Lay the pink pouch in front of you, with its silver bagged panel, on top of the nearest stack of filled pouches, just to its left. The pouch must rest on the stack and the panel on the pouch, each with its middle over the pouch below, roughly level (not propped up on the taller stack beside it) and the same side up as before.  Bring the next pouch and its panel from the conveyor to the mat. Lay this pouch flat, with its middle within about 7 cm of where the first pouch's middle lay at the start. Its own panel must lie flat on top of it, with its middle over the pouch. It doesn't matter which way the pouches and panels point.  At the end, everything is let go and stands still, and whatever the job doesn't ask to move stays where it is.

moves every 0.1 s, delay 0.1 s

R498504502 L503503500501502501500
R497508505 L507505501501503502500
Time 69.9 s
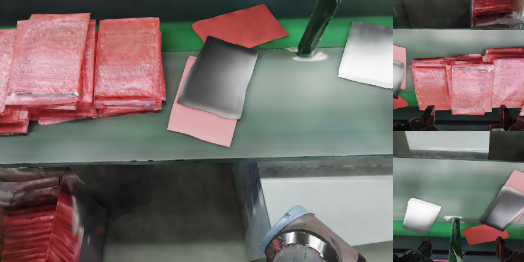C563 R588582332499587549400501498088 L407583333501588548400501501088

R492519512499502500500 L517513502503508505500
R488529519499504500500 L526520503504512507500
R481545529498506500500 L539531504507518511500
R475557537498507501500 L550540506509523514500
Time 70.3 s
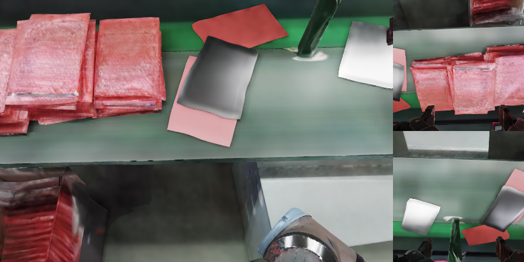C563 R587586335500587549400501499088 L410585334500587550400497506088

R470570545498509501500 L564551507511530518500
R465578551498510501500 L574559508513534521500
R462584554497511501500 L582565506514537524500
R460588556497511500500 L586568503515539525500
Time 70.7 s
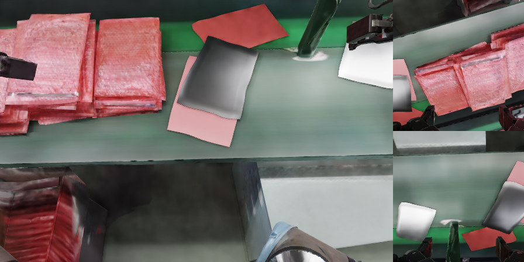C563 R581601345503588547400500506088 L424597335501583556406482527088

R459589558497511500500 L588570498516539526500
R459590559497511500500 L588571493517539526500
R458588561498511500500 L588572485518537526494
R458587562498511501500 L587572480518536526494
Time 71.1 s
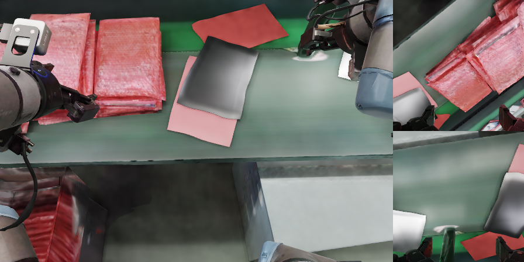C563 R572622359507589544401500515088 L445614335503575566425458551088

R457584565498511501500 L585572472519534525489
R457582568498510501500 L583571466519532525489
R457577573499510500500 L580571459519530525488
R456574576499510500500 L578570453520528524489
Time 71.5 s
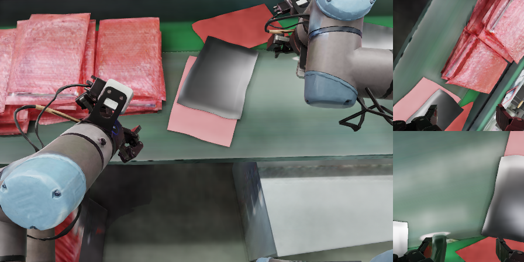C563 R562642375510590542403500524088 L466631330509566575453437561080

R456569580499510500500 L575569448520527524488
R455565584499509500500 L573567445521526523489
R455561586500509500500 L569564445520524522489
R455559587500509500500 L565560447519523520490
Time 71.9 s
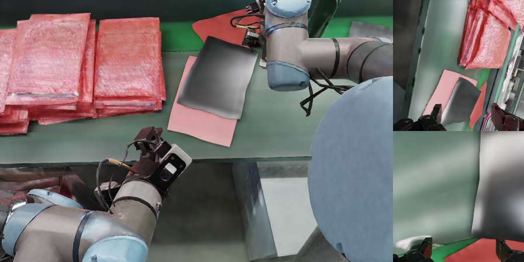C563 R552659394513591540405500532088 L484648318514555582481420557069

R459554583500508500500 L556552453517520517491
R463550578500507500500 L548546459514517515492
R469545569500505500500 L536535469511513511495
R474541563500503500500 L527526477508509509500
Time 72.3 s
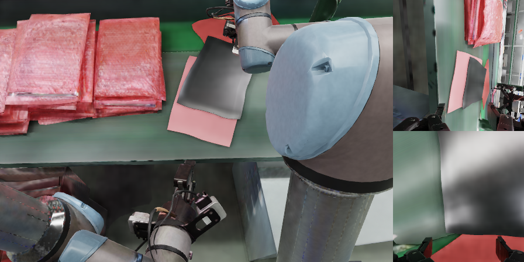C563 R542672414516591539407500538088 L498661306521546586503411546060

R479536557 L517517485505506505500
R483533553 L511510491503503503500
R487527543 L507505495
R490522534 L504502497
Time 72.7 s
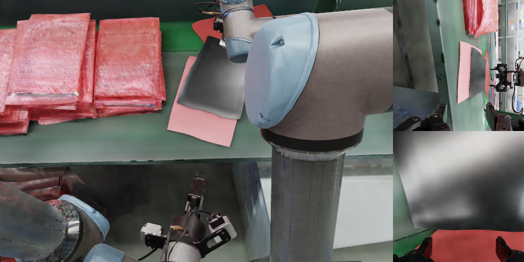C563 R537680428517591539408500540088 L503666302523542588511409541057

R493515523 L502501498
R496510514 L502500499
R497506507
R498503503
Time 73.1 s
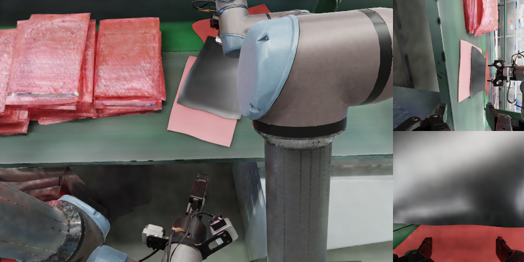C563 R535684435517591539408500540088 L504667302523542588511409541057

R499502501
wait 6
R500503499
R500507499
R500509498
R499511498
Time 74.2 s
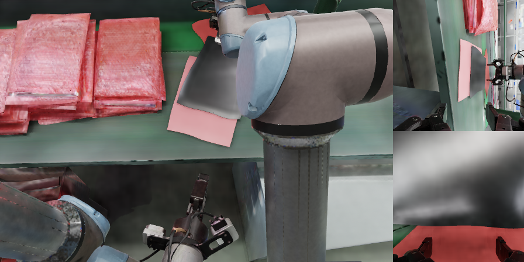C563 R535686435517591539408500540088 L504666302523542588511409541057

R500511498
R500510499
R500508499
R500507499
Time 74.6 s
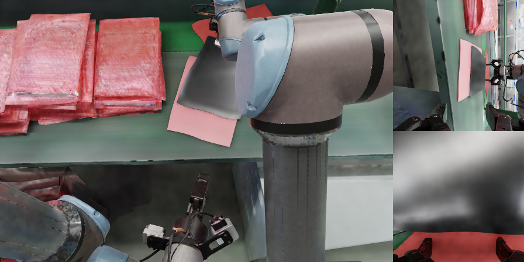C563 R535688435517591539408500540088 L504666302523542588511409541057

R500506499
R500505498
R500505498
R500505498
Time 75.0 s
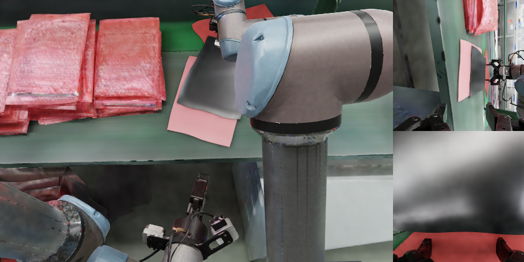C563 R535688436517590539408500540088 L504667302523542588511409541057

R500505498
R500505498
R500505498
R500505498
R500505498
R500505498
R500505498
R500505498
R500505498
R500500498
R500496498
R500497498
R500497498
R499497496
R498498494
R493498489
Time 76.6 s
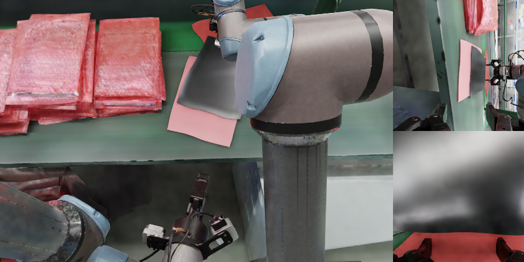C563 R535688435517591539408500540088 L504667302523542588511409541057

R489498484500498500500
R483498480500497500500
R479498477500495500500
R476498474500494500500
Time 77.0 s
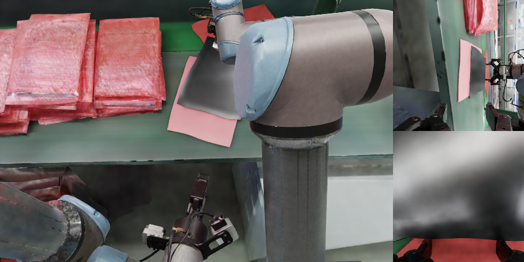C563 R533688432517591539408500539088 L504667302523542588511409541057

R475498473500493500500
R474498472500493500500
R475498471500493500500
R476498470500493500500
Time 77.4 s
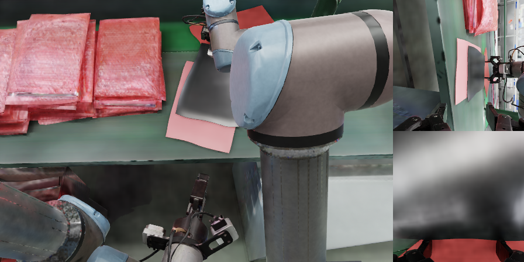C563 R527688426515591539406500534088 L504667302523542588511409541057

R477498469500493500500
R479498470500493500500
R480498471500494500500
R484499476500495500500
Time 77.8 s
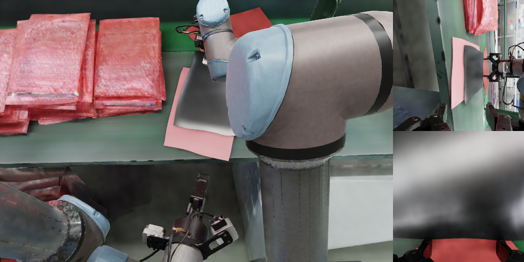C563 R522688420513591540404501530088 L504667302523542588511409541057

R488499481500496501500
R492499487
R495499492
R497498495
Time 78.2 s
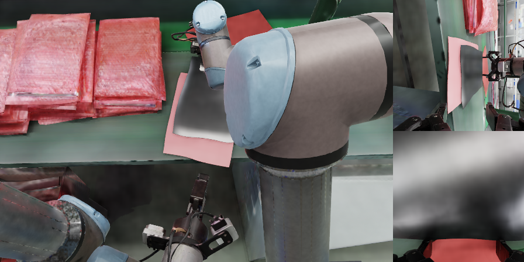C563 R518688414511591540403500526088 L504667302523542588511409541057

R498498497
R499497499
R500498500
R500498501
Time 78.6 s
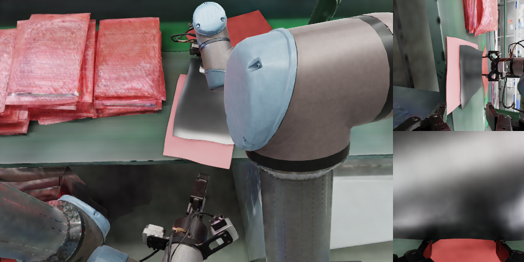C563 R518688413510591540403500525088 L504667302523542588511409541057

hold
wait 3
L500503503
L500507506500499500500
L501517516500497500500
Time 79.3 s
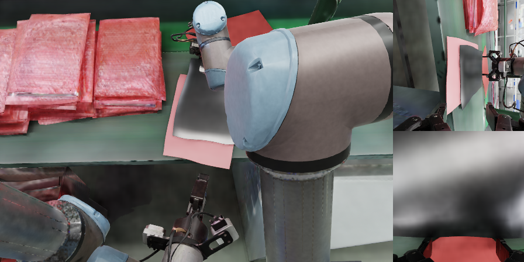C563 R517687413510591541403500525088 L504667302524542588511409541057

L501526525500494500500
R500502497 L502532534500493500500
R499501495500499499500 L502536539500492500500
R497501489 L503530536500494500500
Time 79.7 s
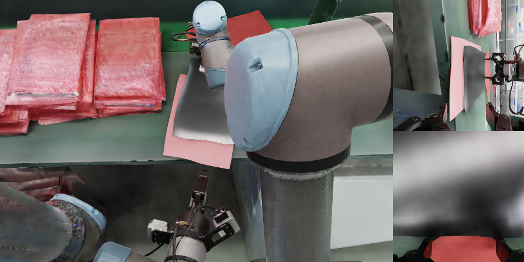C563 R518687413510591541403500525088 L505672306520542588509409541057

R495501483500497499500 L502523532500496500500
R493500478501497500500 L501515522
R491499474501497500500 L500508514
R491499472 L500504508
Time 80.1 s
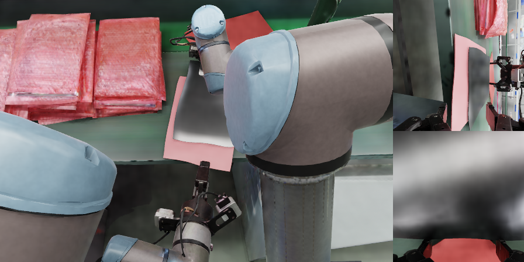C563 R517688410510591541403501524088 L506678313517542589508409542057

R490499470500497500500 L499502504
R490499470 L499501503
R490499469
R491499469500498500500
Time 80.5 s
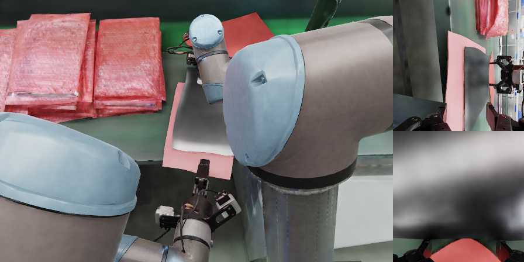C563 R515688403510591541402500522088 L506679315517542589507409542057

R491499469
R491499470500498500500
R491499471
R492499476500498500500
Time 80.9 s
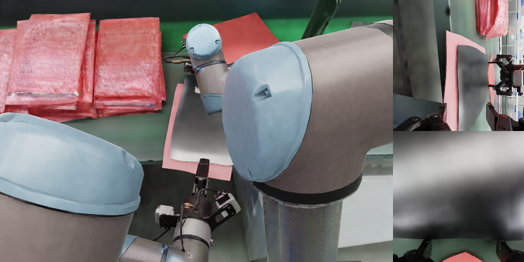C563 R513688396509591541402501520088 L505679316516542589507409542057

R494499480
R496499486
R497499491
R498499495
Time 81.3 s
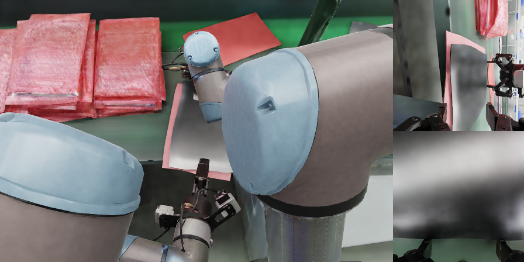C563 R511688391509591541402501519088 L505679316516542589508409542057

R499499497
hold
hold
hold
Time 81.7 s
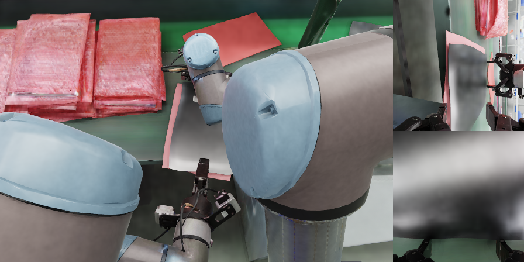C563 R511688390509591541402501519088 L505679316516542589507409542057

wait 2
R500496502 L500503496
R501491504 L499506493
R506479506 L500515494
R511468508 L500522497
R528466505500501501500 L501522508
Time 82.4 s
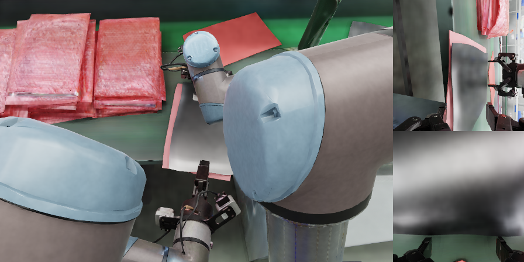C563 R511685390508591541402501519088 L505680314517542589507409542057

R542467501500502501500 L503519519
R563472495499504501500 L504514524
R580477489498506500500 L503509525
R594479485498507500500 L502505519
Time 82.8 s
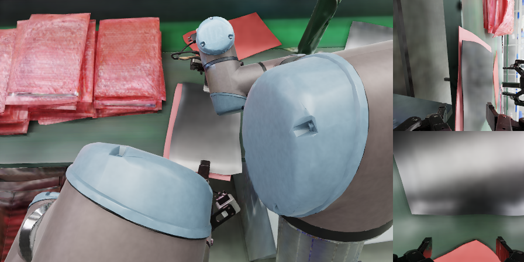C563 R518678391508591541402500520088 L506685316517543589508410542057

R603480482498507500500 L501503513
R608481480498507500500 L500501508
R611481479498507501500 L500501505
R612482480498508501500 L500500503
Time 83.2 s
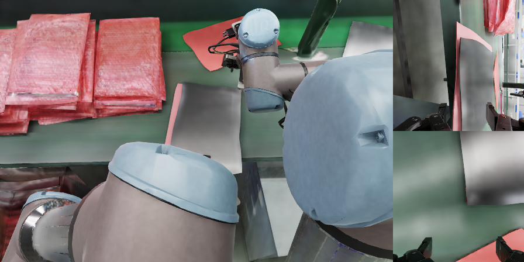C563 R543672387511591539403500526088 L507686321517543589508409542057

R613482480498508501500
R613483484498507501500
R614484487498507500500
R614486493498506500500
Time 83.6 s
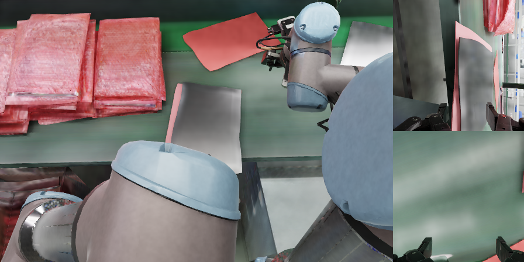C563 R567668383512592537405500531088 L507686321517542589507409542057

R615488499498506500500
R614491507499504500500
R614492516499504500500
R612497526
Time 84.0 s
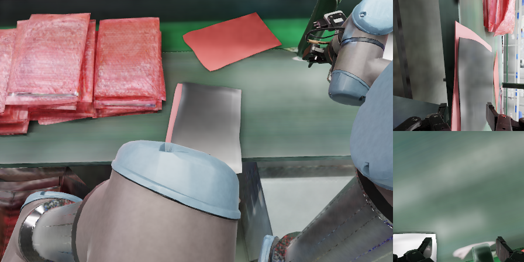C563 R597664382514592535407500536088 L507686321516542589507409542057

R610501535
R604505547500500500500
R599509556
R590512568501499500500
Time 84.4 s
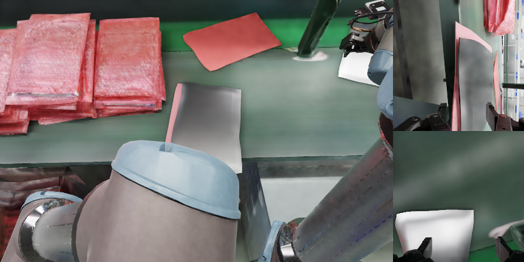C563 R623664391515592535407500538088 L507686322516542589508409542057

R582515577501498500500
R570519587502498500500
R560521594502497499500
R552524599503497499500
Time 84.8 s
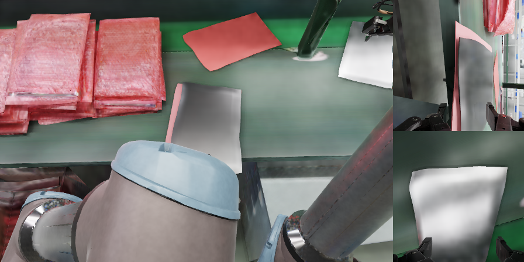C563 R643666408514592537407500536088 L507686321516542589507409542057

R546526602503497499500
R535532600502497499500
R528539596502497500500
R518543582
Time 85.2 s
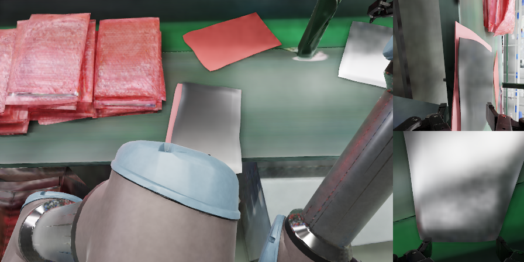C563 R655671433514591539406500534088 L507686321516542589507409542057

R510545569
R504540549
R501535534
R500525520
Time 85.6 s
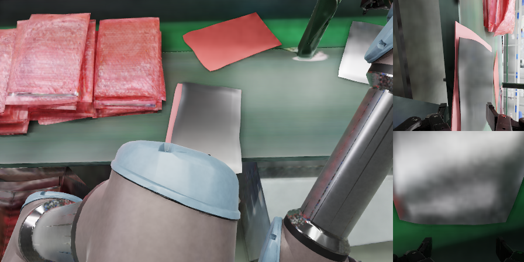C563 R659681450514590541405500533088 L507686321516542589507409542057

R500517510
R500511505
R500507502
R500506500
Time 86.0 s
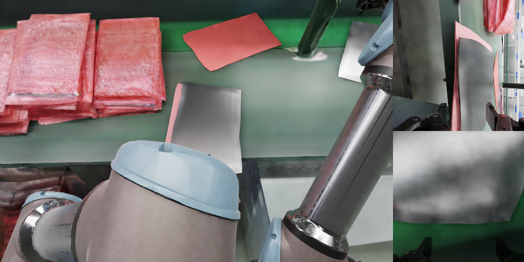C563 R659685454513590541405499532088 L507686321516542589507409542057

R500505500
R500504499
R500503500
hold
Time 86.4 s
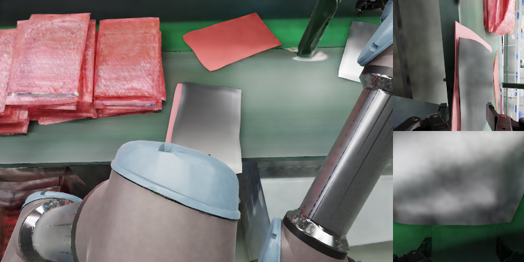C563 R659686454513591540405499533088 L507686321516542589507409542057

hold
hold
hold
hold
L500500500500500500480
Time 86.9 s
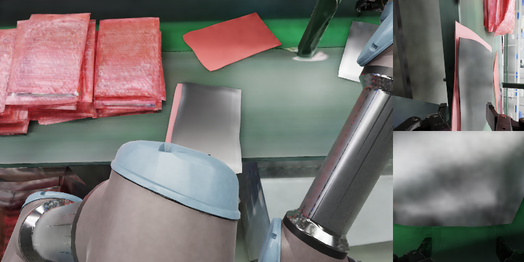C563 R659686454513591540405500533088 L507686321516542589507409542057

L500500500500500500480
L500500500500500500462
L500499500500500500462
L500499500500500500460
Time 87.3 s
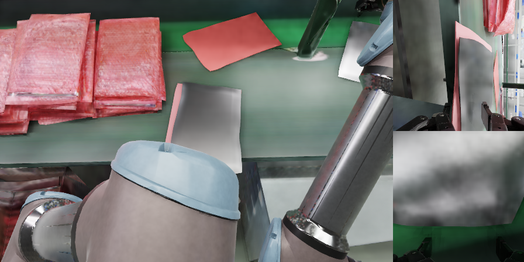C563 R659686454513591540405500533088 L507686321516542589507409542041

L500499500500500500463
L500494500501500500475
L500491501501500500475
L499479503502500500475
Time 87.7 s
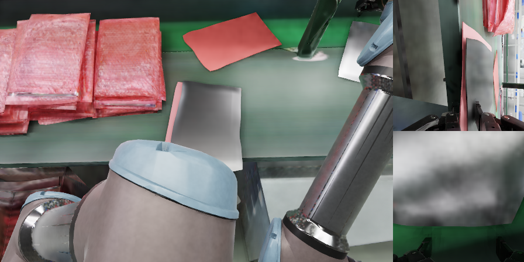C563 R659686454513591540405500533088 L507685321516542589508409542025

L499468505504500500490
R499503499 L498451510506500499490
R499507498 L496438515508500499490
R499509498 L493429521510501498479
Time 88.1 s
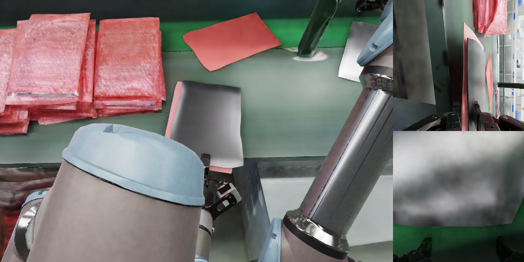C563 R659686454513591540405500533088 L507678322517540590507408539020

R498511498 L491424526512502498481
R499511499 L489430526512502498484
R499513499 L489436526511502498487
R499513499 L490450521509502498489
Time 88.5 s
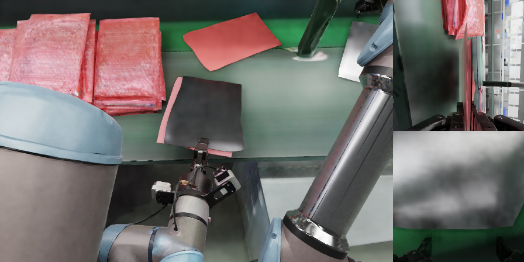C563 R659687454514590541405500533088 L505661328519531593506405531011

R499511499 L492462516507501498489
R499509499 L494476510505501499489
R499507499 L497486506503500499490
R499506499 L498493503
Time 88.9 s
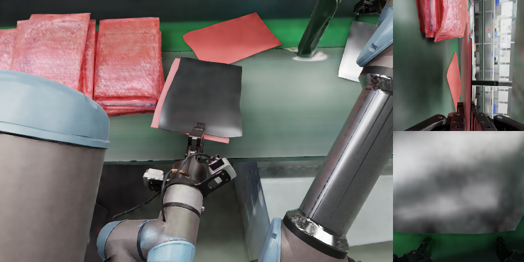C563 R659689454514590541405500533088 L503651332520525595505403525011

R499506499 L499497502
R499506499 L499498501
R499506499
R499506498
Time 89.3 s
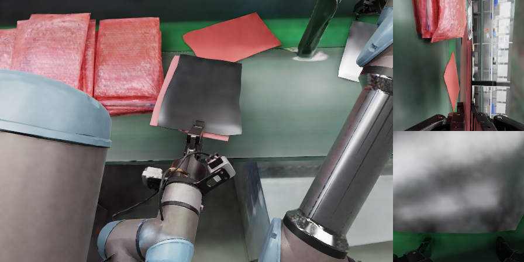C563 R659689454514590541405500533088 L503650333520524595505403524011

R499506498
R499506498
R499506498
R499506498
R499506498
R499506498
R499500498 L498500504
R499494498 L495500508501499500490
R499495498 L487499519501497500490
R499495498 L480498529502495500490
R498495497 L468497545503492500490
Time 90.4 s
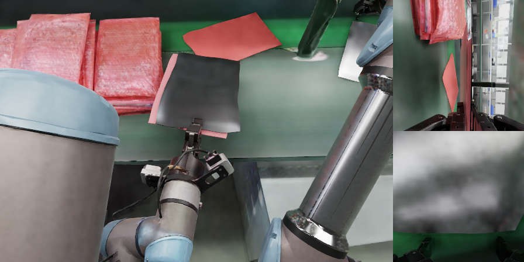C563 R659689454514590540405500533088 L502650335519524595504403523011

R498496495 L458496557504489500490
R499496489500501499500 L447495570505487500490
R499496483 L439495578506485500490
R503496476500503499500 L430499580506485500490
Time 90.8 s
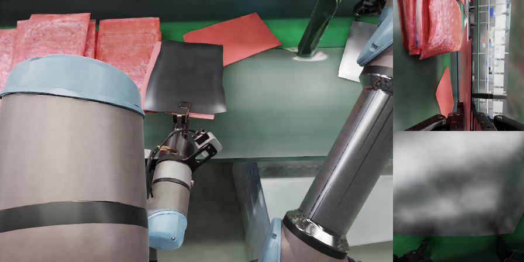C563 R658689452513591540405500533088 L493648347511521597502402521011

R507496470500505500500 L424502580506485500490
R511495465500507500500 L422509569505487500490
R513495463500508500500 L422514559504489501490
R513495462500508500500 L435523543503492501490
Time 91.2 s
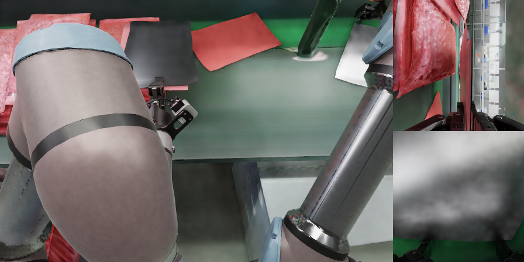C563 R658689446515591539407500536088 L476649366499516599500401516011

R514495461500509499500 L448531530501495501490
R513495461500509499500 L465534519499497500490
R513495461501509499500 L478534511496498500490
R513495460501509500500 L487526506492499499514
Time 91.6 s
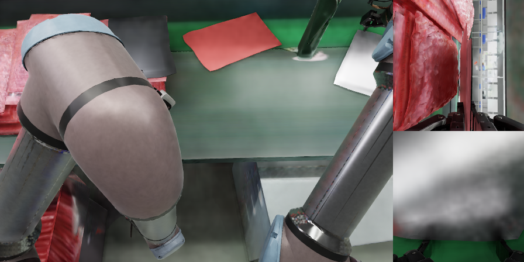C563 R661689437517591538409500542088 L462655375494515599499401515011

R513495460501509500500 L493519504488500499513
R512495460500510500500 L496513503484500499527
R511495460500510500500 L498509502480500499527
R510496457500511499500 L498509503475500498529
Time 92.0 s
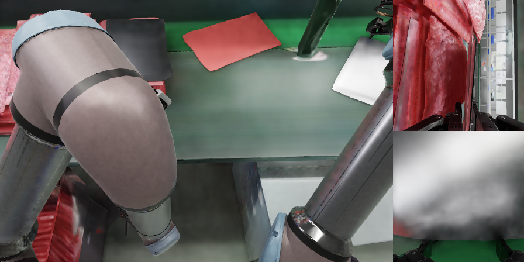C563 R663689427520591537413500548088 L460660376493524597498403524020

R509496455500511499500 L498511503470500498522
R508496453501512499500 L498512503467500498518
R506496451501512499500 L497513502466500498514
R502496450501512500500 L498511496471500498510
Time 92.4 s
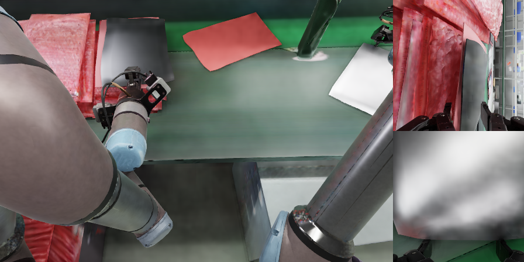C563 R665689417523591535417500556088 L461662378494545589498411545044

R499496449500512500500 L498508491477499498508
R495496450500512500500 L499505483484499498500
R491496450500512500500 L501503476489499499500
R486496452500511499500 L503499472493500499500
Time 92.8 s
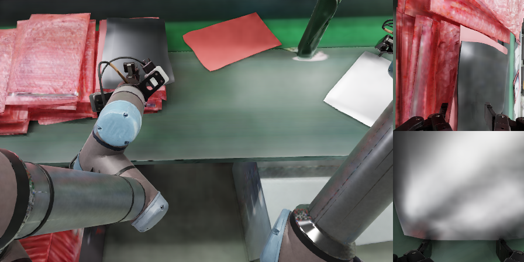C563 R665689406526591533422500563088 L460664377494562579496421561053

R482496454500511499500 L505496468494500500500
R477496457500510499500 L509486472494501500500
R474496459501509499500 L512477476493501500500
R470496461501509500500 L512475483494500500500
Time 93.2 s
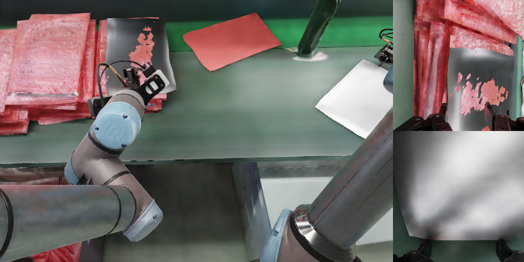C563 R660689393530591529429500571088 L461663370495567574495426567053

R467497463501508500500 L511476488494500499500
R466497465501508500500 L509482493496500499500
R466497467500507499500 L506488496
R469497472500506499500 L504494497
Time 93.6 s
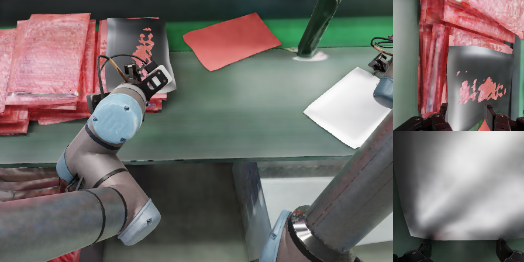C563 R652689384531591528434500575088 L463657366495570571495429570053

R473497476500506499500 L503497498
R479497482500505500500 L502499499
R485497486501504500500 L502500499
R490497491
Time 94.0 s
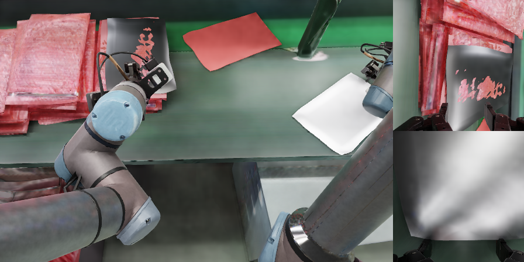C563 R645689378533591526438500578088 L464656366495571570495429571053

R495497495
R498497498
R499497499
R500497500
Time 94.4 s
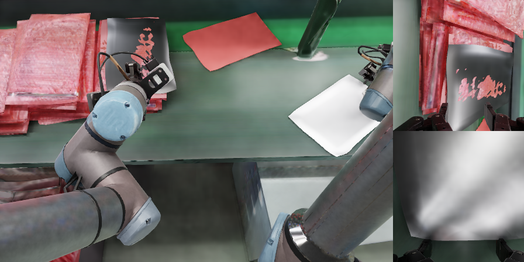C563 R643689376533591526439500579088 L464656366495571570495430571053

R501497501
R501497501
R501497501
R501498501
hold
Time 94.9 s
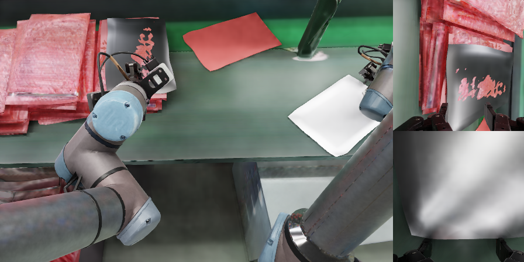C563 R643688376533591526439500580088 L464656366495571570495429571053

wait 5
R499501498499498500500 L504500497501501500500
R498500497 L508499494
R495500492 L520499485502504500500
R491500487500500500500 L532498478503506500500
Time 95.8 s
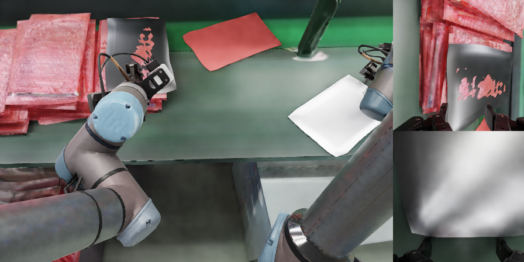C563 R643688376533591526439500579088 L465656365495571571495429570053

R485500480500503500500 L548497465505509500500
R480500474500505500500 L562497454506512500500
R474500470500507500500 L572499441508513500500
R469500468500508500500 L577501430509514499500
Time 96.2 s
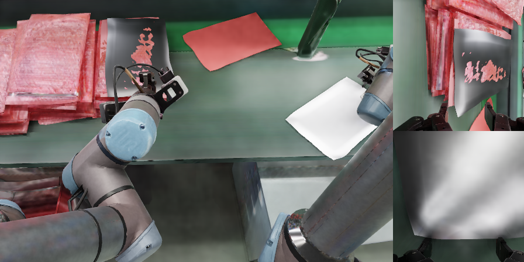C563 R640688372534591525440500580088 L475656358500568573500427568053

R464500469500508500500 L575505419511514499500
R462500470500508500500 L572509412512513499500
R460500471500508500500 L566513406513512498500
R458500472500508500500 L562517402514511498500
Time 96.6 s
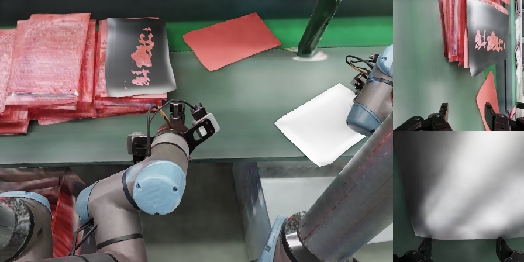C563 R633688366535591523445500583088 L491657342508563577506422563053

R457500472500508500500 L554524405515509497500
R457500473500508500500 L549531408515508497500
R457500474500508500500 L539535421515506497500
R456500474500508500500 L531538433513504497500
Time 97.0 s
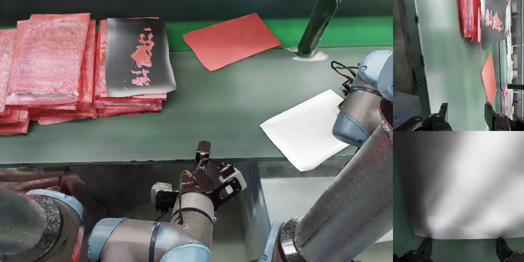C563 R622688359537591520451500587088 L507663317515552584510415552053

R456500475500508500500 L521532450511503498500
R455501475500508500500 L515526464508502498500
R455501476500508500500 L509517477505501499500
R455501477500508500500 L506511486503500499500
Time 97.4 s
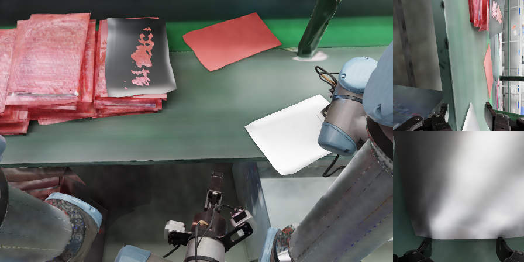C563 R612688353538591518457500590088 L513671304519544588510410543053

R454500478500508500500 L503506493
R454500479500507500500 L502503496
R453500480500507500500 L501501498
R453500480500507500500
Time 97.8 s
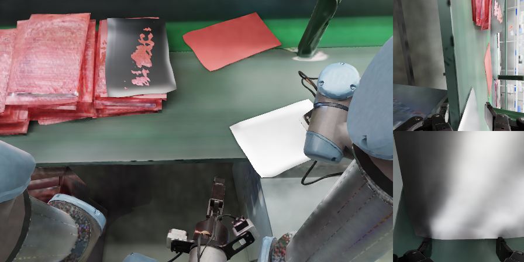C563 R601688348539591516463500593088 L513673301519542589509409541053

R453501482500507500500
R453501482500507500500
R452501484500507500500
R452501485500507500500
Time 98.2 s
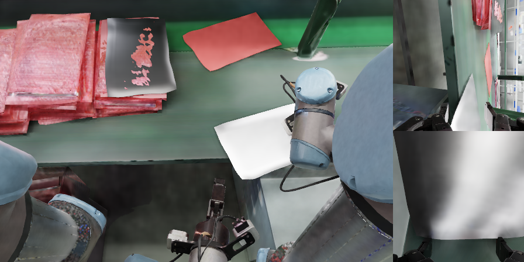C563 R589688344540591513468500595088 L514673301519542589509409541053

R451500486500507500500
R451500488500507499500
R452500490500506499500
R452500491500506499500
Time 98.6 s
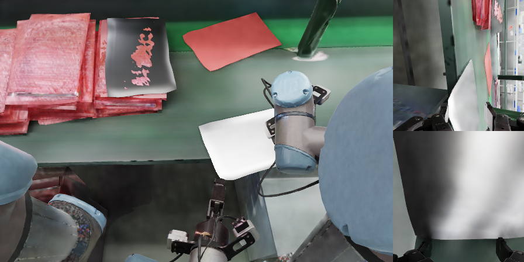C563 R578688341541591511474500597088 L514673301519542589509409541053

R457500493500505500500
R461500494500504500500
R470500496500503500500
R477500497
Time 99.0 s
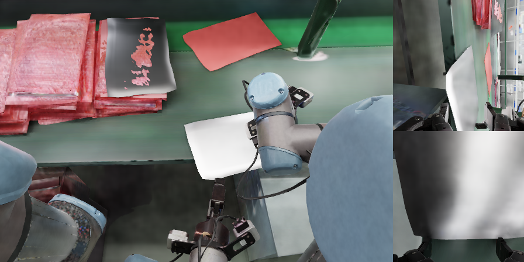C563 R568688339541591509478500598088 L514673301519542589509409541053

R485500498
R491500498
R496500499
R498501499
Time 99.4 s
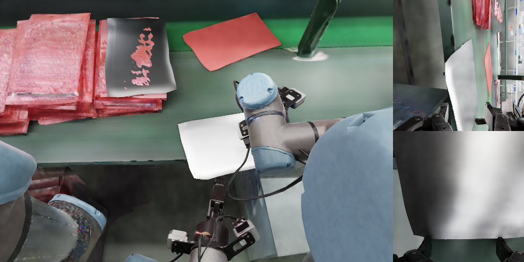C563 R563688338542591509479500598088 L514673301519542589509409541053

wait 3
R501496500 L501505502
R503491501 L502509504
R506478506 L505522510
R508466512 L507534516
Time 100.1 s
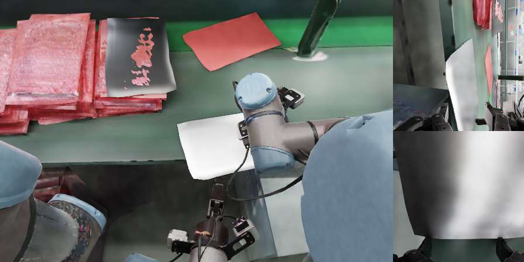C563 R563687338542591508479501598088 L514674301519542589509409541053

R506462527501496499484 L509538526500499500500
R502462540502493498484 L510539533
R495466556502490497467 L511530541
R491470567502487496467 L511521545
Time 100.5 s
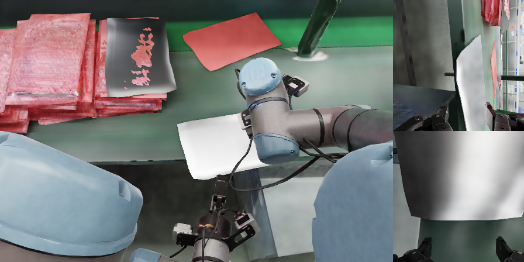C563 R564681342542590509478500598088 L516681305518542589509409541053

R486474575502485495460 L509512541
R484477579502484494465 L507507536
R482479587502483494460 L504503525
R481481593502482494465 L503502516
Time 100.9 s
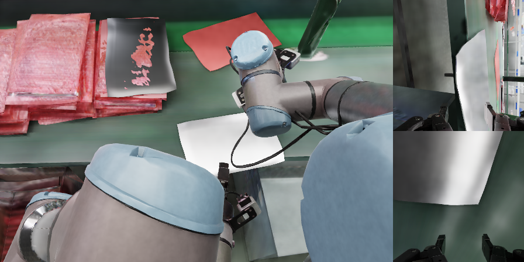C563 R561673358543589515468499595055 L518686315518543589508410542053

R480484601503482494460 L502501509
R480487606503482494469 L501500504
R480491611503483494470 L501500502
R481495613503484494479
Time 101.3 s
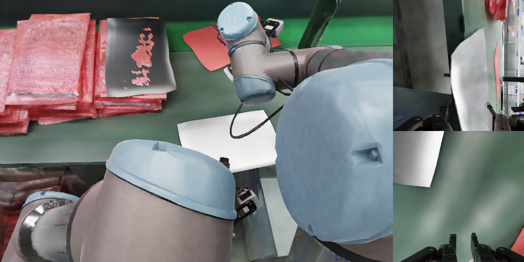C563 R556669384545586525452500588019 L519687319518542589508409542053

R482500614503485495485
R483504615503486495492
R484508615503487495495
R484511615504487495500
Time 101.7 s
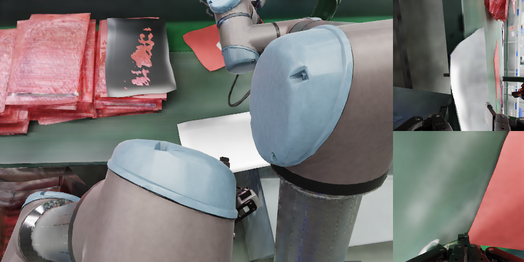C563 R552668412545583533442500581001 L519686319518542589508409541053

R485513614503488495500
R486514614503488496500
R491520609503490496500
R495525604502492497500
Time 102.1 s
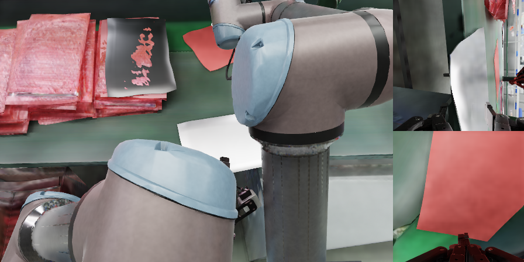C563 R549671436545581539435500576001 L519686319518542589508409541053

R501529590501495498500
R506531576
R507528555
R507526537
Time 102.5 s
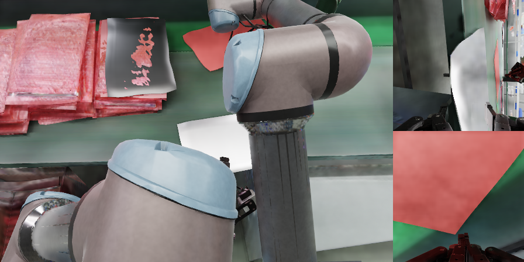C563 R548677462544579543430500571001 L519687319518542589508409541053

R505518522
R504512512
R503507506
R503504503
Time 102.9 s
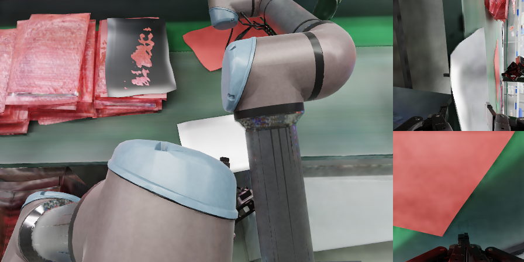C563 R548682469544579543430500571001 L519687319518542589508409541053

R502503501
R502502501
hold
hold
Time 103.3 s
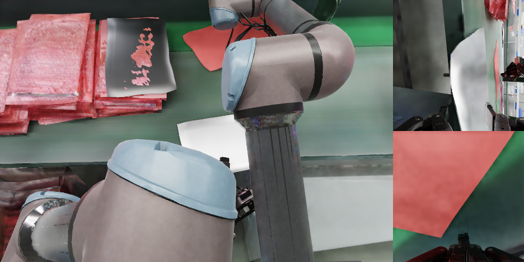C563 R549683470544579543430500571001 L519686319518542589508409541053

hold
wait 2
L500500500500500500484
L500499500500500500484
L500499500500500500465
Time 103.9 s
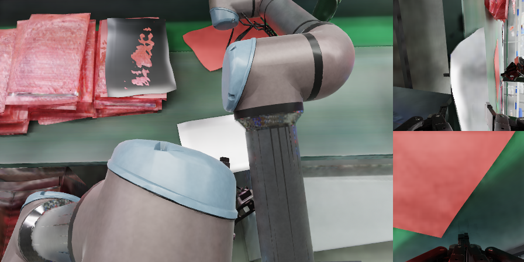C563 R549683470544579543430501571001 L519686319518542589508409541053

L500499500500500500465
L500499500500500500460
L500499500500500500462
L500494501501500500475
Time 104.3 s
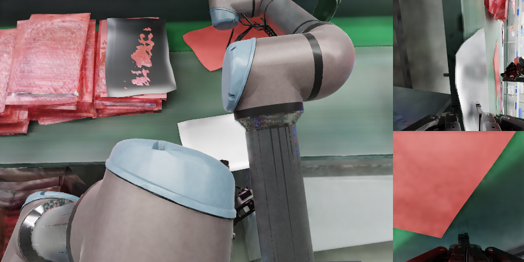C563 R549683470544579543430501571001 L519686319518542589508409541023

L500490501501500500480
L498476503503500500480
L497464504504499500480
R500502500 L486449501506499499490
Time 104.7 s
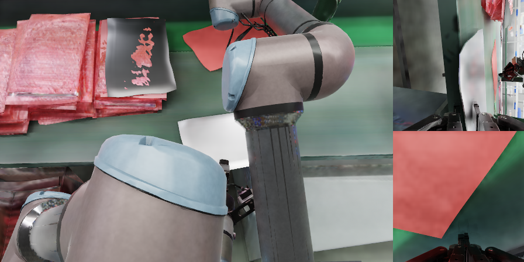C563 R549683470544579543430501571001 L519684320518541589508409541019

R500505500 L476437498507498499482
R500507500 L466439494507498499485
R500509500 L458443490507498499488
R500511499 L456453488506498499491
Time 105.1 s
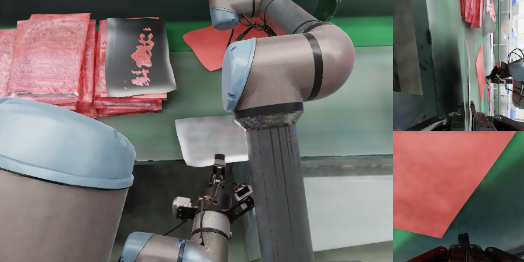C563 R549683470544579543430500571001 L514670319517537591507407536009

R501513499 L456459488506498498492
R501512499 L463469490504498499492
R501511499 L470476492504499499492
R500509499 L479484495
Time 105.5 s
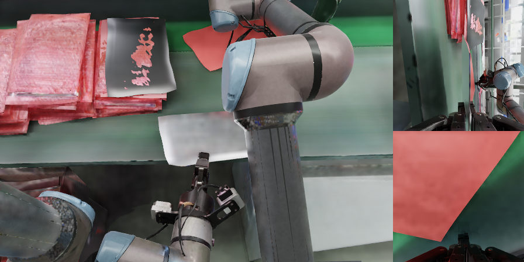C563 R549685470544579543430500571001 L504660316515533593506405532008

R500508499 L487490497
R500507500 L493495498
R500506500 L497497499
R500505500
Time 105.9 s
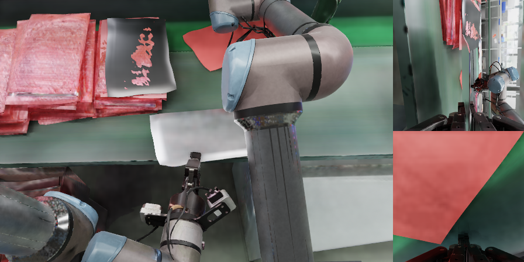C563 R549685470544579543430500571001 L500657316515531594505405530008

R500504500
R500504499
R500504499
R500504499
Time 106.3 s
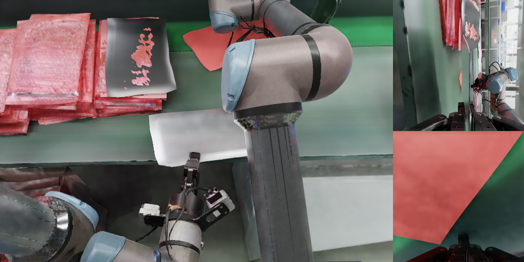C563 R549686470544579543430500571001 L500657315515530594505405530008

R500504499
R500504499
R500504499
R500504499
R500504499
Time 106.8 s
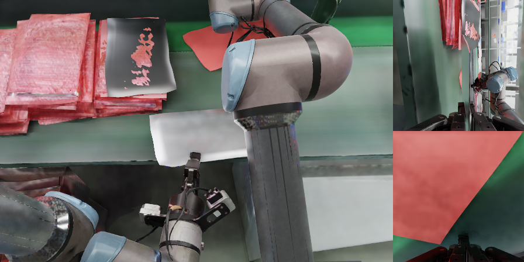C563 R549686470544579544430500571001 L500657315515530594505405530008

R500504499
R500500499
R500496499
R500496498
R500496499
R500496496
R499496494
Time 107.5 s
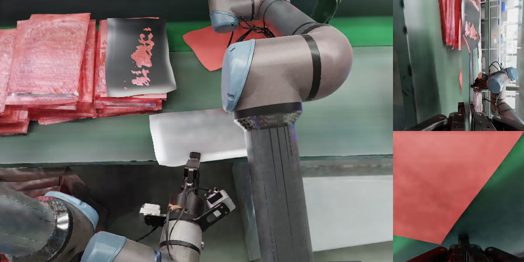C563 R549686470544579543430501571001 L500657315515530594505405530008

R498496488
R496495483
R495495477
R494496472
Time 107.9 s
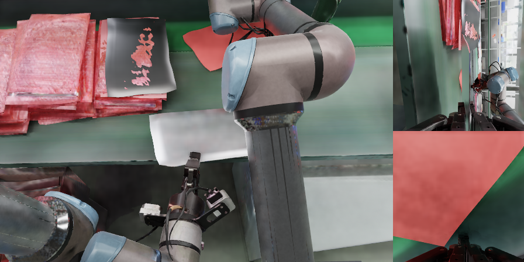C563 R549686467544579543430501571001 L500657315515530594505405530008

R493496469
R493496468
R493496467
R493496466
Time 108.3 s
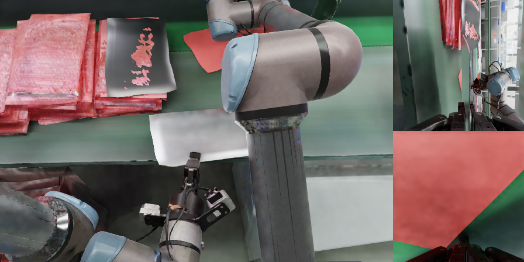C563 R547686460544579543430501571001 L500657315515530594505405530008

R493496466
R492496466
R492496466
R492496466
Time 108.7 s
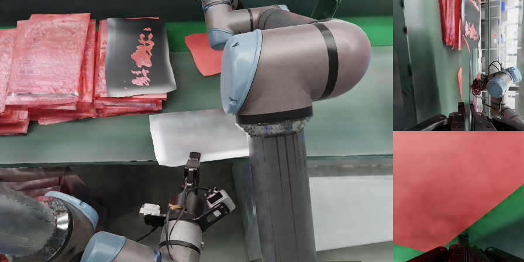C563 R545686452544579543430501571001 L500657315515530594505405530008

R492496466
R492496466
R492496466
R492496466
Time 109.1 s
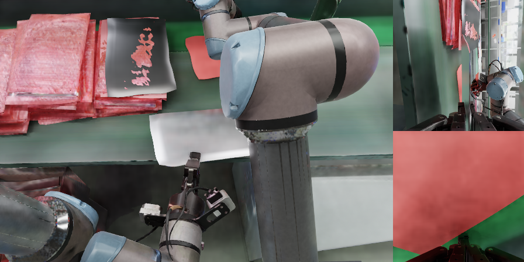C563 R543686444544579543430501571001 L500657315515531594505405530008

R493496468
R493497469
R494497475
R495497480
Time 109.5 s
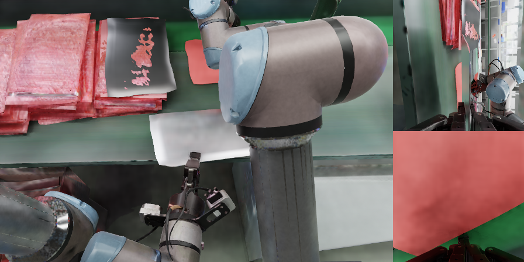C563 R542686436544579543430501571001 L500657315515531594505405530008

R497497487
R498497493
R499497496
R500497498
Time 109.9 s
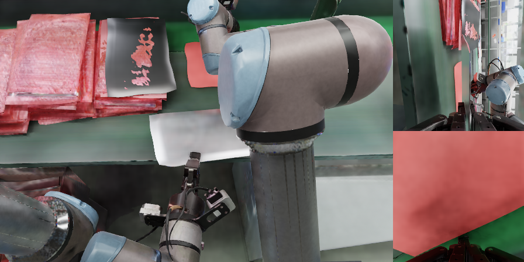C563 R541686432544579543430501571001 L500657315515531594505405530008

R500497499
R500497500
R500497500
R500497501
R500498501
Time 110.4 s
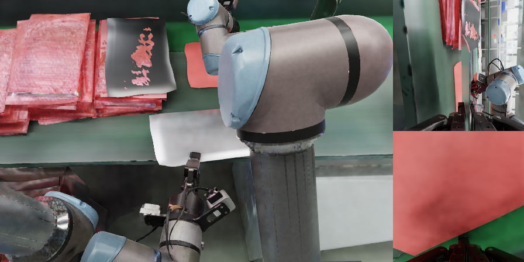C563 R541685432544579543430501571001 L500657315515531594505405530008

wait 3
R499500498
R499499496
R497499489
R496500483
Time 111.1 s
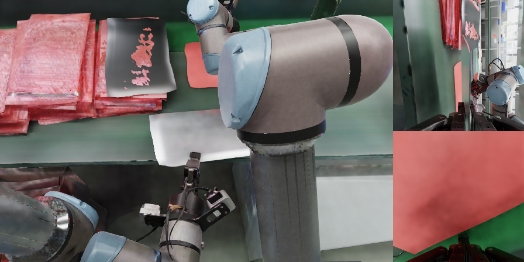C563 R541685431544579543430500571001 L500657315515531594505405530008

R494500476
R492501472
R491501469
R490501467
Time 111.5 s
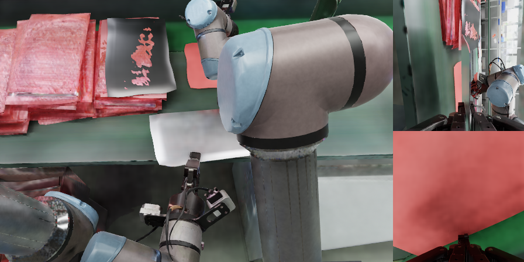C563 R539684427544579543430500571001 L500657315515531594505405530008

R490501467
R490501466
R489501466
R489501467
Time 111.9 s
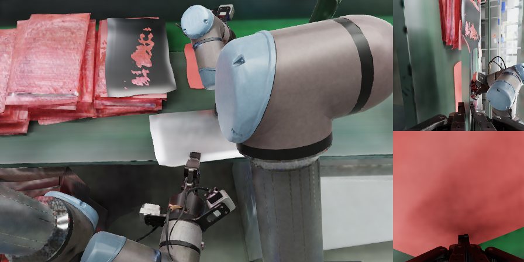C563 R537684419544579543430500571001 L500657315515531594505405530008

R488501467
R488502467
R487502467
R487502467
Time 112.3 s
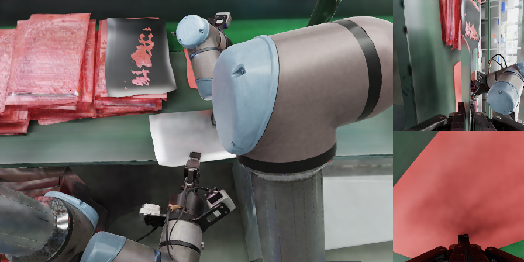C563 R534685411544579543430500571001 L500657315515531594505405530008

R487501467
R487502467
R487502469
R487502470
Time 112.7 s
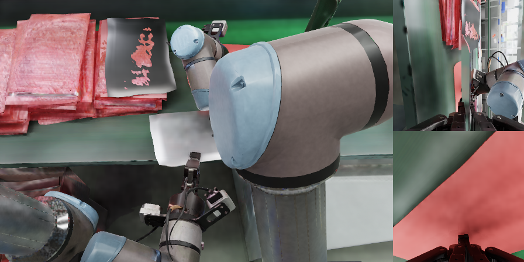C563 R531685404544579543430500571001 L500657315515531594505405530008

R489502476
R491502480
R494502487
R497502491
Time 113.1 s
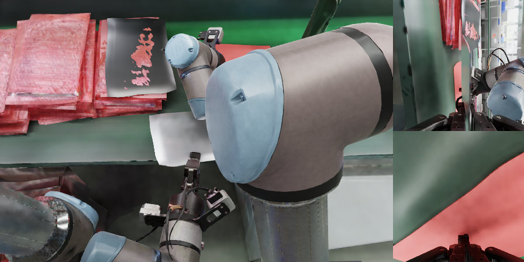C563 R528685398544579543430500571001 L500657315515531594505405530008

R499502495
R500502497
R500502498
R500502498
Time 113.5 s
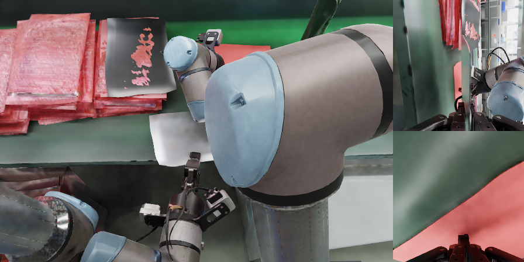C563 R527685396544579543430500571001 L500657315515530594505405530008

R500502498
R500502498
R500502499
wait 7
R500497500
R501492501
R504486509
R507480518
R514482537
R521486552
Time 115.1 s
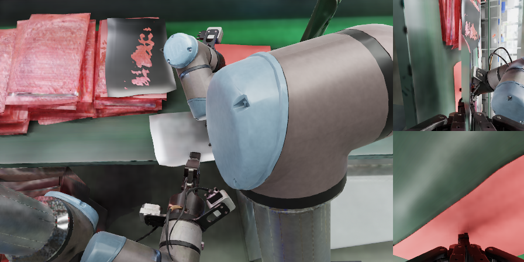C563 R527683397544579543430501571001 L500657315515530594505405530008

R528491569
R534498582
R535500583
R534501581
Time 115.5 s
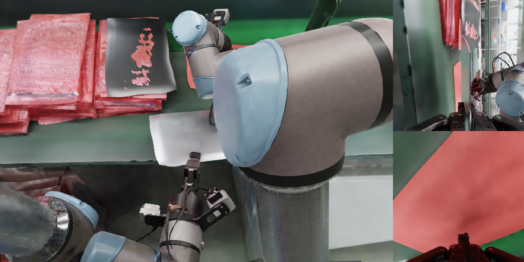C563 R532679410544579543430500571001 L500657315515530594505405530008

R528507566
R523512552
R515518535
R510521521
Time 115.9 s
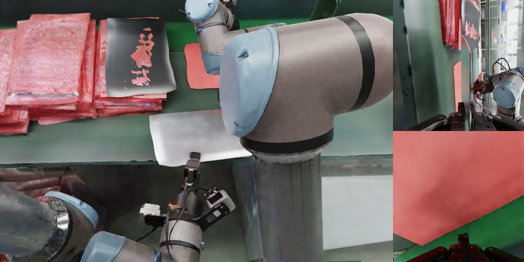C563 R540680428544579543430500571001 L500657315515530594505405530008

R506520512
R504517506
R502514504
R502511502
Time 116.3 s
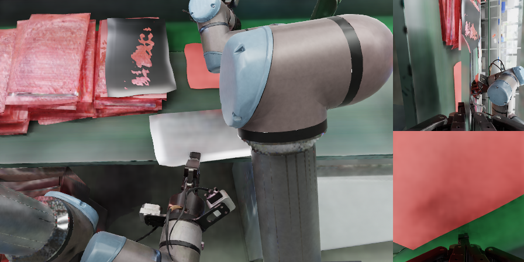C563 R542684432544579543430500571001 L500657315515530594505405530008

R501508502
R501505501
R501504501
R502504501
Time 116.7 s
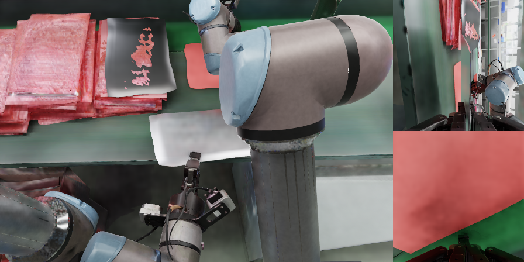C563 R542686433544579543430500571001 L500657315515530594505405530008

R502504500
R502504500
R502504500
R501504500
R501504500
R501504499
R501504499
R501504499
R501504499
R501500499
R501497499
R501497499
R501498499
R500498497
R499497496
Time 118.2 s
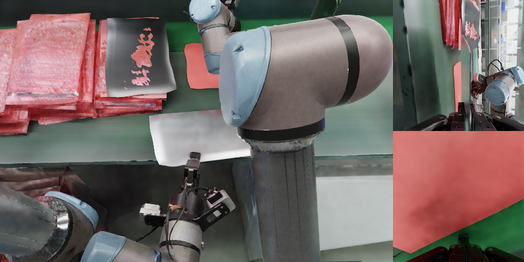C563 R542686433544579543430501571000 L500657315515530594505405530008

R497497489
R494497484
R491497479
R490497475
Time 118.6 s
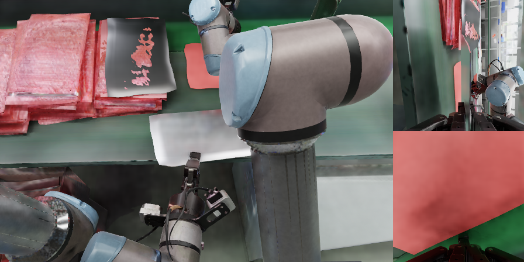C563 R541686431544579543430501571000 L500657315515530594505405530008

R489497474
R488497473
R487497472
R487497472
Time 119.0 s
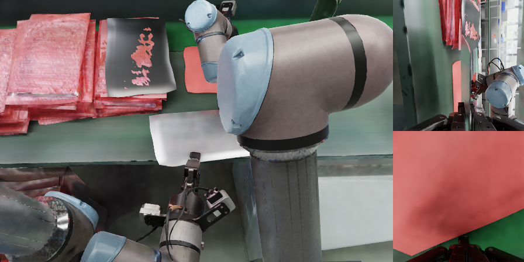C563 R539686425544579543430501571000 L500657315515530594505405530008

R487498472
R486498472
R486498472
R486498472
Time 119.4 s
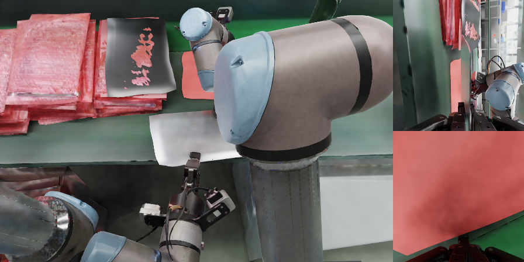C563 R536686419544579543430501571000 L500657315515530594505405530008

R485498472
R485499472
R485499473
R484499473
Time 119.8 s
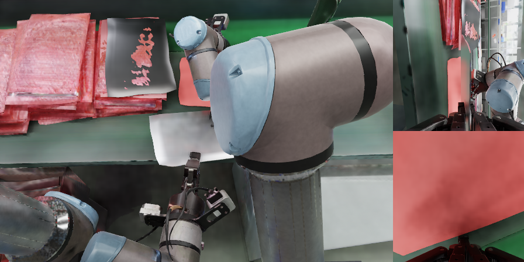C563 R532686411544579543430501571000 L500657315515530594505405530008

R484499473
R484499473
R484499474
R484499474
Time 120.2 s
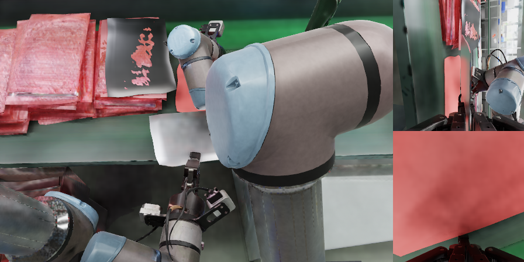C563 R529686405544579543430501571000 L500657315515530594505405530008

R486499479
R489499483
R492499488
R495499493
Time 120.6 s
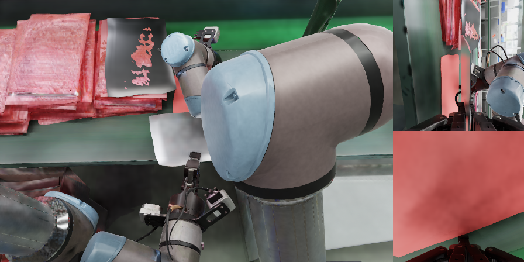C563 R525686399544579543430501571000 L500657315515530594505405530008

R497499496
R499499498
hold
hold
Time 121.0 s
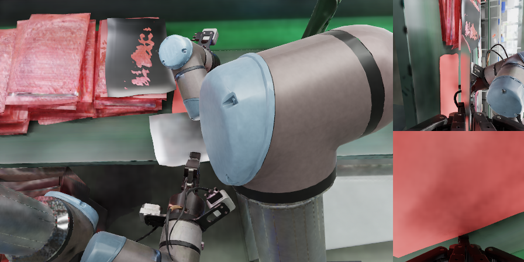C563 R524686398544579543430501571000 L500657315515530594505405530008

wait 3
R501494502
R502490503
R508479504
R515469506500500501500
R532465500498501503500 L503501503
R546464492496502505500 L505502506500502500492
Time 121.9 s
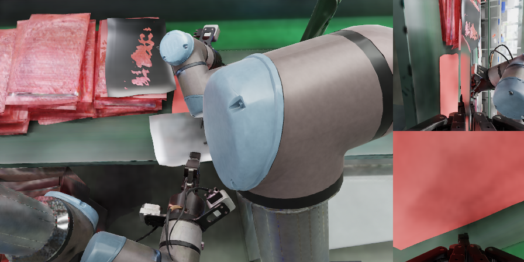C563 R526681399544579543430500571000 L500657315515531594505405530008

R566466481494504507500 L508503511500503500492
R580467473492505509500 L511503515500504500492
R591468467491505510500 L512503517500505500492
R598469463490506511500 L512503518500505500492
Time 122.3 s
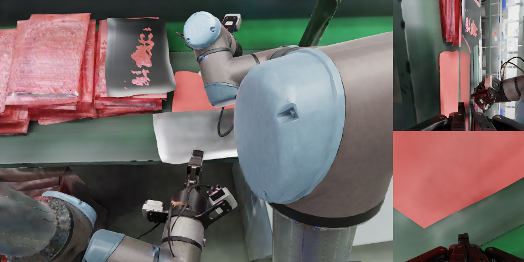C563 R540673395540583538431500573000 L502657317517531593506405530008

R601470461490506511500 L512503519501506500492
R603472459490506511500 L512502519501506500492
R604473459491506511500 L513503520501506500492
R605475459491507511500 L513503521501506500492
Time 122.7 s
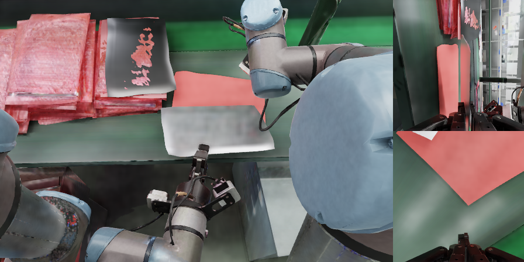C563 R563665386534589529435500576000 L506658321522531593507405530008

R602477460491507511500 L516504525501507500492
R600479461492507511500 L518505528501508500492
R588482465493506510500 L521508537501509500492
R577485470494505508500 L524511545501511500492
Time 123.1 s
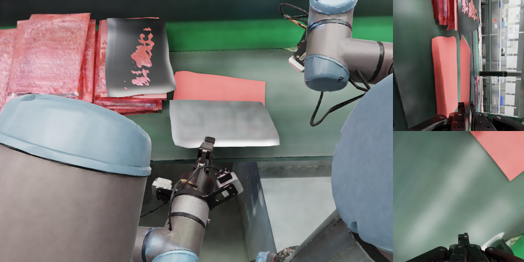C563 R585660378528593522439500579000 L509659326526531591509405529008

R559489477495504506500 L520514551500511500492
R544492483496503505500 L516516555500510500492
R529494489498502503500 L507518557499507500492
R517496494 L500519557499505500492
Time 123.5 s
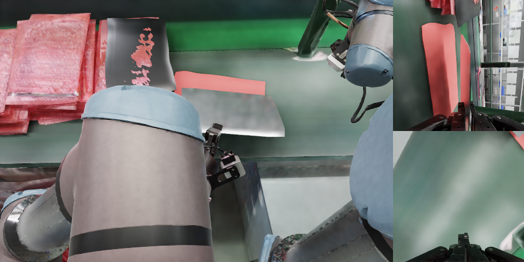C563 R603656370522596516443500582000 L515663338535532588512405529008

R510498497 L494520555498503501492
R505499499 L491520552497502501492
R503499500 L492518540494501503514
R502500500 L494516529491500504509
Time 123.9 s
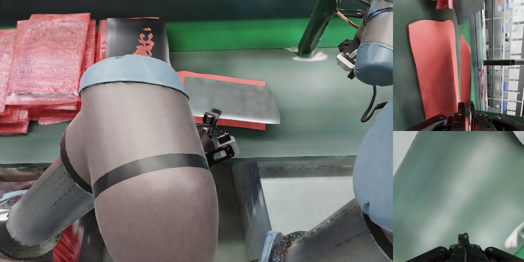C563 R606656369521597515443500582000 L515667351537533587513406530008

L496514519489500505526
L498511512487500505526
L499513508484500506532
L500515505482500507528
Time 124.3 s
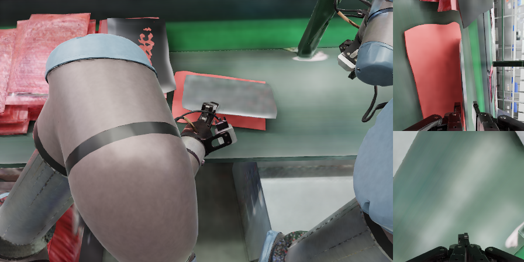C563 R606656369521597515443500582000 L514671356536540584517409537018

L500518503480500508523
L500521502479500509518
L498519498481500508510
L496517494483499507507
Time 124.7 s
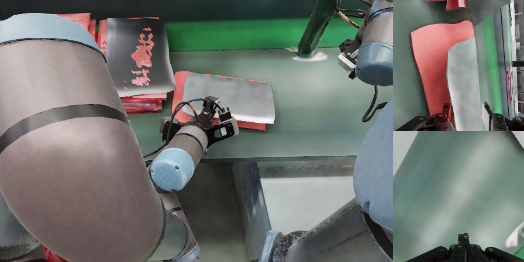C563 R607656369521597515443500582000 L514675357533557575523418552049

L493511486487499505500
L490506479491499504500
L488501475494500503500
L487498471495500502500
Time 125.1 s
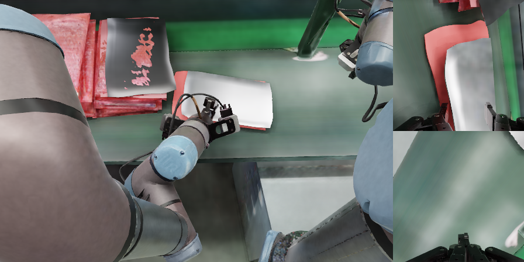C563 R607656369521597515443500582000 L513678356530566569526425561054

L486486470496500502509
L485474471496500502509
L483457470496500502522
L481443469495500502522
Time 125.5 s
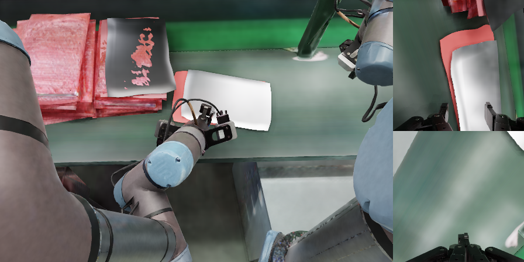C563 R607656369521597515443500582000 L509676348528570566528428564057

L481439470495500502524
L481439472495500502522
L484451477496500502515
L487462482497500501512
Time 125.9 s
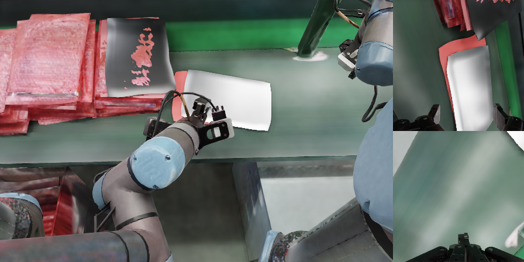C563 R607656369521597515443500582000 L505662341527573563529431567079

L491476488498500501505
L495486493
L497493496
L499497498
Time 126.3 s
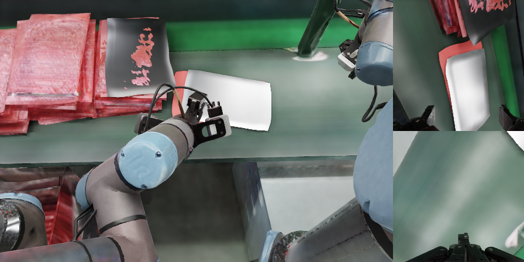C563 R607656369521597515443500582000 L503654338526574562529433568088

L500498499
hold
hold
hold
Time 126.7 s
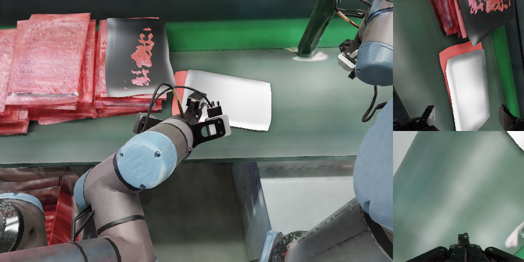C563 R607656369521597515443500582000 L502654338526574562530433568088

hold
hold
hold
R500500500500500500517
R500500500500500500517
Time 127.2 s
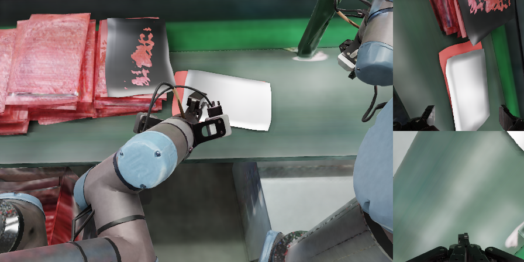C563 R607656369521597515443500582000 L503654338526574561530433568088

R500500500500500500517
R500500500500500500517
R500500500500500500511
hold
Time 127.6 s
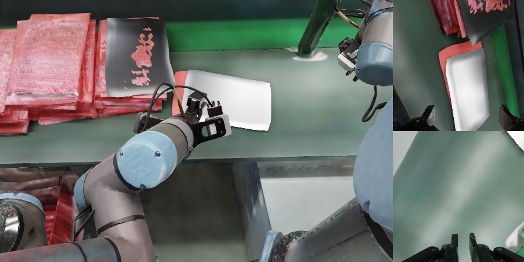C563 R607656369521597515443500582018 L503654338526574562530433568088

hold
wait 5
R500500500500500500517
R500500500500500500517
R500500500500500500517
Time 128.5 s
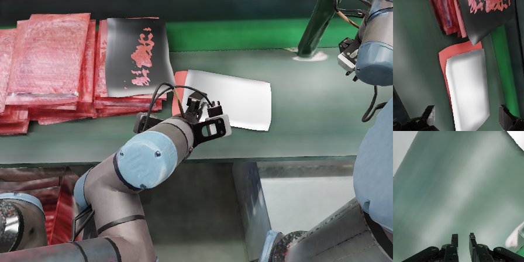C563 R607656369521597515443500582018 L503654338526574562530433568088

R500500500500500500517
R500500500500500500510
hold
hold
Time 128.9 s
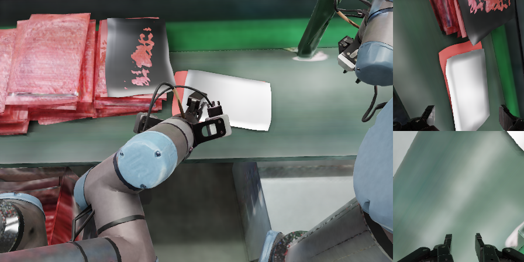C563 R607656369521597515443500582035 L503654338526574562530433568088

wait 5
R500500500500500500518
R500500500500500500518
R500500500500500500518
R500500500500500500518
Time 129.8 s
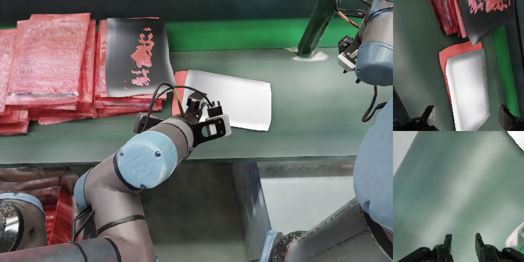C563 R607656369521597515443500582039 L503654338526574562530433568088

R500500500500500500511
hold
hold
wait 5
R500500500500500500517
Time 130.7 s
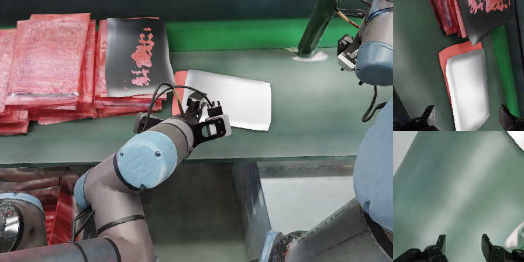C563 R607656369521597515443500582053 L503654338526574562530433568088

R500500500500500500517
R500500500500500500517
R500500500500500500517
R500500500500500500511
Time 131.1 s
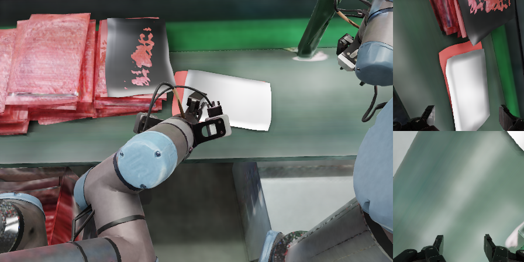C563 R607656369521597515443500582065 L503654338526574562530433568088

hold
hold
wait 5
R500500500500500500517
R500500500500500500517
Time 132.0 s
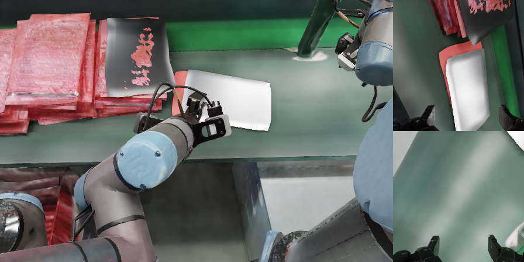C563 R607656369521597515443500582070 L503654338526574562530433568088

R500500500500500500517
R500500500500500500517
R500500500500500500510
hold
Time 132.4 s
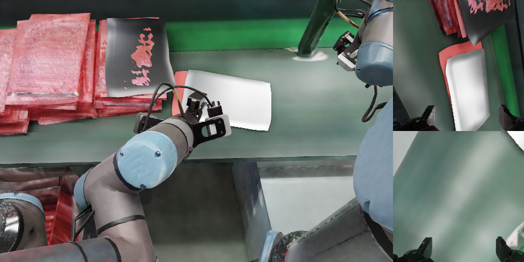C563 R607656369521597515443500582088 L503654338526574562530433568088

hold
hold
hold
hold
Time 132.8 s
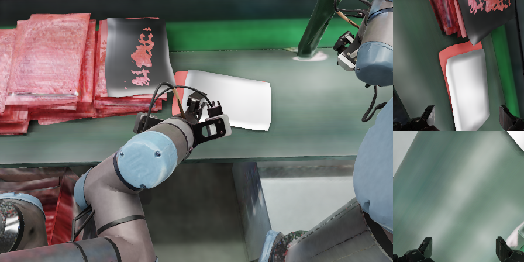C563 R607656369521597515443500582088 L503654338526574562530433568088

hold
hold
hold
hold
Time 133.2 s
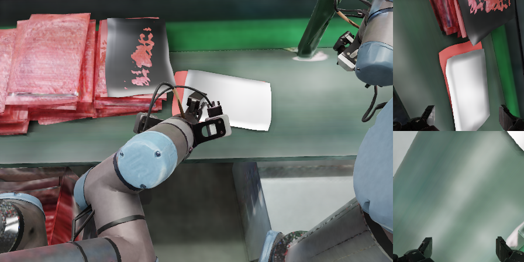C563 R607656369521597515443500582088 L503654338526574562530433568088

hold
hold
hold
hold
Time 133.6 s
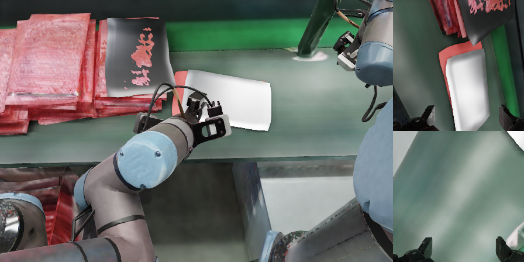C563 R607656369521597515443500582088 L503654338526574562530433568088

done
